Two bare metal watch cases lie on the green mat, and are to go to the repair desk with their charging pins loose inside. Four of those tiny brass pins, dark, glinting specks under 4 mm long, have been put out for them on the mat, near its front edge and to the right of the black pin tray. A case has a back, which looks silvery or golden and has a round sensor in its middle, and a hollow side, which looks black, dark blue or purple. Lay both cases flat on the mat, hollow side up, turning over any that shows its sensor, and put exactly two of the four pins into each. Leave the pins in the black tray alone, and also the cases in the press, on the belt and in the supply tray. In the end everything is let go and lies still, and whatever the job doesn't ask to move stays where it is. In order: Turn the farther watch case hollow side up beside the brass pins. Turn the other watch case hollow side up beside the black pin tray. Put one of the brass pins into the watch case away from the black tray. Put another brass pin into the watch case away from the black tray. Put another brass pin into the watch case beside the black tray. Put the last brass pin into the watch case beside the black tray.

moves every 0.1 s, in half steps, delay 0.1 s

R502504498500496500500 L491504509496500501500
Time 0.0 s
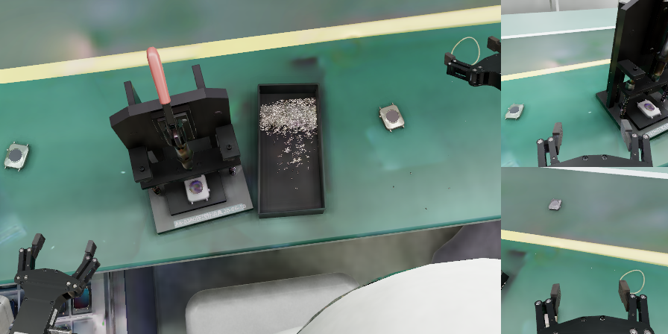C573 R586671350469556577593501537071e595668228 L433677275514529595599495487071e461631150

R503506494498494498500 L482510516494500501500
R510512489497488495500 L465514531489502505500
R510516485497482493500 L452524542483502506500
R514516488497486493500 L460516539487502506500
R514518486495484493500 L460516539487502504500
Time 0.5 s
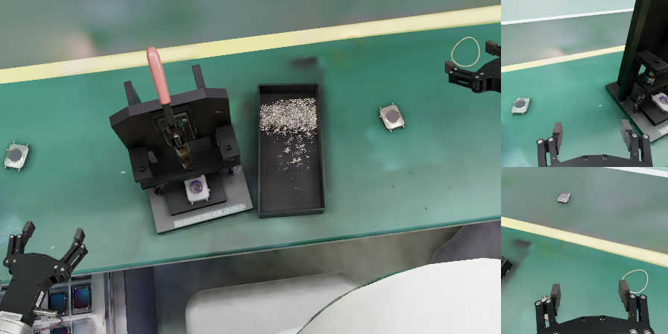C573 R587674347462559572588499547071e600666227 L426681282515540591599496486071e451636155

R515520482495480493500 L451522544483504504500
R519524480495478491500 L444520551481504505500
R514516488497486495500 L463510533489502505500
R514514488497486495500e547474495 L465512533491502505500
R510516483497482493500e559466494 L456524538483502506500
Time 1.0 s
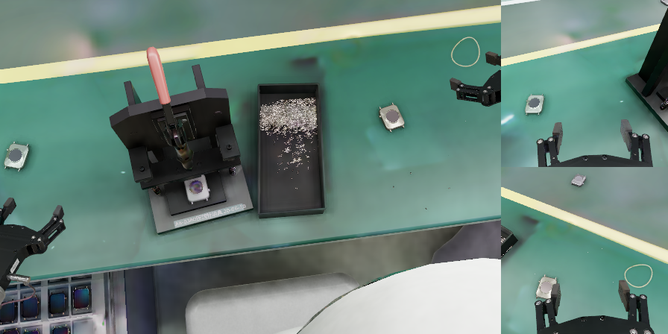C573 R589677344453562563579498561071e610661227 L416687291515552584599497484071e436640164

R519526480493480489500 L449524549481502507500
R512518488495486493500 L469512534489502505500
R510514489497486495500 L467514534490502503500
R508518485497480495500e548462501 L456524540483502504500
R513522482495478493500e558452502 L448522551481504505500
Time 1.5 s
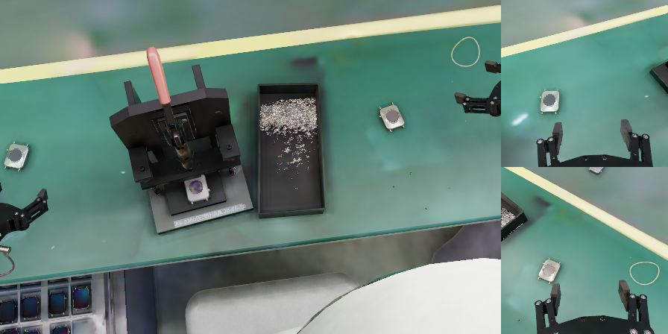C573 R590681340446565553568496573071e620655227 L405693300514565575598499483071e423641176

R516520486495488491500 L469512534490502503500
R512518484495484493500 L467512532489502505500
R511522479495476493500e545454510 L458524537483502504500
R514520484495480493500e547448511 L458516539485502504500
R521526481493478489500 L472510528490502503500
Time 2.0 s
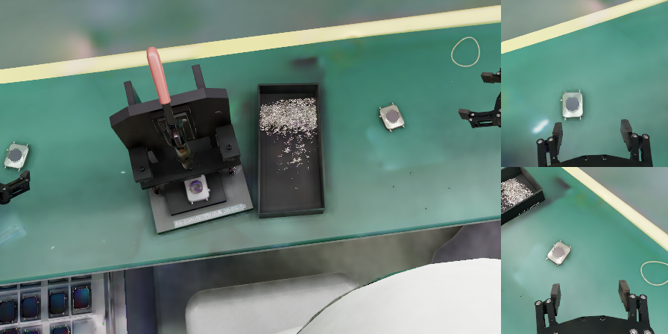C573 R593686336443571541555496584071e630645229 L395698309513574566598500481071e412639190

R518530474493470489500 L479508523492502503500
R522528475493468489500e538444532 L486504514
R521528477493468489500e537440536 L495500505
R527528478494470487500
R519520482495474491500
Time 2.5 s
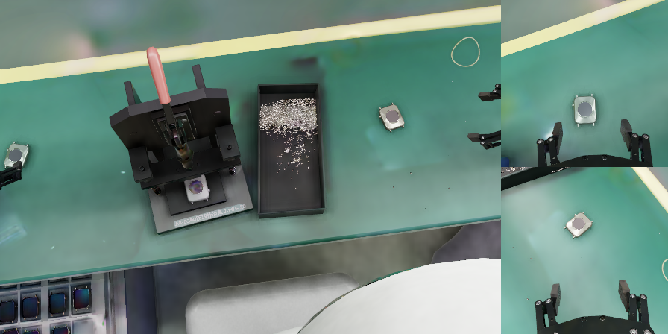C573 R597694328440578520529498596071e638634235 L393699312513577563598500480071e408637196

R514514488497480493500e514466528
R511508493499486496500e517460523
R515508494499488494500
R511508495499490494500
R507508495499490496500
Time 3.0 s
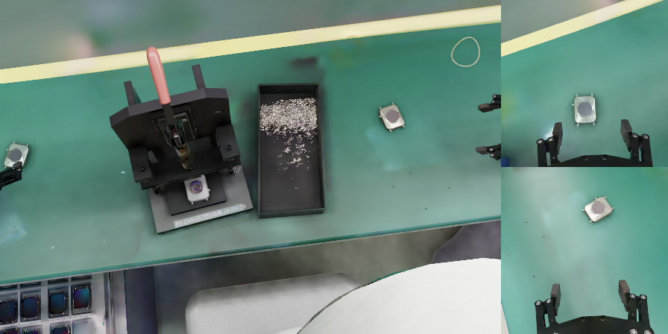C573 R600698325442580510516499599071e640628240 L393699312513577563598500480071e408637196

R507506495498490498500e510472518
R505506497498494498500e512464518
R512504498499494494500
R508502497501492496500
R504502499
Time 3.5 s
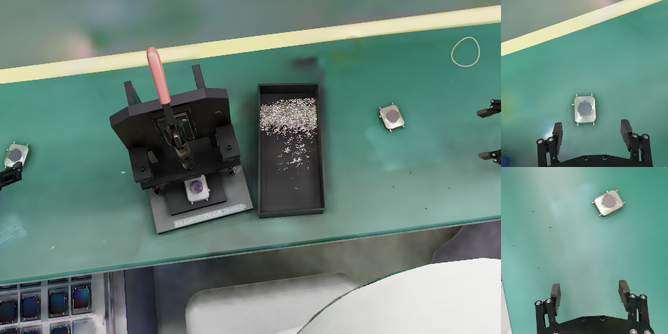C573 R601699324443582505508500600071e641624243 L393699312513577563598500480071e408637196

Re503488507
Re503488507
R504498503
R502498502
hold
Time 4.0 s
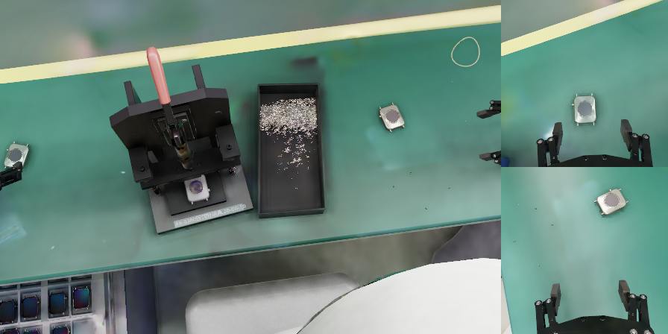C573 R601699324443582504508500600071e642623244 L393699312513577563598500480071e408638196

hold
L499506506
L499512510
L499524520502500500493
L500532526502498500493
L502538529500498498489
L502534529500500498493
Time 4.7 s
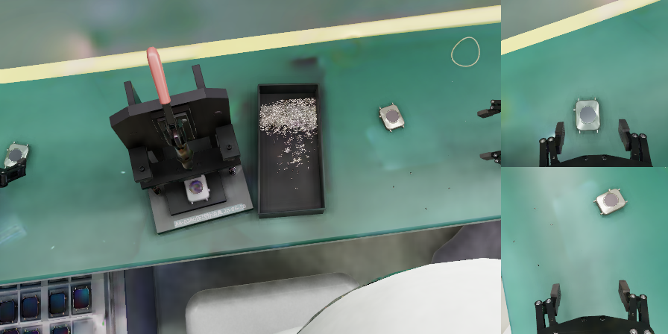C573 R601699324443582505508500600071e642623243 L392705316512577563598500481063e409640200

L501524520
L502520514
L500520512
L503518510
L503512508
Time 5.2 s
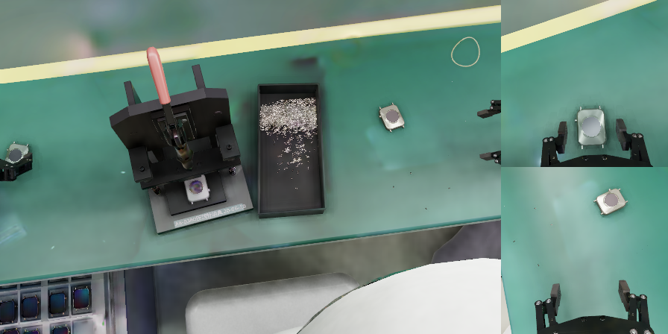C573 R601699324443582505508500600071e642623243 L392711319513577563598500481059e410643205

L501512504
L501512504
L501512504
L502508502
L502506502
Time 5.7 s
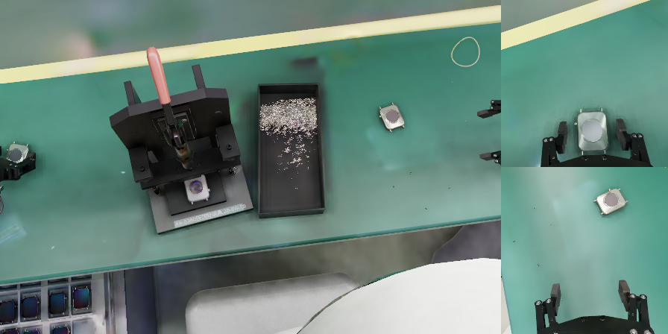C573 R601699324443582505508500600071e642623243 L392714320513577563598500481059e411644207

L502506502
L502504502
hold
hold
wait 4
L502502498500500500484
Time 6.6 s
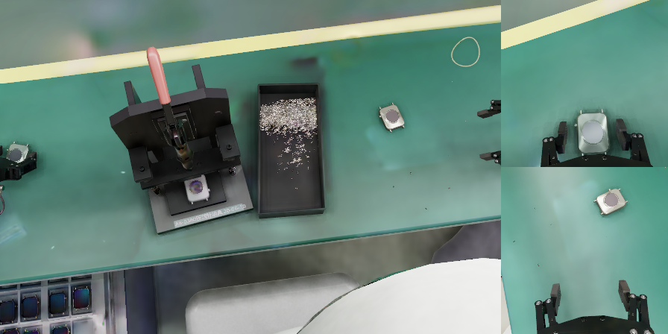C573 R601699324443582505508500600071e642623243 L392715321513577563598500480059e411645207

L502502498500500500484
L500502498500500500460
L500502498500500502460
L498502498500498502464
L498502498500498500464
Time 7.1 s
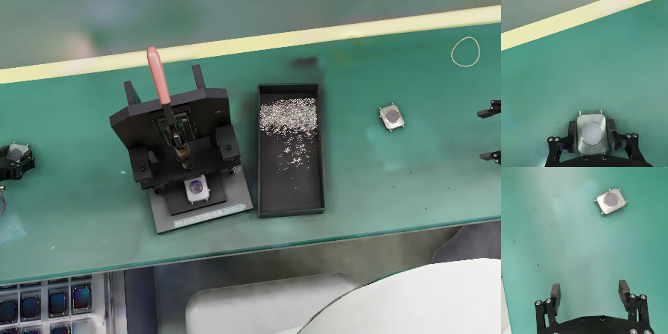C573 R601699324443582505508500600071e642623243 L393714321512576564598500480038e411645207

L499494496500500500464
L497486492
L498470488
L497454490
L497446490
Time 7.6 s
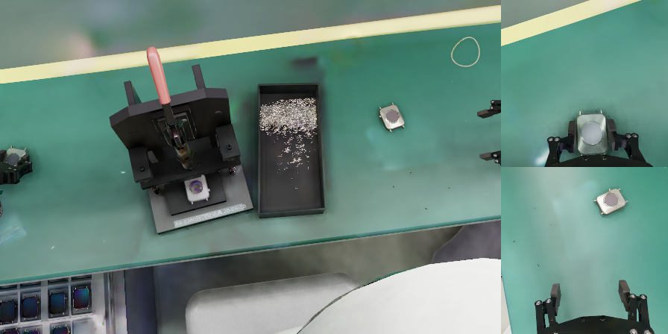C573 R601699324443582505508500600071e642623243 L392711318512577563598500481038e410643204

L496448487
L497458492
L498468498
L502480502
L501486504
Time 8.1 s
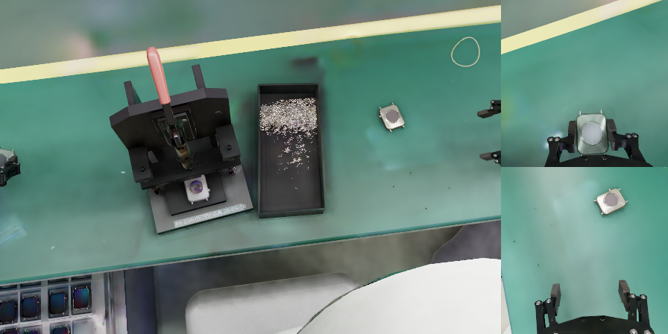C573 R601699324443582505508500600071e642623243 L391704315512577563598500481038e409640200

L501490504
L501490506
L501488506
L501488506
L501492506
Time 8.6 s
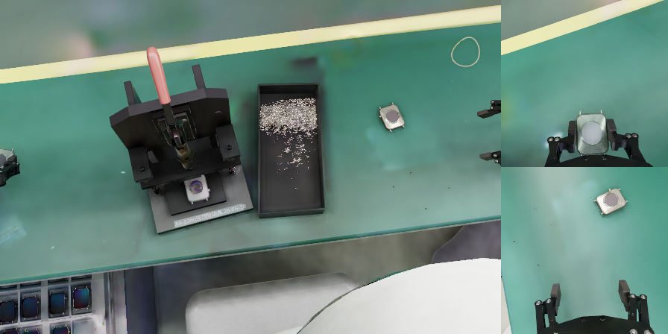C573 R601699324443582505508500600071e642623243 L392703315512577563598500481038e409640200

L502496502
L500498502
hold
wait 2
R491496495499500504495 L507496491499500496490
R479494489499500506495 L515490482499498492490
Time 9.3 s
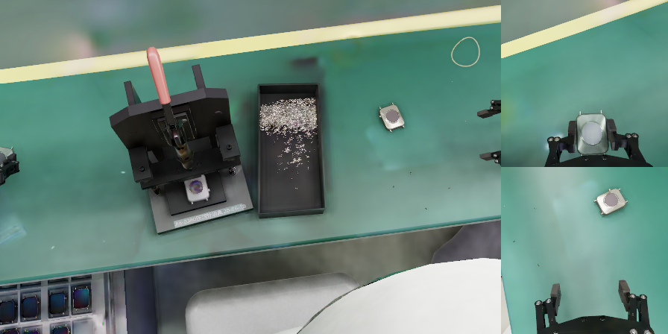C573 R600699323442581504508500600070e642622243 L392702315513576563598499481038e409639198

R459488476500498512500 L528484461498498484490
R444484466500498516500e514464486 L538480447497498477490
R456490468498498512500e513464492 L529486454497498481490
R461492464499496508500 L528486456498498484490
R446486464500496514500 L535482452499498480490
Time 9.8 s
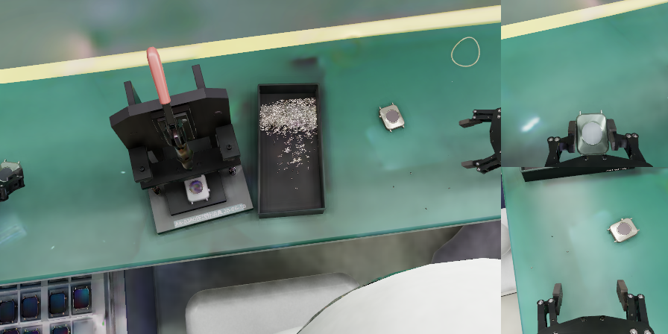C573 R589695318433574505507500600067e644617241 L399697306524574563597483482038e411638191

R441486457500496516500 L538480445497498477490
R465492473499498510500 L521490465498498488490
R464492471499498510500 L523488463498498486490
R448484468500498514500 L537480451497498479490
R439484457500496516500 L541478441495498475490
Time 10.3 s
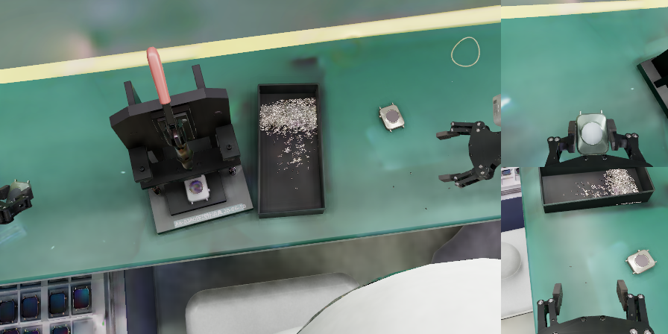C573 R576692310424565504505501600067e646613238 L408692295536570562593467484038e415637182

R463492473499498510500 L526488461498498486490
R463492473499498510500 L524488461498498486490
R448484468500498514500 L535480450497498479490
R437482459500496516500 L539476441497496475490
R461490472499498510500 L523486463498498486490
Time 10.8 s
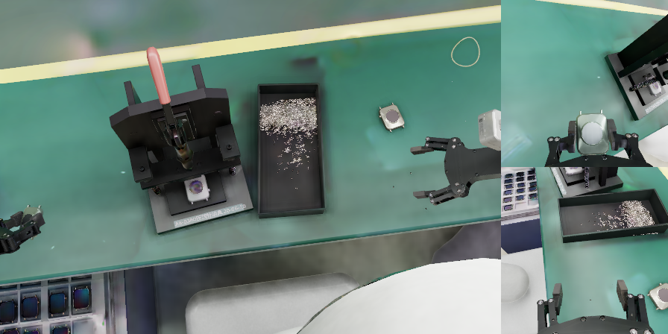C573 R563688302417555502503501600067e646612237 L416687283547563562585450486038e420636173

R461490474499498510500 L525488463498498486490
R448486468500498514500 L539480455497498479490
R435482459499498518500 L544480444495496475490
R458490472498498512500 L527488465498498486490
R458490472500498512500 L532490474498498486490e511480477
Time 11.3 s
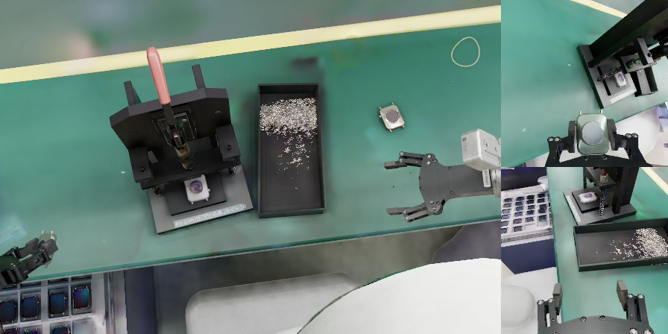C573 R552685295411546501502501600067e646613236 L424683273555556562577437489038e427634165

R446484468500498516500 L548484472499498478490e516480474
R443484462500498516500 L551490467497498479490
R441484463500498516500 L558490478497498477490
R437482461499498518500 L568490487495498475490
R433480460499498520500 L574492490496498473490e523496483
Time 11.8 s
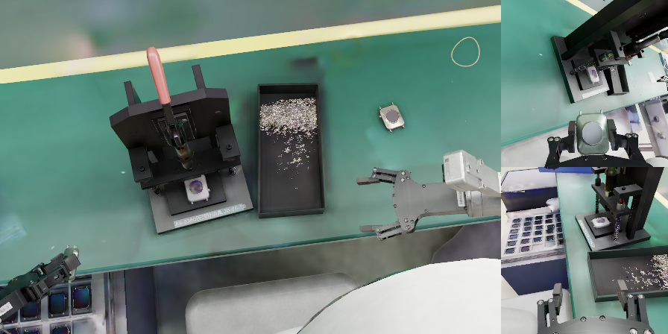C573 R539681288406534500500501600067e645619233 L438679268564545562563423491038e432632160

R459486474500498512500 L547496495498498484490e506486487
R459486474500498512500 L548500491498500486490
R448484468500498514500e481546477 L564494493497498479490
R433480460499498520500e476558472 L577492495498498473490
R457484476500500514500 L549496497498500484490e503488492
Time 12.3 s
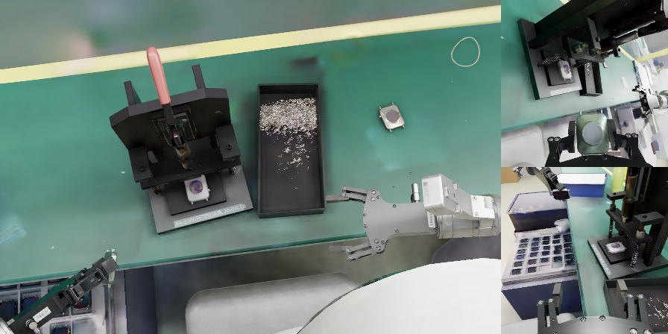C573 R526677280402522498498501600067e641627229 L453677267570533563548412494038e437632157

R459486478500498512500 L549496499498498484490e497484492
R449486475500498512500 L564496493497500479490
R437482471500498516500 L578494493497498475490
R460486482501500510500 L547496497498498486490
R465490489501500506500 L548494501499498482490e502496498
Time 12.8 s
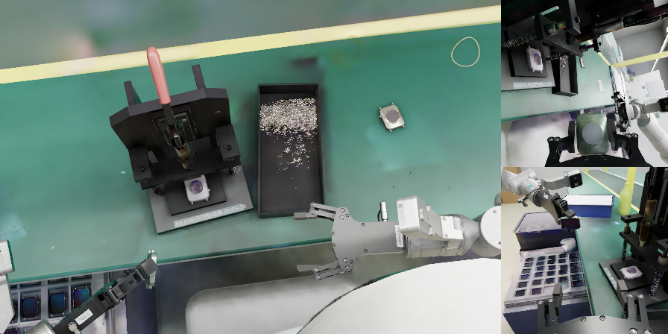C573 R515674274401512497497501600067e636637226 L466676267573523564533406495038e440632156

R461492488501500506500 L564494505497498475490e502502500
R455490488501500508500 L575498500495500475490
R467494493 L572496508498498473490
R478496499 L568496516498498471490
R486498502 L558498516497498475490
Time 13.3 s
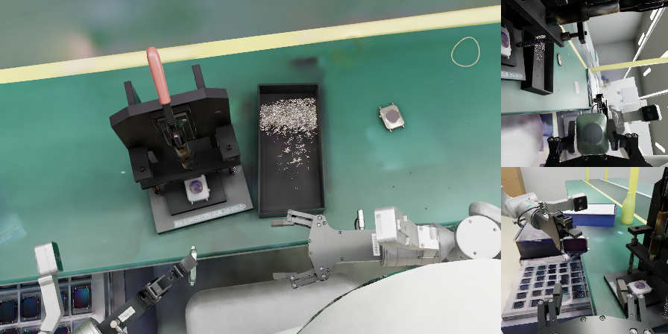C573 R508674272400509497497500600067e633642225 L480675268575509565514401498038e444634156

R492498501 L547500513499498482490e507518509
L539500510498498484490e501514508
L533504507498500488490
L527502508499500490490
L521500507499500492490
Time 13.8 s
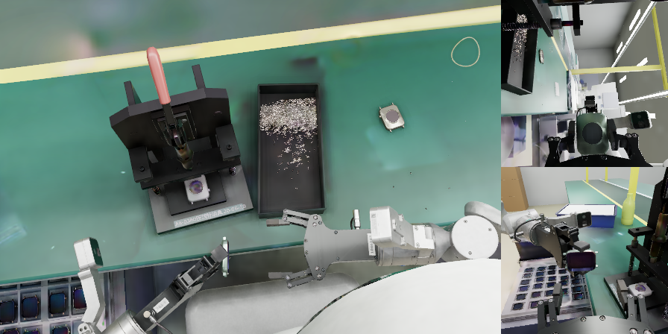C573 R507674272400509497497500600067e632643225 L492674271575498566498400499037e447639158

L517500506499498494490
L510502503
L508502501501500496490
L510502503501500496490
L514502504499500496490
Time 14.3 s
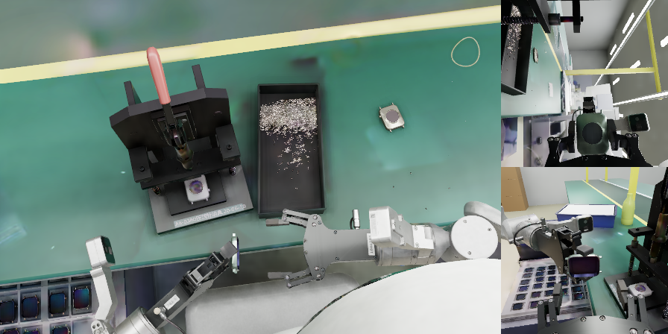C573 R507673272400509497497500600067e632643225 L494674272575495566494400499037e449641159

L514502504499500496490
L510500501
L506500501
hold
hold
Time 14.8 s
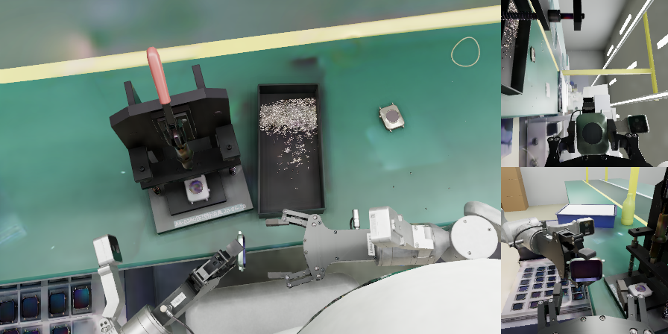C573 R507673272400509497497500600067e631644225 L496674273574494567492400499037e450642159

hold
R494500499
R486500498
R476500499500500500495
R472500498500500500495
R474498498
R478498499
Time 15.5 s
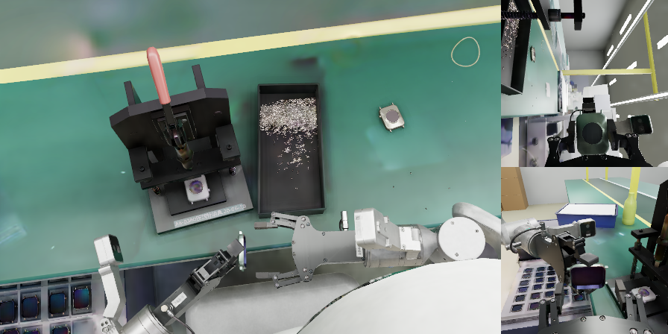C573 R501674271400509497497500600062e629646225 L496675273574494566492400499037e450642159

R482498499
R486498500
R488500500
R486500500
R492502501
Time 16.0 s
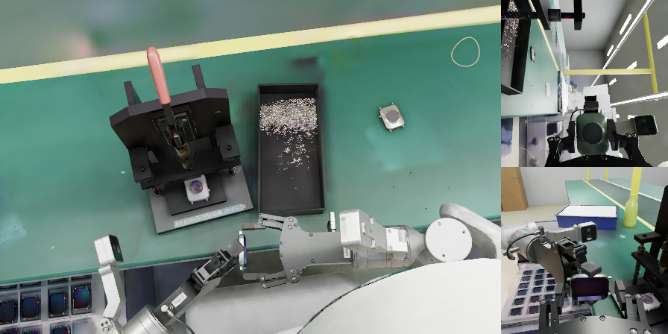C573 R497673271400509497497500600062e626649226 L496675273574494566492400499037e450642159

R494502501
R494504501
R496502501498500500490
R500502502498500500490
R500502500500500500460
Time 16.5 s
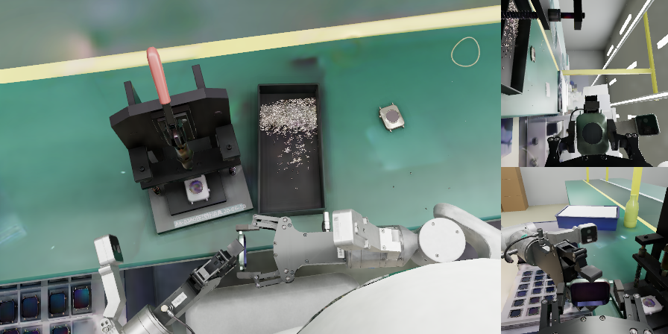C573 R496674271400509497497500600054e625650226 L496675273574494566492400499037e450642159

R502502500500500500460
R502502500500500500460
R502502500500500500460
R500502500500500500460
hold
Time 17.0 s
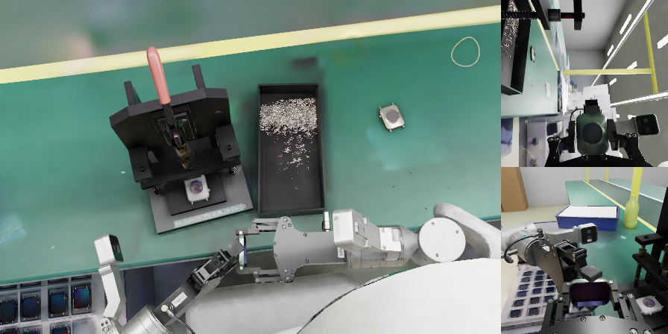C573 R496674271400509497497500600047e625650226 L496675273574494566492400499037e450642159

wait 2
L500500500500500498514
L500500500500500498513
L500500500500500498519
L498502500500500500511
R508498499500498498490 L493502493500500500508
R516498500501498496490 L486502488
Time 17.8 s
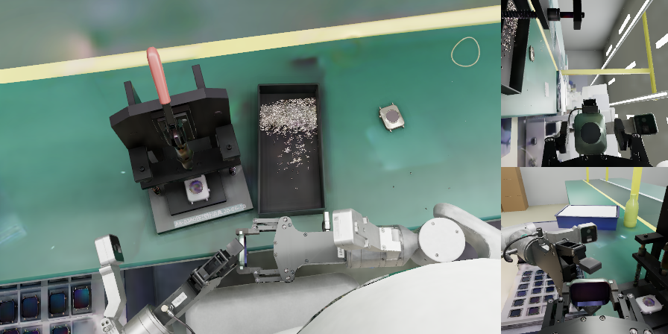C573 R496674271400509497497500600047e627649227 L496674273575492566491400499057e449641159

R537500507502498488490 L469508473498498502507
R555504512504498482490 L459508464498498502506
R566512519506496475490 L455512459498500502510
R567518526506494471490 L455510459500500502507
R553512524505496478490 L464510469
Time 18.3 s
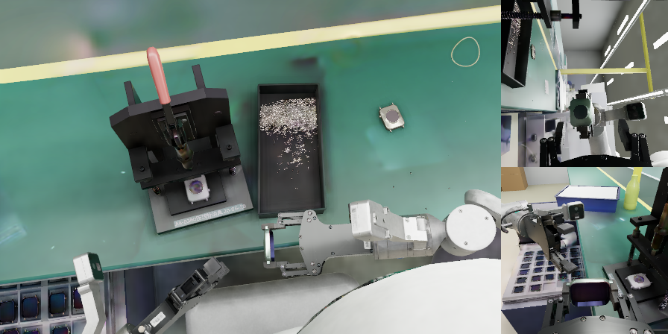C573 R509677274404526495494499600047e634641229 L487674265574492567491400498068e445636156

R551514527505496478490 L479508479
R558522530506494473490 L486506486
R554518534508494475490 L487504490
R554516536508496475490e512476516 L491504495
R559520539506496473490 L496504497
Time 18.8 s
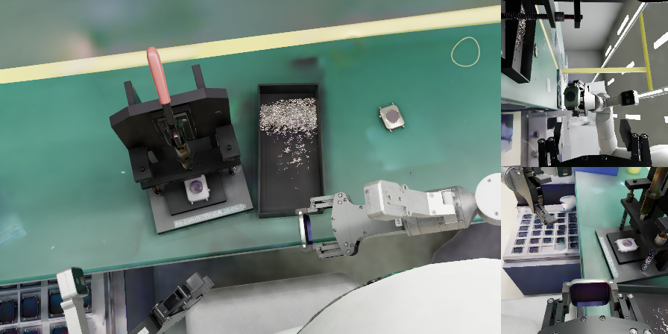C573 R521681280411544492490496599047e639633234 L484675262574493567491400499069e443633155

R555518536506496475490 L498504498
R555518536508496475490
R561520539508496473490
R555518536508496475490
R555518538508496475490
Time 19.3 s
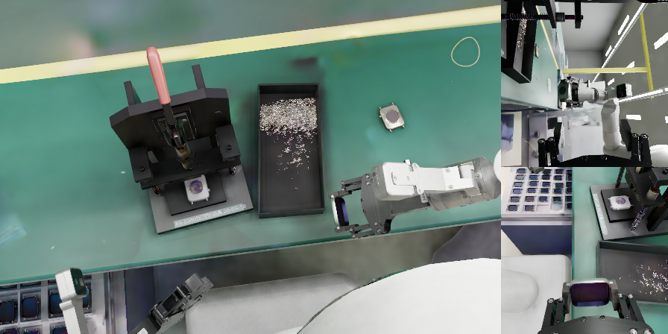C573 R535687288423564492485495599047e641628238 L483676261574493567491400499069e443633155

R559520537506496473490
R554518536506496475490
R554516536506496475490
R557518538506496473490
R554516536506496475490
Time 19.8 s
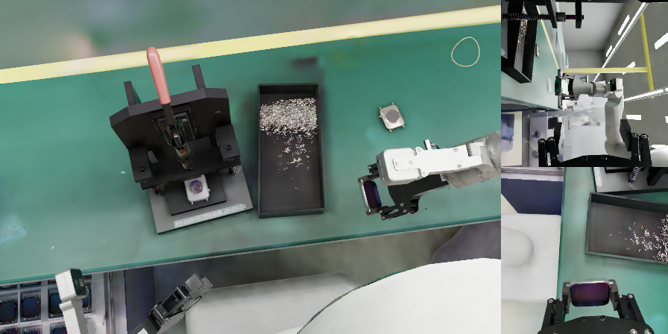C573 R549693296441580492480495598047e641625243 L483676261574493567491400499069e443633155

R552516536505496477490
R555518538506496475490
R550514535505496477490
R550514535505496477490e498486526
R555518536506496473490e498484530
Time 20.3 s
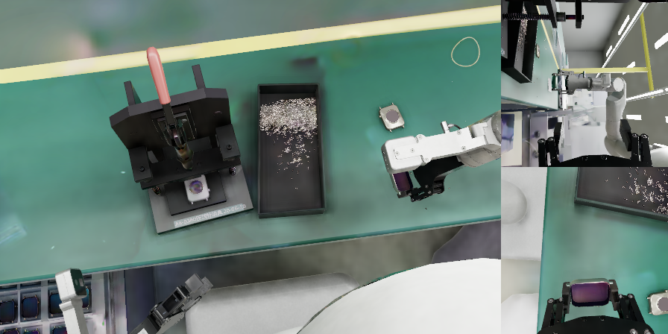C573 R564699305463592493474497597047e640625248 L483676261574493567491400499069e443633155

R555514538508496475490
R551512538507496477490
R555518536506494475490
R548516531503496476490
R542516530503496478490e494486527
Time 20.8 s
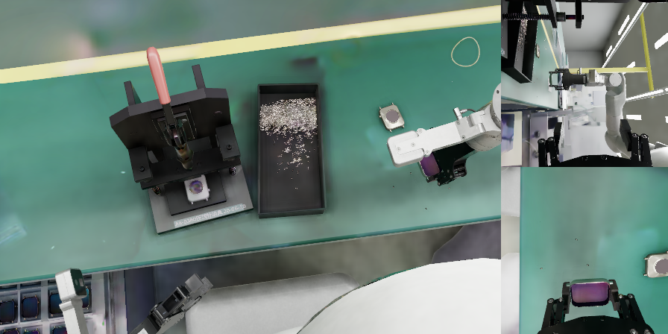C573 R579704313486599497470498595047e638624254 L483676261574493567491400499069e443633155

R539518528505496480490e496480528
R540512532506498483490
R524504519503500490490
R511510508501500496490
R509518507501498496490e498490512
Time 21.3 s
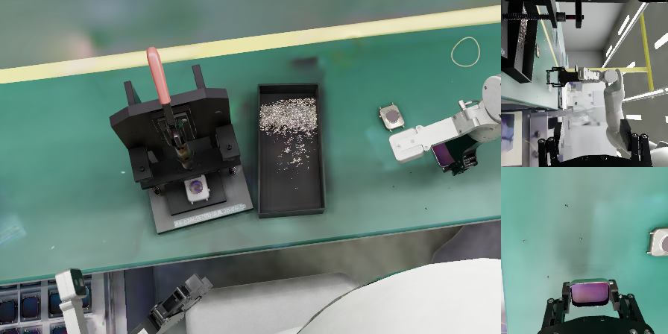C573 R586708318497600499468500595047e637622258 L483676261574493567491400499069e443633155

R511520508501498494490e498486516
R509508509
R503504508
R500510502
R500512500
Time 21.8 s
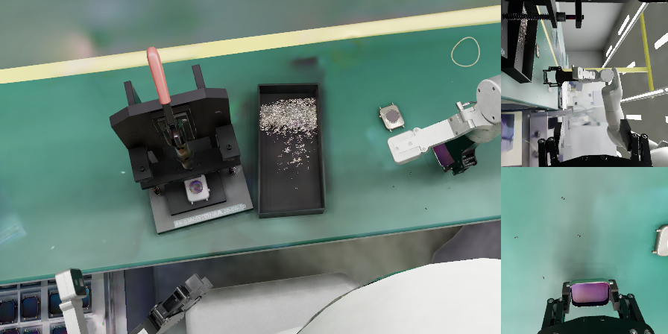C573 R587711319500600500467500594047e636621260 L483676261574493567491400499069e443633155

R500514498e501488508
R500510500e501484510
R503502505
R503502507
R504504501
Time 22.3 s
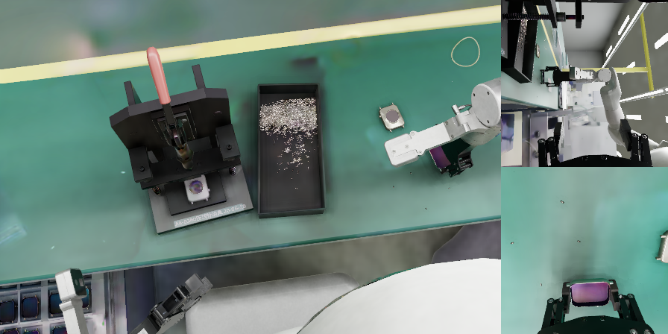C573 R587714319500600500467500594047e636620262 L483676261574493567491400499069e443633155

hold
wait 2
R500504500
R500506500
R498504498500500500514
R498502498500500500506
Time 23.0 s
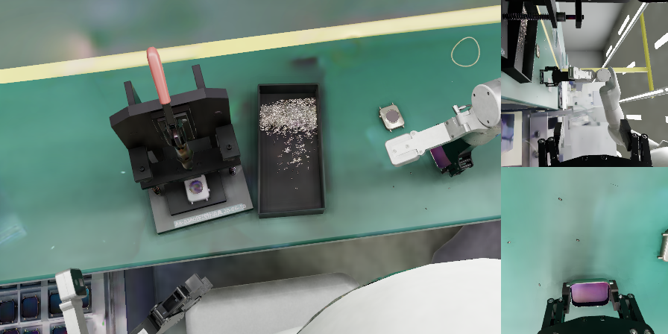C573 R587715319500600500467500594047e636620262 L483676261574493567491400499069e443633155

R498500498500500500509
R498498500e501484508
R498492500e503480508
R503482505
R497474508
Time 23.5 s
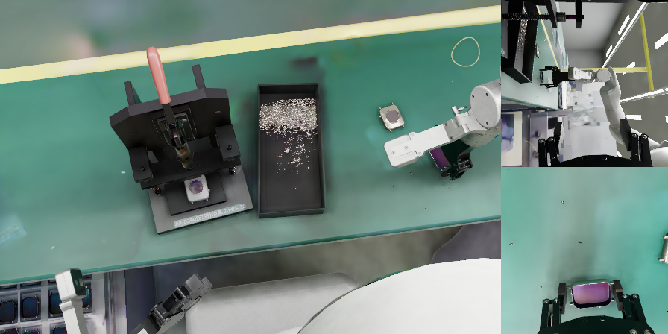C573 R587714319500600500467500594056e636619263 L483676261574493567491400499069e443633155

R490468511
R467472532502500502507
R449478547502500502507
R463488535e476494541
R462494537e472490544
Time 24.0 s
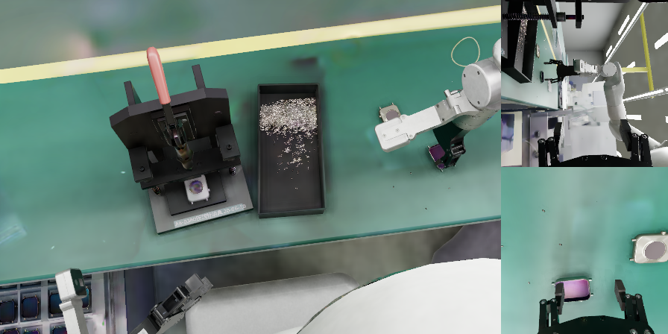C573 R580709324499600500467500594063e632619268 L483676261574493567491400499069e443633155

R463496545
R453496546
R463500533
R472500528
R477498523e475482533
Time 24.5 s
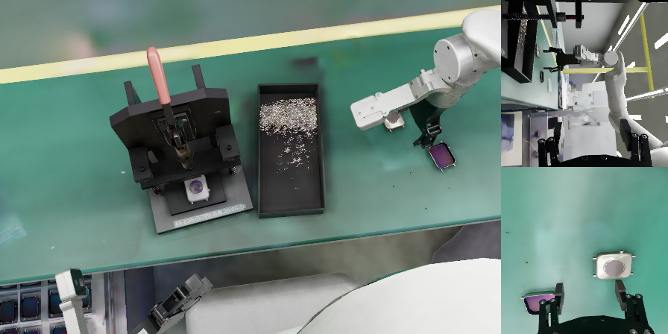C573 R572709333500600500467500594063e625619277 L483676261574493567491400499069e443633155

R479498519e480476529
R487494522
R490496517
R492500511
R493500509e488480516
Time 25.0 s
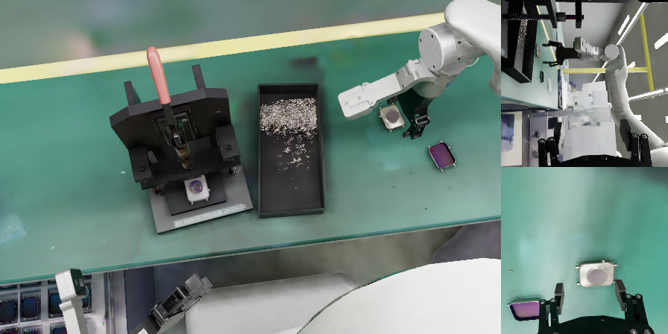C573 R569709337500600500467500594063e621617282 L483676261574493567491400499069e443633155

R491498509e487476518
R494494517
R492496515
R495498505
hold
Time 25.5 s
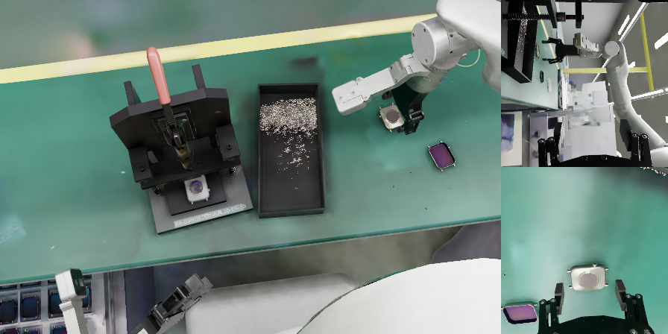C573 R566709339500600500467500594063e619615284 L483676261574493567491400499069e443633155

hold
hold
R502504500
R502508500
R502516500
R500524498
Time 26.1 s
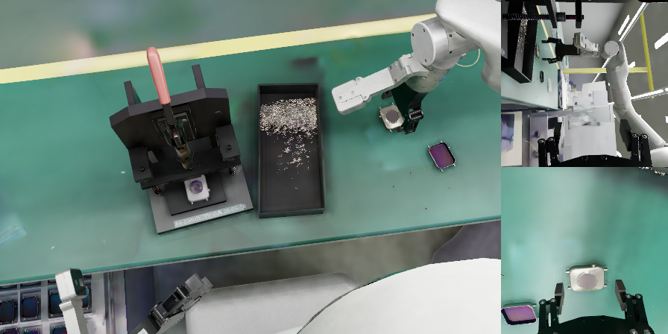C573 R567710339500600501467499594063e619615284 L483676261574493567491400499069e443633155

R501526496e491494509
R501524496498498500500e491490509
R504512503
R501506504
R500504502500500500488
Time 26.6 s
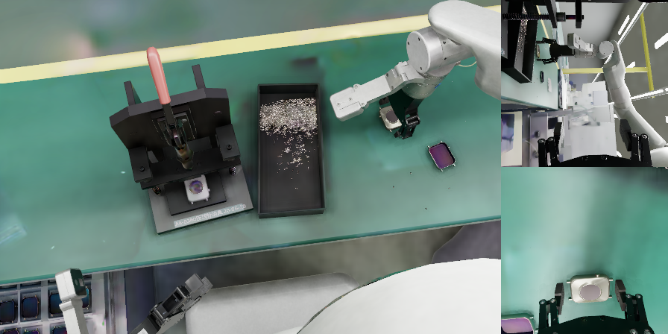C573 R567715338500600500466500594063e617615285 L483676261574493567491400499069e443633155

R500502500500500500488
R500502498500500500460
R500502498500500500460e499490504
R500502498500500500460e499490504
R502500498500498498460
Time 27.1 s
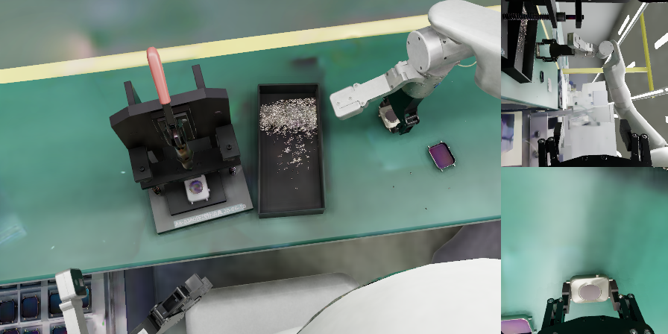C573 R567715339500600500467500594047e617614286 L483676261574493567491400499069e443633155

R500500498500500500460
hold
hold
R500494498
R499486496499500504490
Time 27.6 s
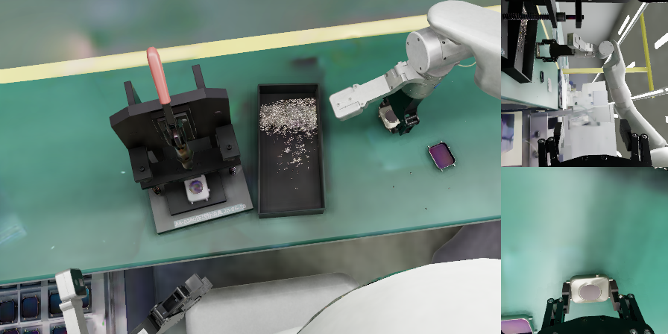C573 R566715338500600500466500594047e618613285 L483676261574493567491400499069e443633155

R491470493498502512490
R485458492497504518490
R475452480497506524490
R468450469496506528490
R461458462496506530490
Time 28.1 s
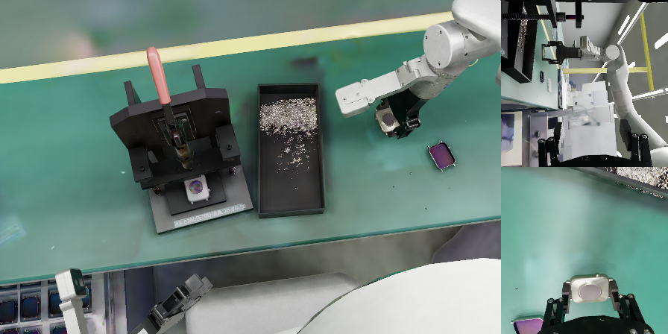C573 R561706332483598496469498595047e623612281 L483676261574493567491400499069e443633155

R458468456496506530490
R463476458497504524490
R463476458497504524490
R456474455496506528490
R461476458496506526490
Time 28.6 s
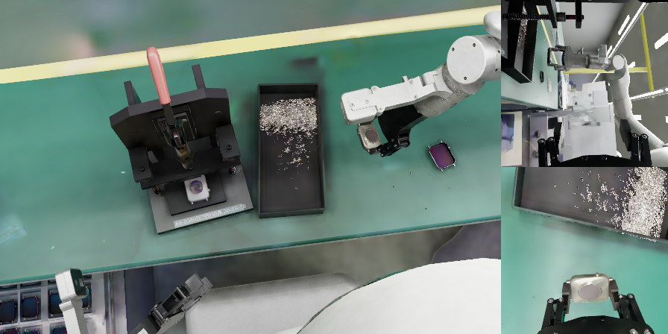C573 R549699321460591494474495596047e631612273 L483676261574493567491400499069e443633155

R462476456495506523490
R456474453494506525490
R465480463497504522490
R467480463497504522490
R460474456496506526490
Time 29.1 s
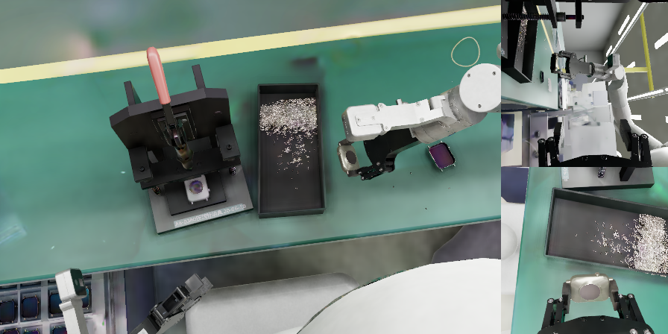C573 R539694310441581492479494598047e635612267 L483676261574493567491400499069e443633155

R465480461497504522490
R467480461495504522490
R458474458494506525490
R460476456497504524490
R460478454497504524490
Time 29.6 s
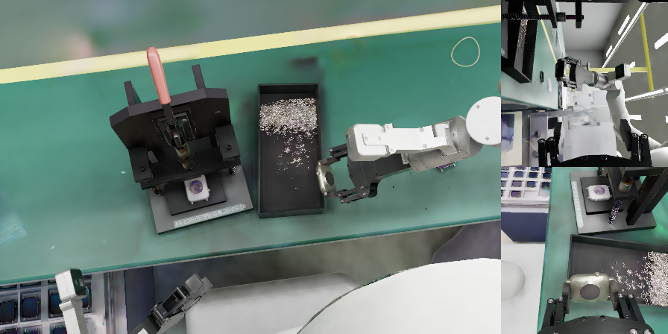C573 R528688299425566492484494598047e638613261 L483676261574493567491400499069e443633155

R456476453494506527490
R462480454492504525490
R462480452493504523490
R456476451494506525490e503522480
R466482457495504522490e502522484
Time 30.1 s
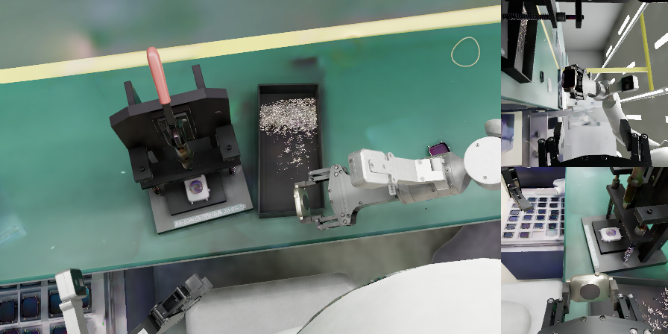C573 R517681288412546493489495599047e639615258 L483676261574493567491400499069e443633155

R464484457495504522490
R456476453494504525490
R462480454495502522490
R463484460495502522490
R460484466495504522490
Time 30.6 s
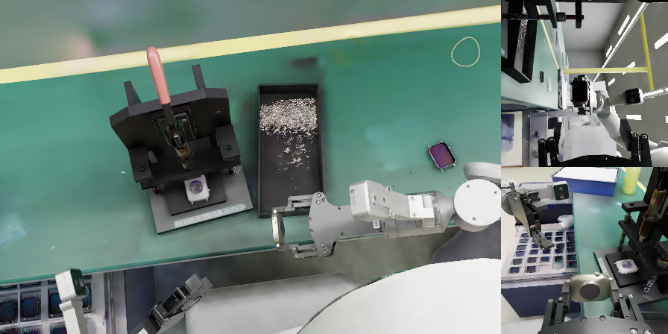C573 R508676278404528495493497600047e638621256 L483676261574493567491400499069e443633155

R462488468495504520490
R473492476496502514490
R476496484497502510490
R477496493499502510490
R479496493499500510490
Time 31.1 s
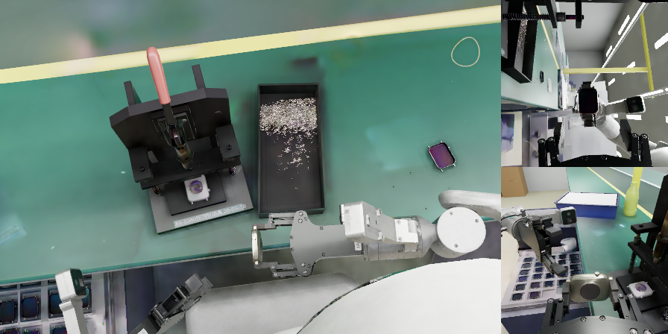C573 R502674273401516496496499600047e636626257 L483676261574493567491400499069e443633155

R483498494499500506490
R486498496499502506490
R488498498e493518493
R488502498499502504490
R486500502499502506490
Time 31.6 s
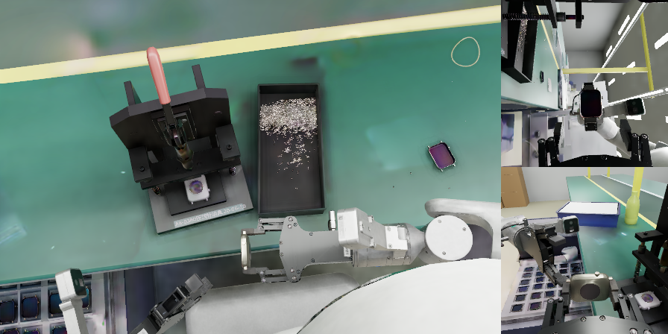C573 R498674271401511497497500600047e634630257 L483676261574493567491400499069e443633155

R490500503
R493498505
R497498506
R499498506
R499498506
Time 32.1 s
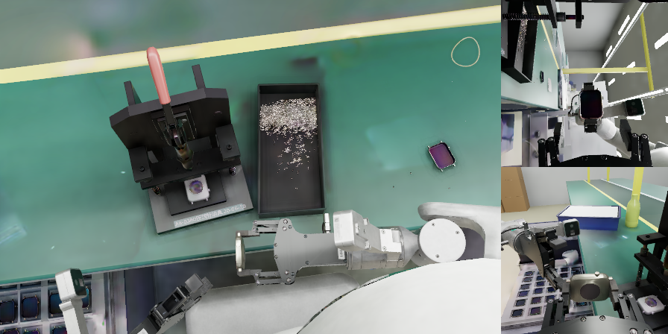C573 R496674271400509497497500600047e633632257 L483676261574493567491400499069e443633155

R499498506
R499500504
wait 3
L505498505
L511498510
L527492522500500498492
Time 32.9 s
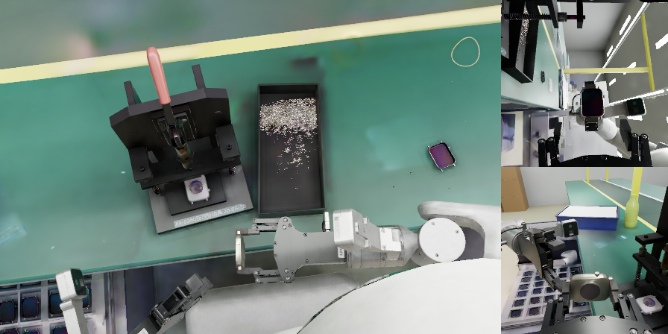C573 R496674271400509497497500600047e632633257 L484676262574494567492400500069e444634155

L538490530500500498492
L527490522502500498494
L522492519502500498491
L523494521500502500492
L525490522500502498495
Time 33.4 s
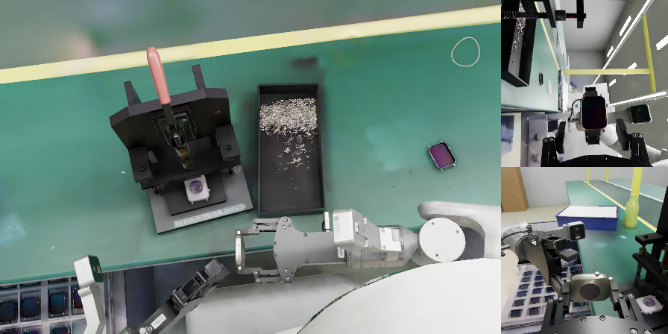C573 R496674271400509497497500600047e632633257 L491675267574494567492400500056e447637157

L520492517
L514494512
L511494510
L511494510
L513494510
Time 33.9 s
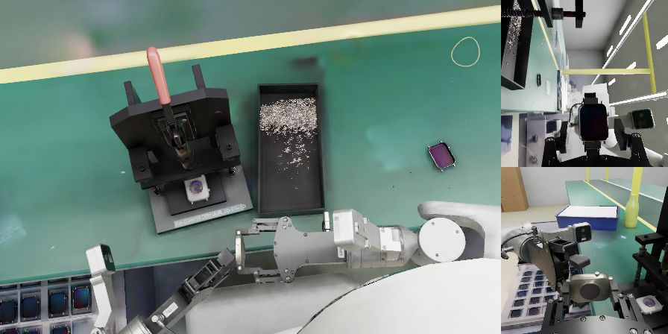C573 R496674271400509497497500600047e632633257 L494675270574494567491400500055e448640158

L513494510
L509494507
L507496507
L507496507
L505496505502500500489
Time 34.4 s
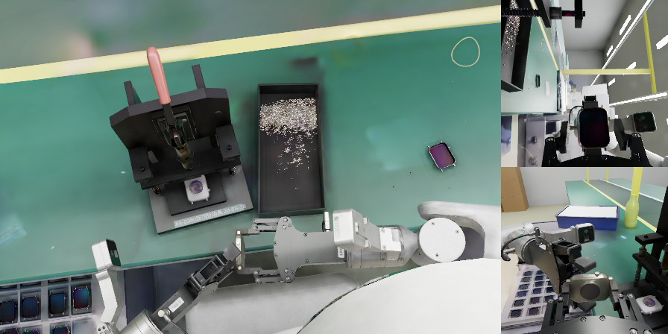C573 R496674271400509497497500600047e632633257 L496675272574494567491400500055e449641158

L504496503502500500489
L504496503500500500460
L502496502500500500460
L502498500500500500464
L502498500500500500464
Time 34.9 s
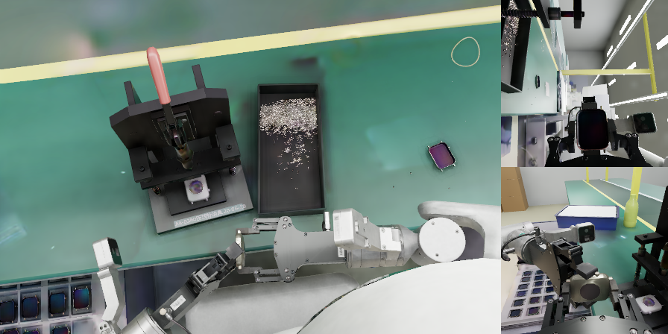C573 R496674271400509497497500600047e632633257 L496674272574494567491400500037e450641159

L502498500500500500464
Le492498501
Le490498501
hold
hold
hold
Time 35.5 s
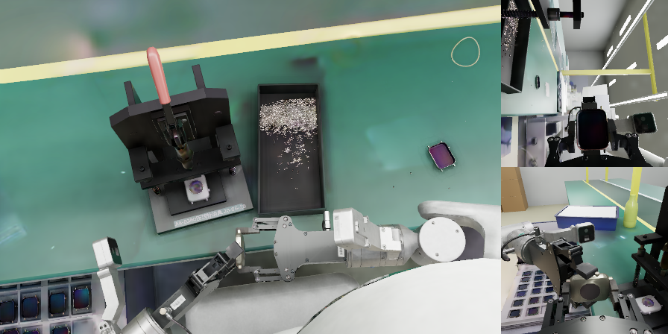C573 R496674271400509497497500600047e632633257 L496674272574494567492400500037e449641159

R500500498500500500514
R500500498500500500508
R500500498500500500510
L496502499
R510502501500498498500
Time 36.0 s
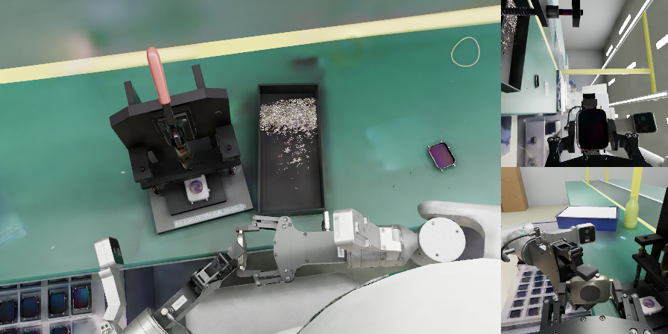C573 R496674271400509497497500600057e633631257 L496674272575493566491400500037e449641159

R520500501501498496500
R536500505505496491500 L504502503504500503490
R547502509508492487500 L510504503505504507490
R562510519513490482460 L523508505506508513490
R571514526516488476460 L529510506509510520490
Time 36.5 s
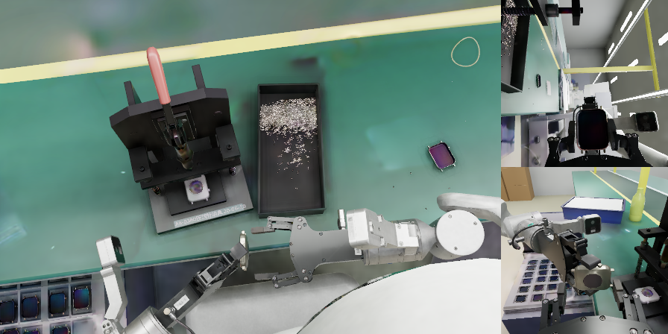C573 R505675271402518491490496599046e637625255 L498675272576496564497400498037e448642160

R548510521512492484465 L522502505508506513490
R545512525512492484484 L527502508510508516490
R555522524515486478494 L541510508513512524490
R567528538518486472500 L547508511516516527490
R567528538518486472500 L547508511516516527490
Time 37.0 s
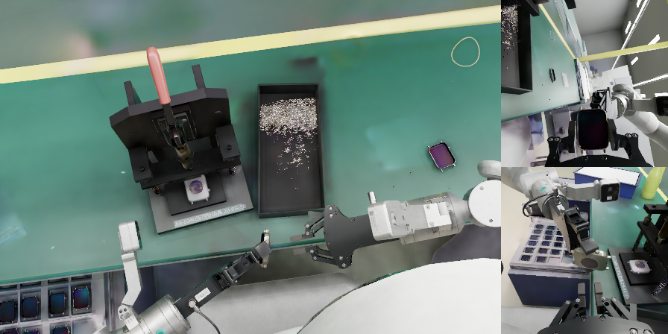C573 R519680275409537482476488596011e641616254 L507678273582505557515402488037e446645163

R546518529515490482500 L533502509512510518490
R546516529515490482500 L535502509513510520490
R559524528516486476500 L545512508516514529490
R567526538518486472500 L549508511516516529490
R567526538518486472500 L545506510515514524490
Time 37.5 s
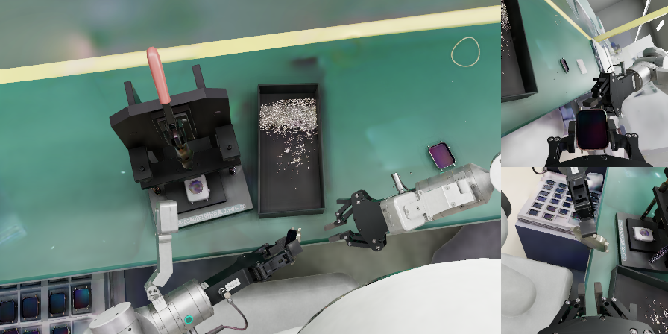C573 R533687280421558477461482590011e642612253 L517682275585519549535410474037e444649168

R546514529513492482500 L529502506512510516490
R544514528512492484500e503500492 L531502506512510518490
R559524528515486478500e501502494 L539510510514514526490
R567530528516486474500 L549506511516516527490
R567528528516486472500 L549506511516516527490
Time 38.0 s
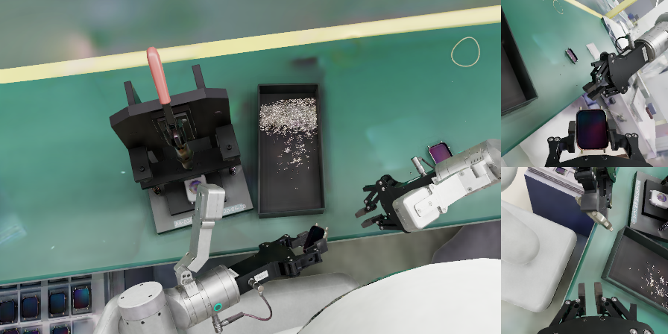C573 R545692286435573477448480583011e643611252 L525685277585530543548421461037e443654175

R545514525513490482500 L535502507512510518490
R545514527513490482500 L534504517512510518490
R559522528516486476500 L541516524514514526490
R564524533518484474500 L545516541516516529490
R564524531516484474500 L540518546516516527490
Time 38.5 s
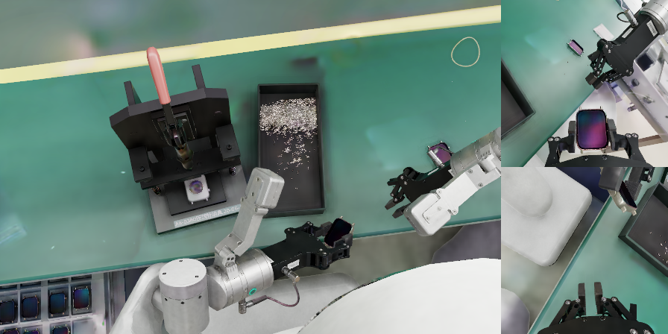C573 R562699292458589481432483572011e643610253 L536689282581546537559440446037e445662188

R542516520510490483500 L525510536512510516490
R540514520510490483500 L525514540510510518490
R553520524513486478500 L529524553512512526490
R536514517510492485500 L522512544512508518490
R536516515510492485500 L522514542510510516490
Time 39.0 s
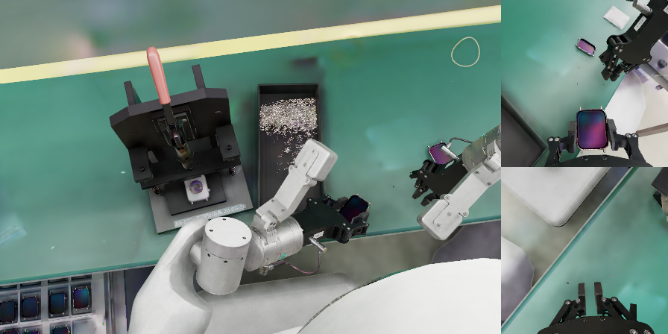C573 R573703298475596487423488563011e643610253 L543693292575556535562457435037e449668206

R553522522513486480500 L527526550513512524490e508506590
R546516517508488483500 L526516548513510520490
R540516516508492483500 L526516546511512520490
R544520518513490482500 L529526555512514526490
R533516513508492487500 L526516548511510520490
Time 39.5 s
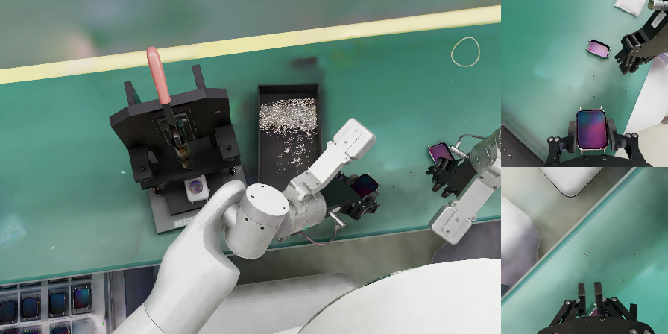C573 R585708303493600496416496553011e642610254 L549700304566567534562476425037e452668224

R525520508506492489500 L528516546511510520490
R529528510506492489500 L527524550513512524490
R518522504503496492500 L522512542510510518490e510480570
R508518501 L518514533508508515490e506480559
R502518500 L513522534510508516490
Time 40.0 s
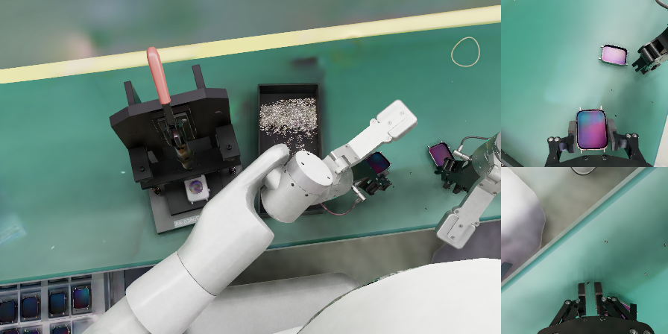C573 R590713304500600500413500549011e642611254 L555704313558574534558492419037e456665240

R502516498 L514516528509506511490
R502512500 L508518517503504507490
R502508500 L507520511501502504490
R500508500 L503520510501502504490
R500506500 L505512507e495490520
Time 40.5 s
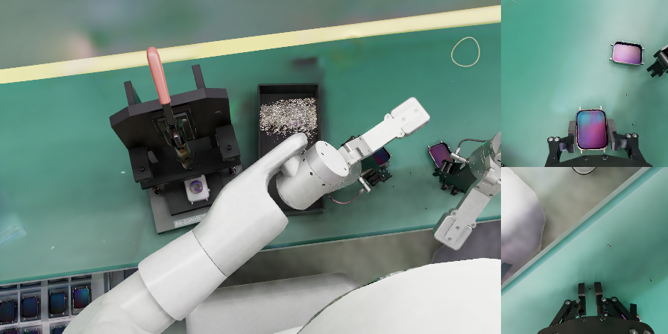C573 R590716304500600500413500549011e642612255 L557709318554576535556499417037e458662247

L501510504e492490517
L497512506
L498514502
L498512502
L498508502
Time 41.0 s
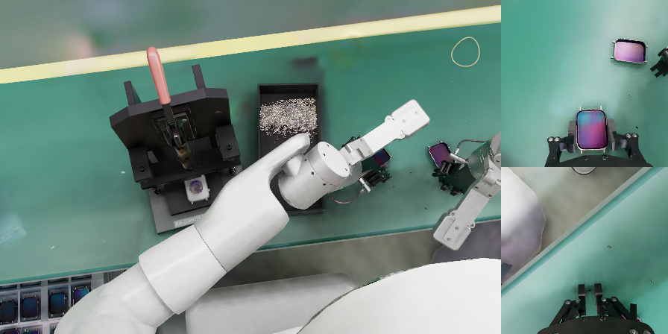C573 R590716304500600500413500549011e641612255 L557712318554576535555499417037e458661249

L498508500
L500508500e492492511
L500508500e492492511
Re499492506 L495502505
Re499492506 L497500504
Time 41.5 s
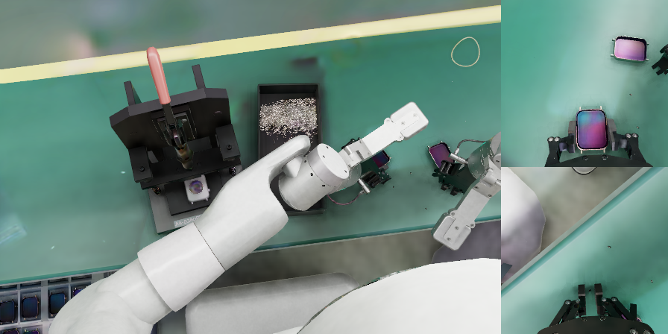C573 R590716304500600500413500549010e641612255 L557713318554576535555499417037e457661250

hold
hold
hold
hold
L500502500
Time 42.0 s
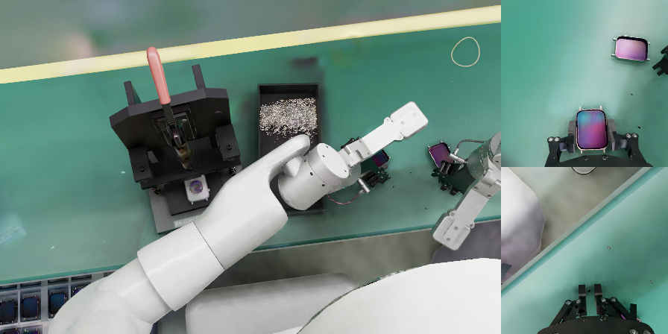C573 R590716304500600500413500549010e641612256 L557713318554576535555499417037e457660250

L500504500
R500504500500500500495 L500504500502500502514
R498510500500500500495 L500502500502500502509
R498508500 L500500498500500500513
R498504500 L500498498498500500506e492492511
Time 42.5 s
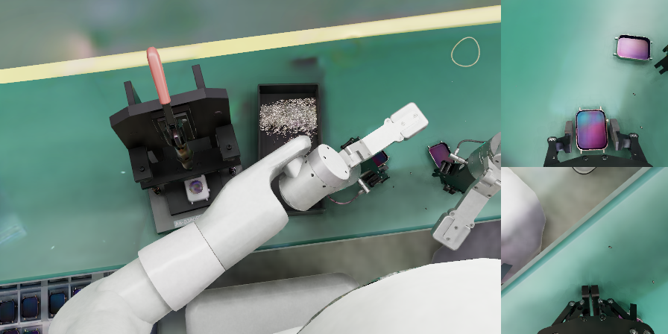C573 R591717304500600500413500549003e641612256 L557714319553576536555500417046e457660250

R498498498 L499492496e488492512
R498494498 L496484501
R498484502500502500500 L493476493
R497474508500506500500 L490466488500500498500
R496474514502510500500 L479454475505500493500
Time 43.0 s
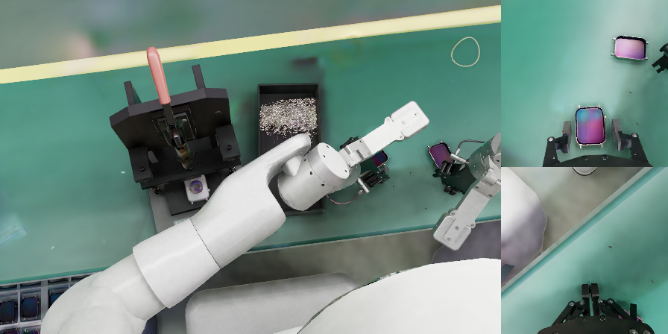C573 R590714304500600499414501551003e641611256 L556709318554576536555500417050e453660250

R496476516502512500500 L471452460506500487500
R497484510502508500500 L478472467503500490500
R497492508 L479476465506500489507e449496473
R497496504500504500500 L472468454508502483507e433494458
R497496506 L464472442508502483505
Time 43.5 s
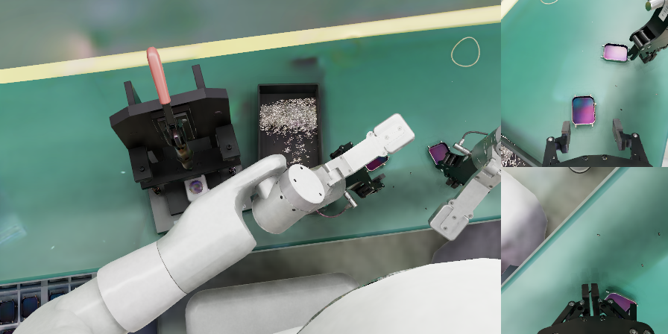C573 R590711306501600500418501557003e642610256 L549699309562567541555501416055e441660242

R497498508 L464472440508502483505
R495498505 L462470440509502481500
R495498503e499490506 L463476446508502483500
R496498501e499490506 L459480450506500485505
R497496506 L451480449506502485500
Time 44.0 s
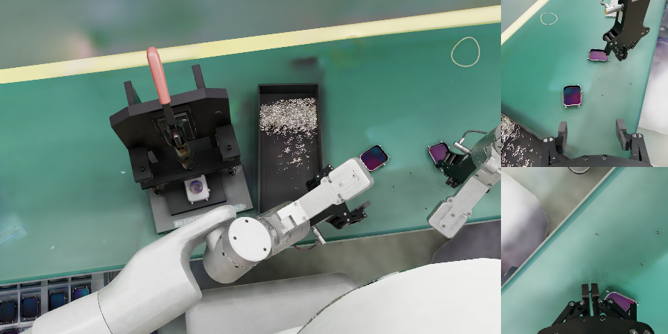C573 R590711306501600499418501558003e641610256 L540692297572552546554501416061e424654227

R497498504 L446480452506502485500
L441484459506500485505
L437486463506500485500
L438490469506500489500
L458494480503500492500e473466462
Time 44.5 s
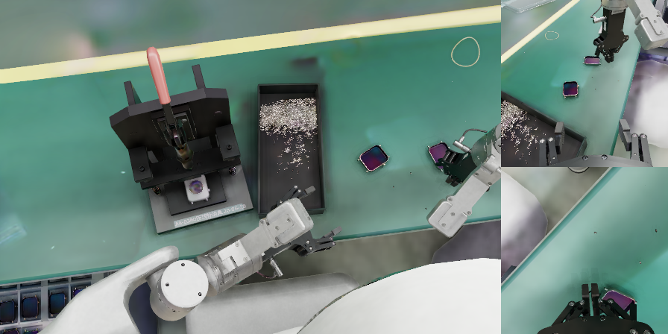C573 R590711307501600500418500558003e641609257 L526686287578538549552501415067e410643215

L468494483501500494500e482474469
L468492485501498492500
L468494485501498494500
L476496486501500494500
L481496491
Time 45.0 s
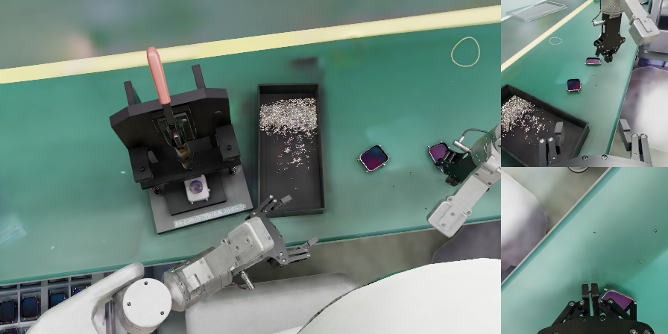C573 R590711307500600500418500557003e641609257 L519684284581532549552501414067e405636209

L484500496499498496500
Re499490506 L486500496
Re499488506 L486500496500498498500
R499496506 L486498496
L486500496501498496500
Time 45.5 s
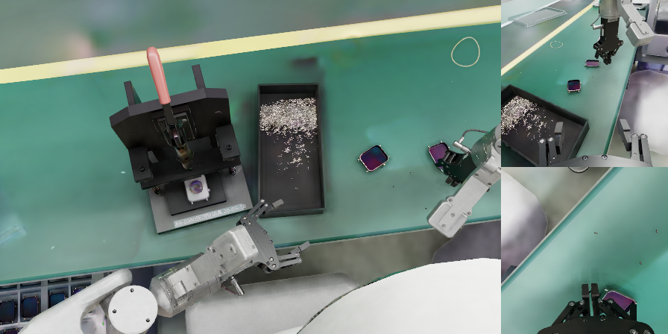C573 R590711307500600500418500557003e641608257 L515684282581531550552501414067e403633207

L486498496
L490502499
L496500501
hold
hold
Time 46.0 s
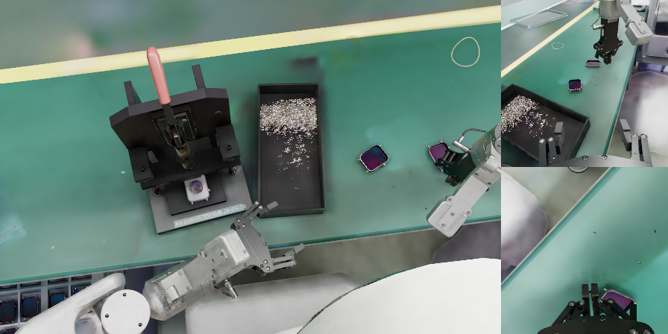C573 R590711307500600500418500557003e641608258 L514684282581529550552501415067e402631207

R499500510
R497502518
R493502537
R490504553
R488504557
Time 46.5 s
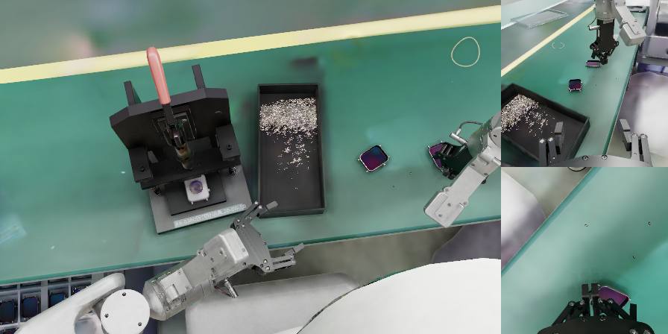C573 R589712313500600500418501558003e639610261 L514684282581529550552500415067e402631207

R491506551
R493506535
R495504522
R497500508500502500508
R499496504500502500508
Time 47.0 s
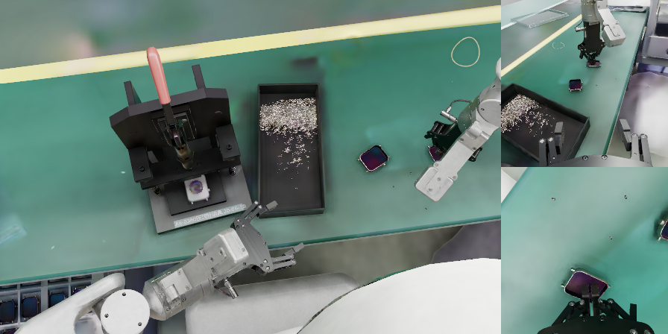C573 R587713320500600500418500558005e636612267 L514684282581529550553500415067e402631207

R502492500500500500506
R500490500e502484502
R496486483e507480495
R492482473502502500500
R485488449500504500500
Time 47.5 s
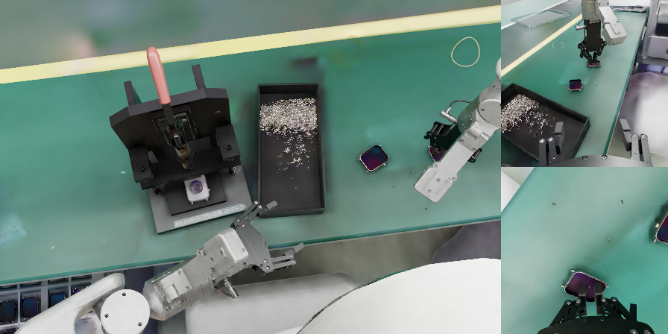C573 R586711318500600500419500558010e636610266 L514684282581529550553500415067e402631207

R483496433500506500500
R488500444
R489504446498502500500
R487506446500504500500
R488506444
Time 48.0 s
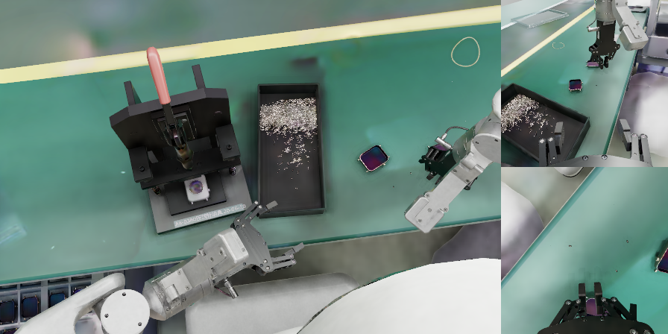C573 R582710306500600501421499561010e639608262 L514684282581529550553500415067e402631207

R493504463
R496508471498502498500
R495510475
R494512473
R493510479500500500500
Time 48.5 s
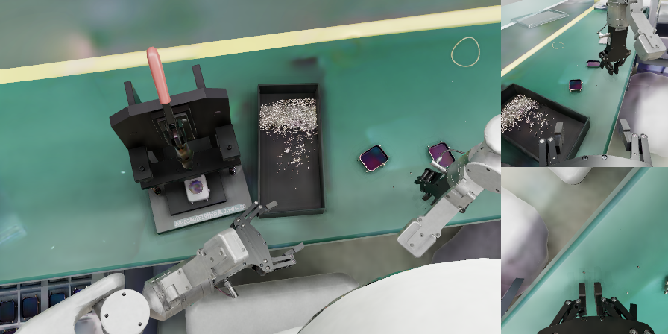C573 R579712297500600500422500563010e640609260 L514684282581529550553500415067e402631207

R496506485
R499508490
R501512494
R501514494
R501512496
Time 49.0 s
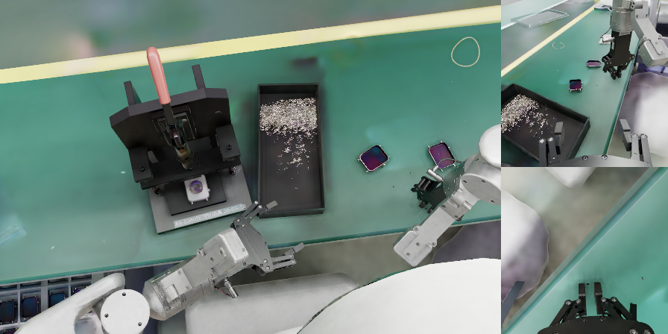C573 R579714295500600501422500563010e640609260 L514684282581529550553500415067e402631207

R501510496e497494510
R500510498e497494510
R501502504
hold
hold
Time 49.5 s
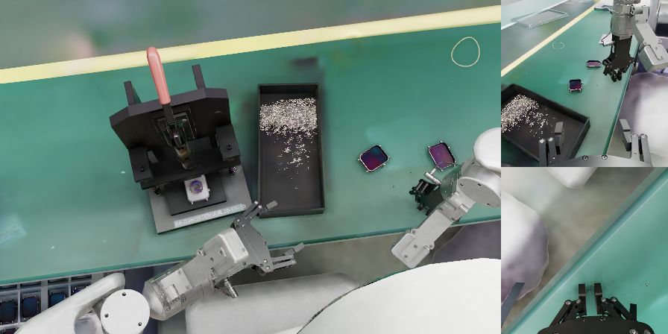C573 R579716295500600500422500563010e639609261 L514684282581529550553500415067e402631207

hold
R502502500
R500504500
R500508500500502500495
R500512500500500500495
R500508498
R501504496
R503496496
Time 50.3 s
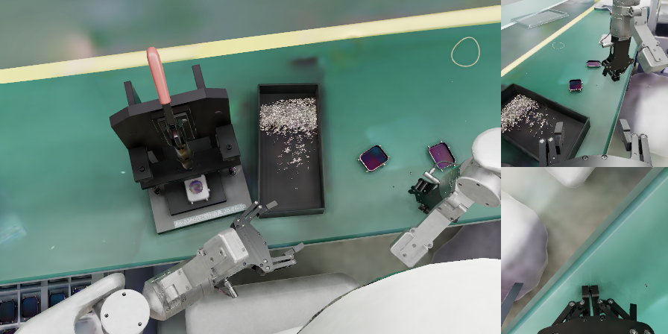C573 R579717295500600501423500563003e639609261 L514684282581529550553500415067e402631207

R503488496
R508474513498504500500
R512464532500506502500
R520462555502508500500
R527468564502510498500
R525472564502510500500
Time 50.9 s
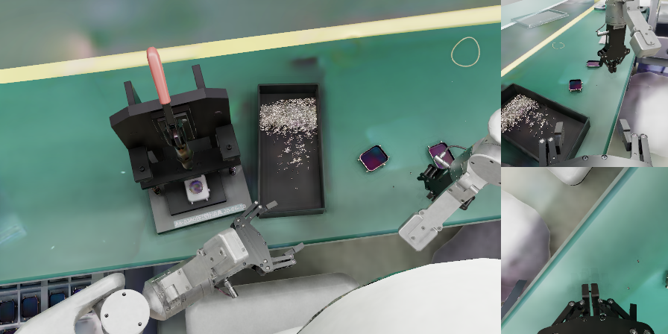C573 R583710303500600500426501567003e640607261 L514684282581529550553500415067e402631207

R519478553502508500500
R514484544
R509488536500504500500
R508488529
R507490523500504500500
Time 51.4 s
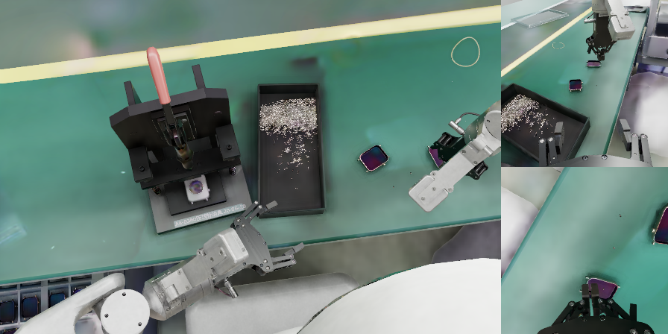C573 R587706313500600500429500571003e639606263 L514684282581529550553500415067e402631207

R505492519
R502496512
R501496510e497488508
R501496510e497486510
R504492517502502500500
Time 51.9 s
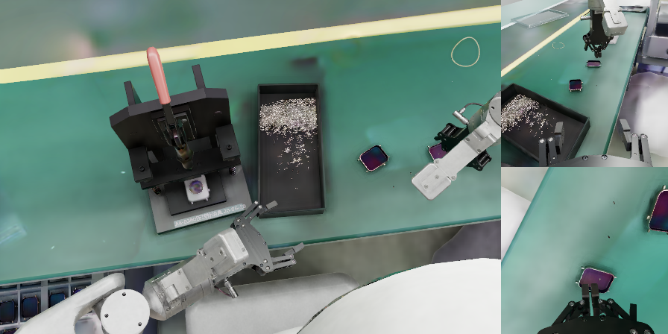C573 R588705316501600499430501572003e638605264 L514684282581529550553500415067e402631207

R504492517
R503496510
R501498506
hold
hold
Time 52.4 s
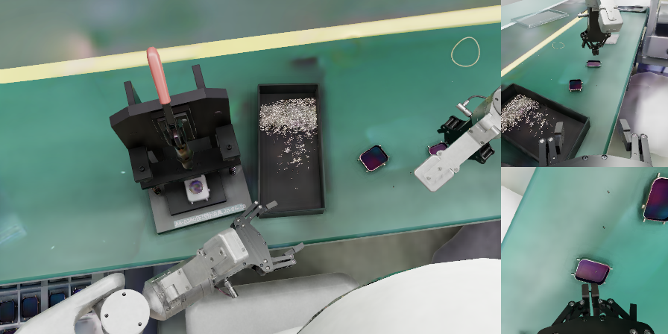C573 R589704318500600500431500572003e638604265 L514684282581529550553500415067e402631207

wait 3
R498508502
R498518500
R500534498
R503546496
R503540494
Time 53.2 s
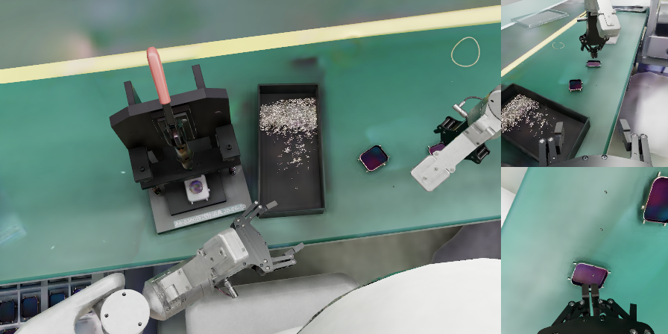C573 R588709319500600501431499572003e637605266 L514684282581529550553500415067e402631207

R501530494
R503514496500502500508
R503506496500500500508
R503498496500500500506
R501494496
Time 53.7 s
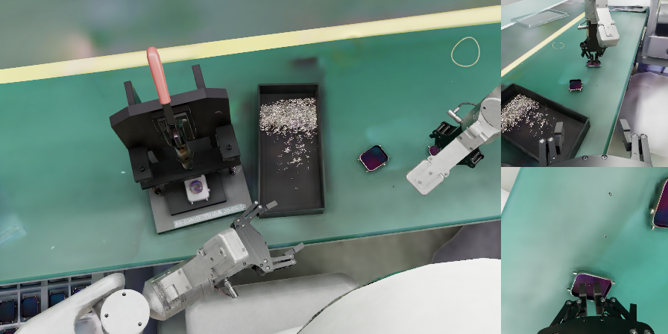C573 R588712318500600500431499572010e636607267 L514684282581529550553500415067e402631207

R487490490498502500500
R474488486500506500500
R456494482500506500500
R451498477500506500500e487498520
R453502477500504500500
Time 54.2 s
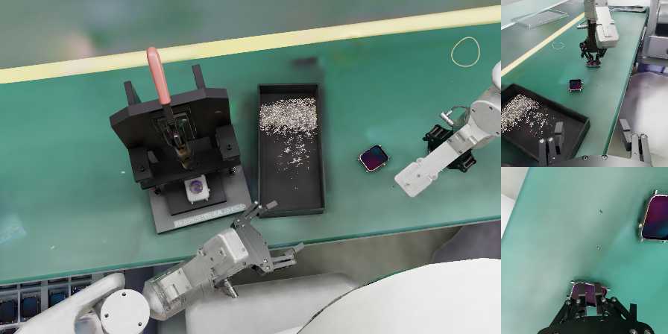C573 R581711315500600500435500576010e635607268 L514684282581529550553500415067e402631207

R471500488
R477506491500502500500
R479512489
R478514485498502502500
R482512487
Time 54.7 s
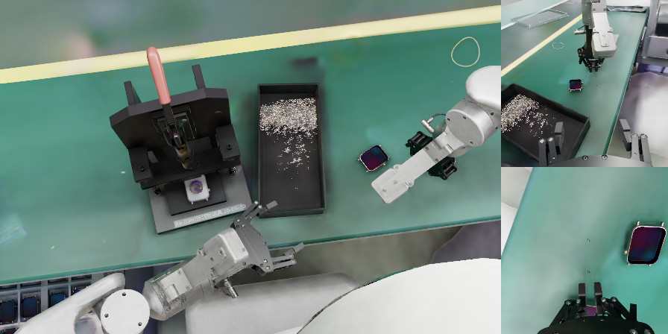C573 R575712313500600500437500578010e633607272 L514684282581529550553500415067e402631207

R489508490
R495510495
R497514495
R499516496
R501512494
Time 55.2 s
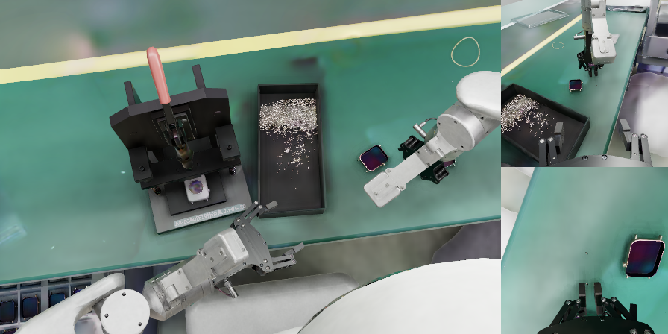C573 R573714312500600500437500578010e632609273 L514684282581529550553500415067e402631207

R503510496
R502510498
R502508498
R501506496
R501504496
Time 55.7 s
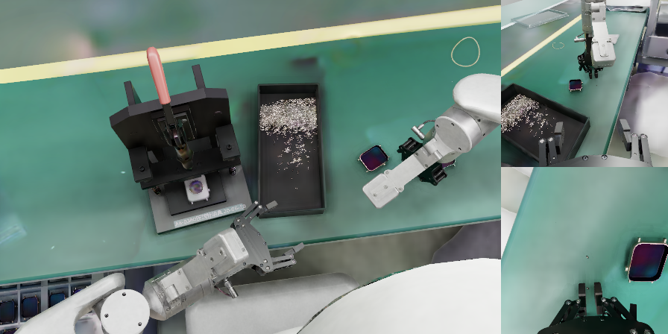C573 R573715312500600500437500578010e632609273 L514684282581529550553500415067e402631207

R500504498
R502504498
R502504498
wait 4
R500502500
R500506500500502500495
R500512498500502500495
R500508498
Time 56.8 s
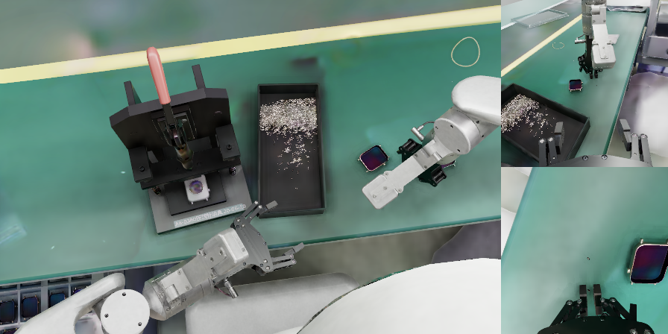C573 R573717312500600500438500578003e632610273 L514684282581529550553500415067e402631207

R501502496
R501496496
R501492496
R490482503500502500500
R476472511500506500500
R470474514
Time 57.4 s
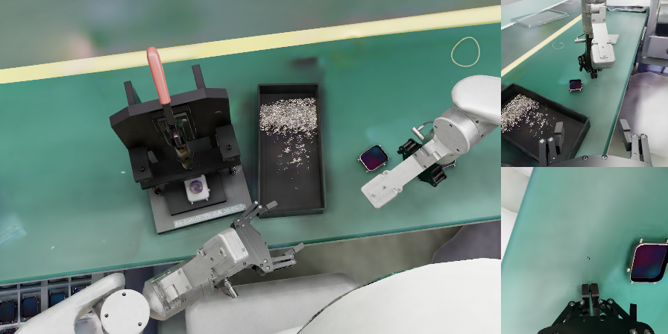C573 R572714312501600499440501580003e631609274 L514684282581529550553500415067e402631207

R472482512502504500500
R479488509
R481488507
R485492506500502502500e492488513
R487494506e490488513
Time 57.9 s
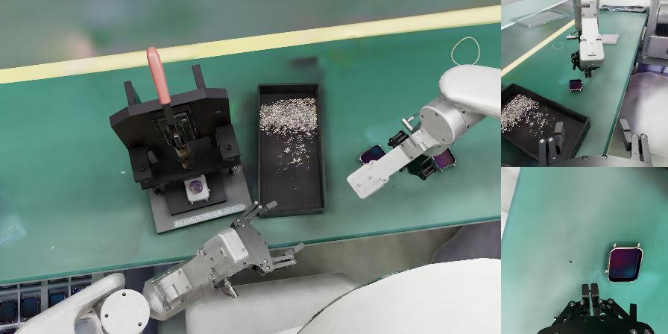C573 R567712314500600500442500581003e629609277 L514684282581529550553500415067e402631207

R488494510
R487496508500502500500
R487496506500504500500
R489496505
R493496503
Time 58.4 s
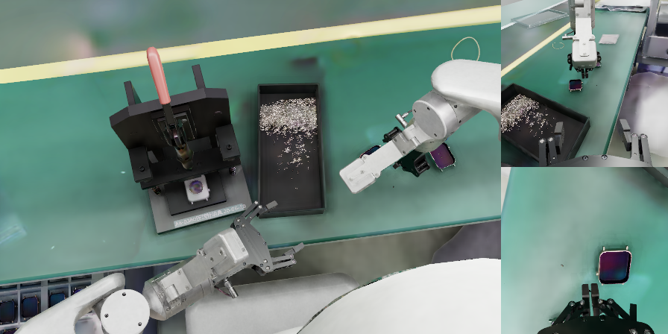C573 R565711315500600500443500582003e627608279 L514684282581529550553500415067e402631207

hold
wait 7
R491502505
R483504508
R472506512
R466510513
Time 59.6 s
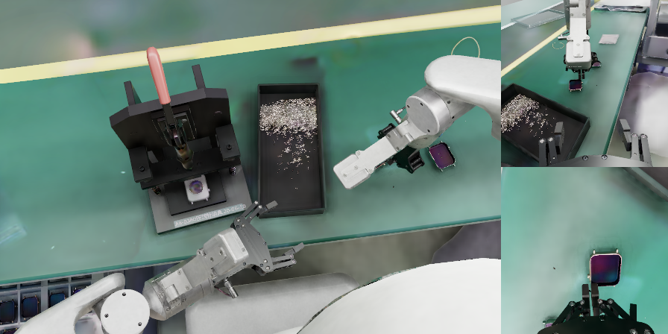C573 R562711317500600500444500583003e624609281 L514684282581529550553500415067e402631207

R470510512
R481510505
R492506501500500500508
R498502500500500500508
R500496498500500500506e497486506
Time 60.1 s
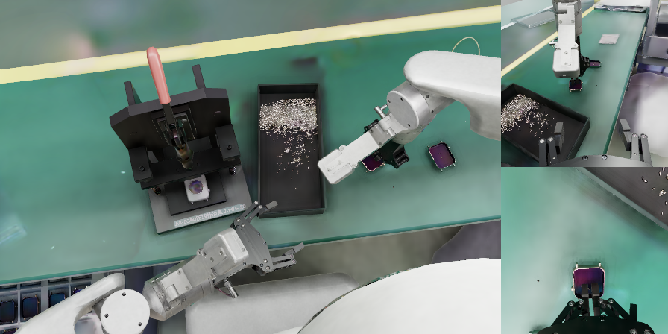C573 R558713319500600500443500582009e621610284 L514684282581529550553500415067e402631207

R500492498e499484504
R508488489
R514490474500502500500
R526496457500506500500
R529500454
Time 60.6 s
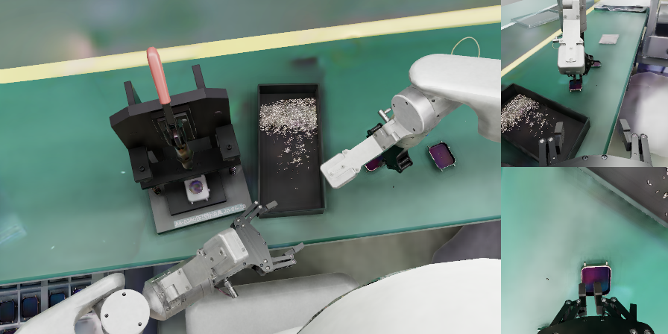C573 R559710315500600500445500584010e623608282 L514684282581529550553500415067e402631207

R527504455500504500500
R516504472
R513510478
R513514480
R513514478498502498500
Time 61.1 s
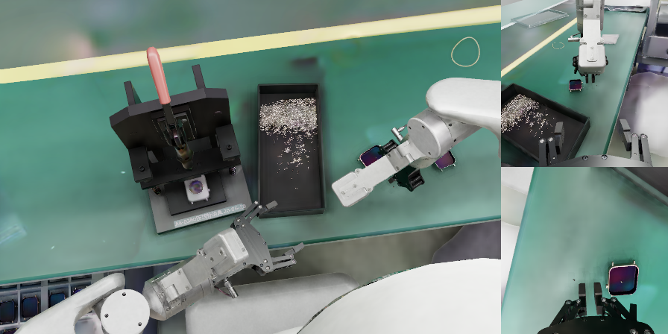C573 R563712308500600501446499584010e628607278 L514684282581529550553500415067e402631207

R511512481
R508508487
R507510491
R505514495
R505516495
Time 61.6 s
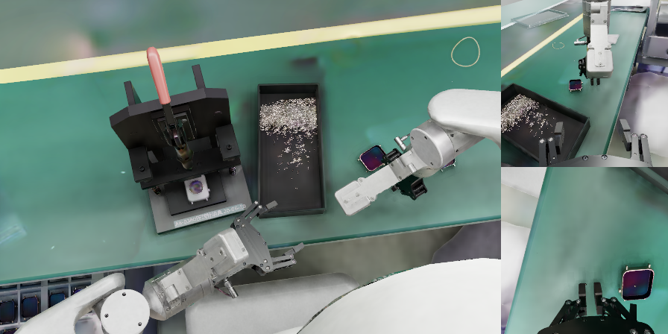C573 R564713306500600500447500585010e629608277 L514684282581529550553500415067e402631207

R505512495
R503510496
R500510498
R500508498
R503506496
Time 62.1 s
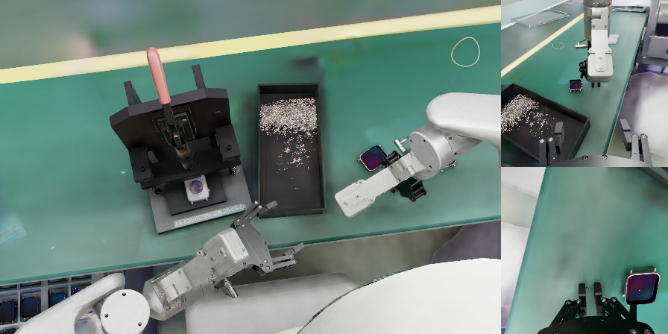C573 R565715305500600500447500585010e628609277 L514684282581529550553500415067e402631207

R503504496
R503504496
R502504498
R502504498
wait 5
R500502500
R500506500500502500495
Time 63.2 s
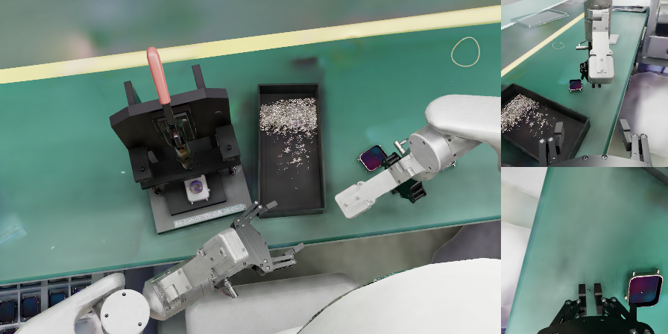C573 R565716305500600500447500585010e628609277 L514684282581529550553500415067e402631207

R500510500500502500495
R500506498
R501502496
R501496496
R501490496
R493482507500504500500
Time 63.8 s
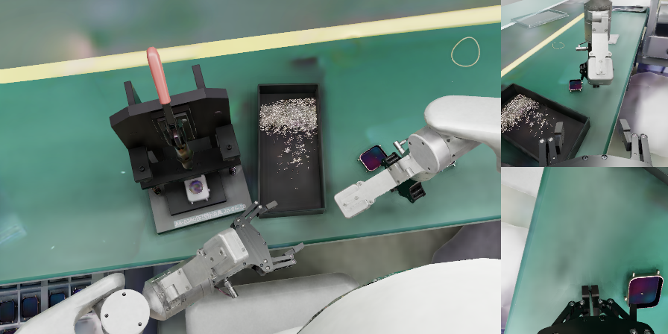C573 R565716305500600500448500585003e628609278 L514684282581529550553500415067e402631207

R485474520500508500500
R480476525500510502500
R482482526502508502500
R487488518500506500500
R488490514500506500500
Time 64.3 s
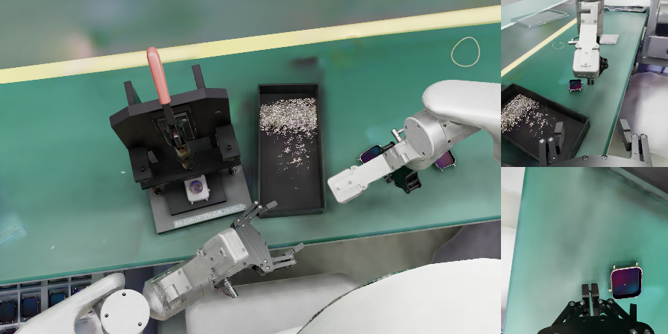C573 R562712309500600500454500589003e627609279 L514684282581529550553500415067e402631207

R490492511
R491494509
R490494511500504500500
R488494512
R488496512500504500500
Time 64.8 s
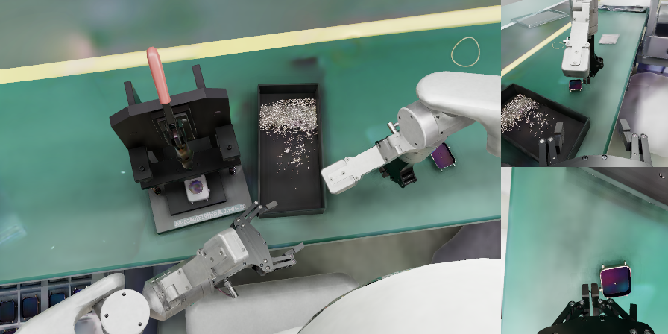C573 R560711311501600500456500590003e625609281 L514684282581529550553500415067e402631207

R493496509
R495496505
R498498502
R496498501
R498496502
R498496500
R498498500
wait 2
R495502507
R490502513
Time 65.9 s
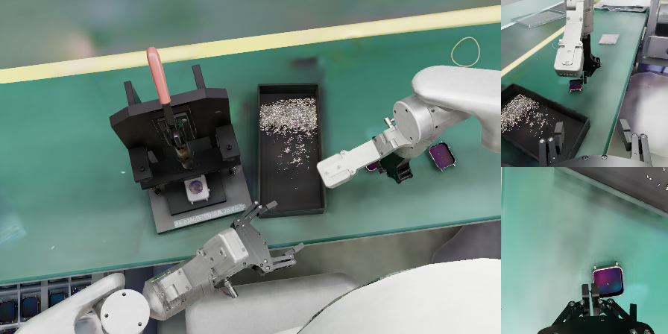C573 R559711313501600500458500591003e623609282 L514684282581529550553500415067e402631207

R485506518
R483510520
R486510516
R488508512
R493504505500500500508
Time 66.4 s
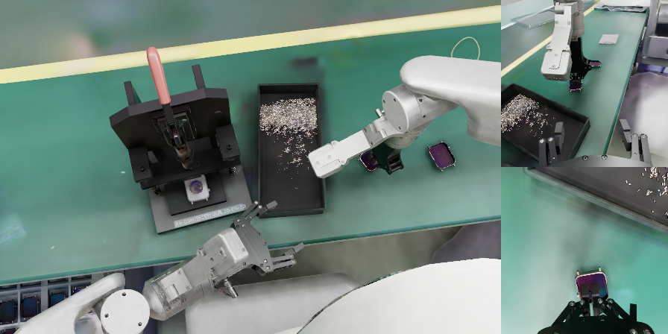C573 R556713317501600500458500591003e620610284 L514684282581529550553500415067e402631207

R496502501500500500508
R500496498500500500506
R500490498
R511474506
R522458513500502500500
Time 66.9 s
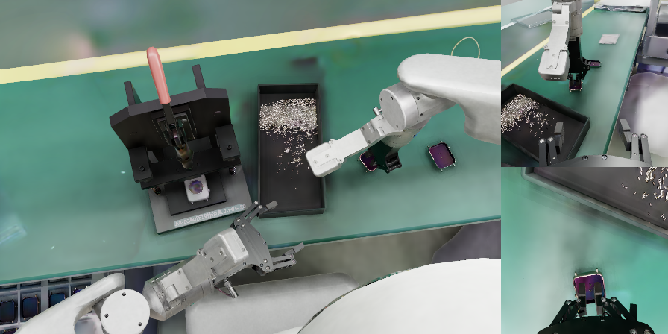C573 R556711317501600500457501590010e621609284 L514684282581529550553500415067e402631207

R539442524502504500540
R550432529502506500540
R558430532502506500540
R558432534502506500529
R554436532502506500518
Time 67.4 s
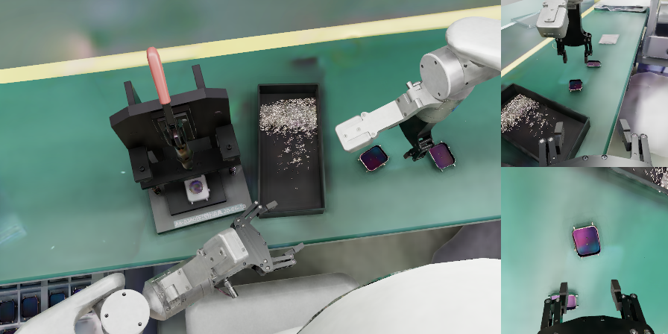C573 R566697322501600499460501592057e627602280 L514684282581529550553500415067e402631207

R550440531502506500508e521460477
R537456523e514462486
R529470520
R515486510
R508496503
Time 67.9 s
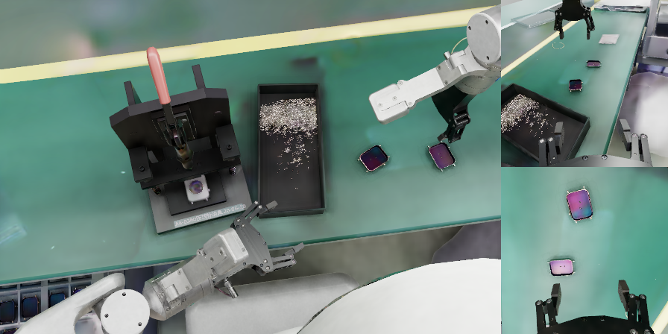C573 R575686328500600500462500593070e631595275 L514684282581529550553500415067e402631207

R504502499
R504502499
R504502499
R504502499
hold
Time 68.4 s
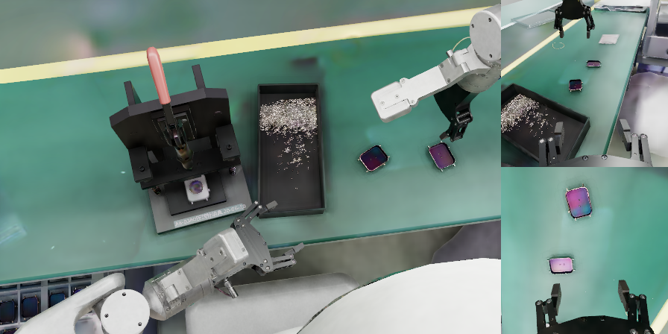C573 R575686328500600500463500593070e631595275 L514684282581529550553500415067e402631207

hold
hold
hold
hold
hold
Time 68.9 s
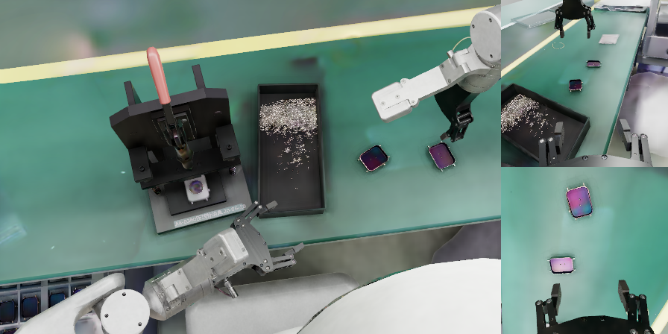C573 R576686327500600500463500593070e631595275 L514684282581529550553500415067e402631207

hold
hold
hold
hold
hold
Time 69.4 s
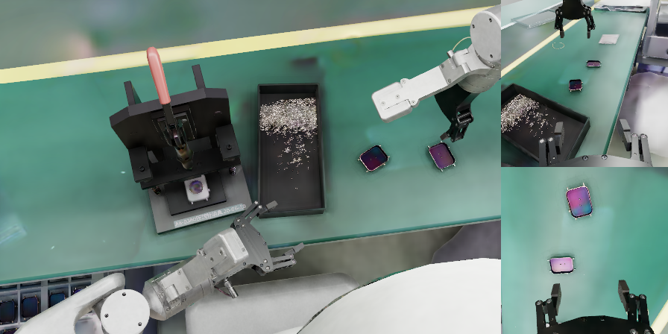C573 R576686327500600500463500593070e631595275 L514684282581529550553500415067e402631207

done
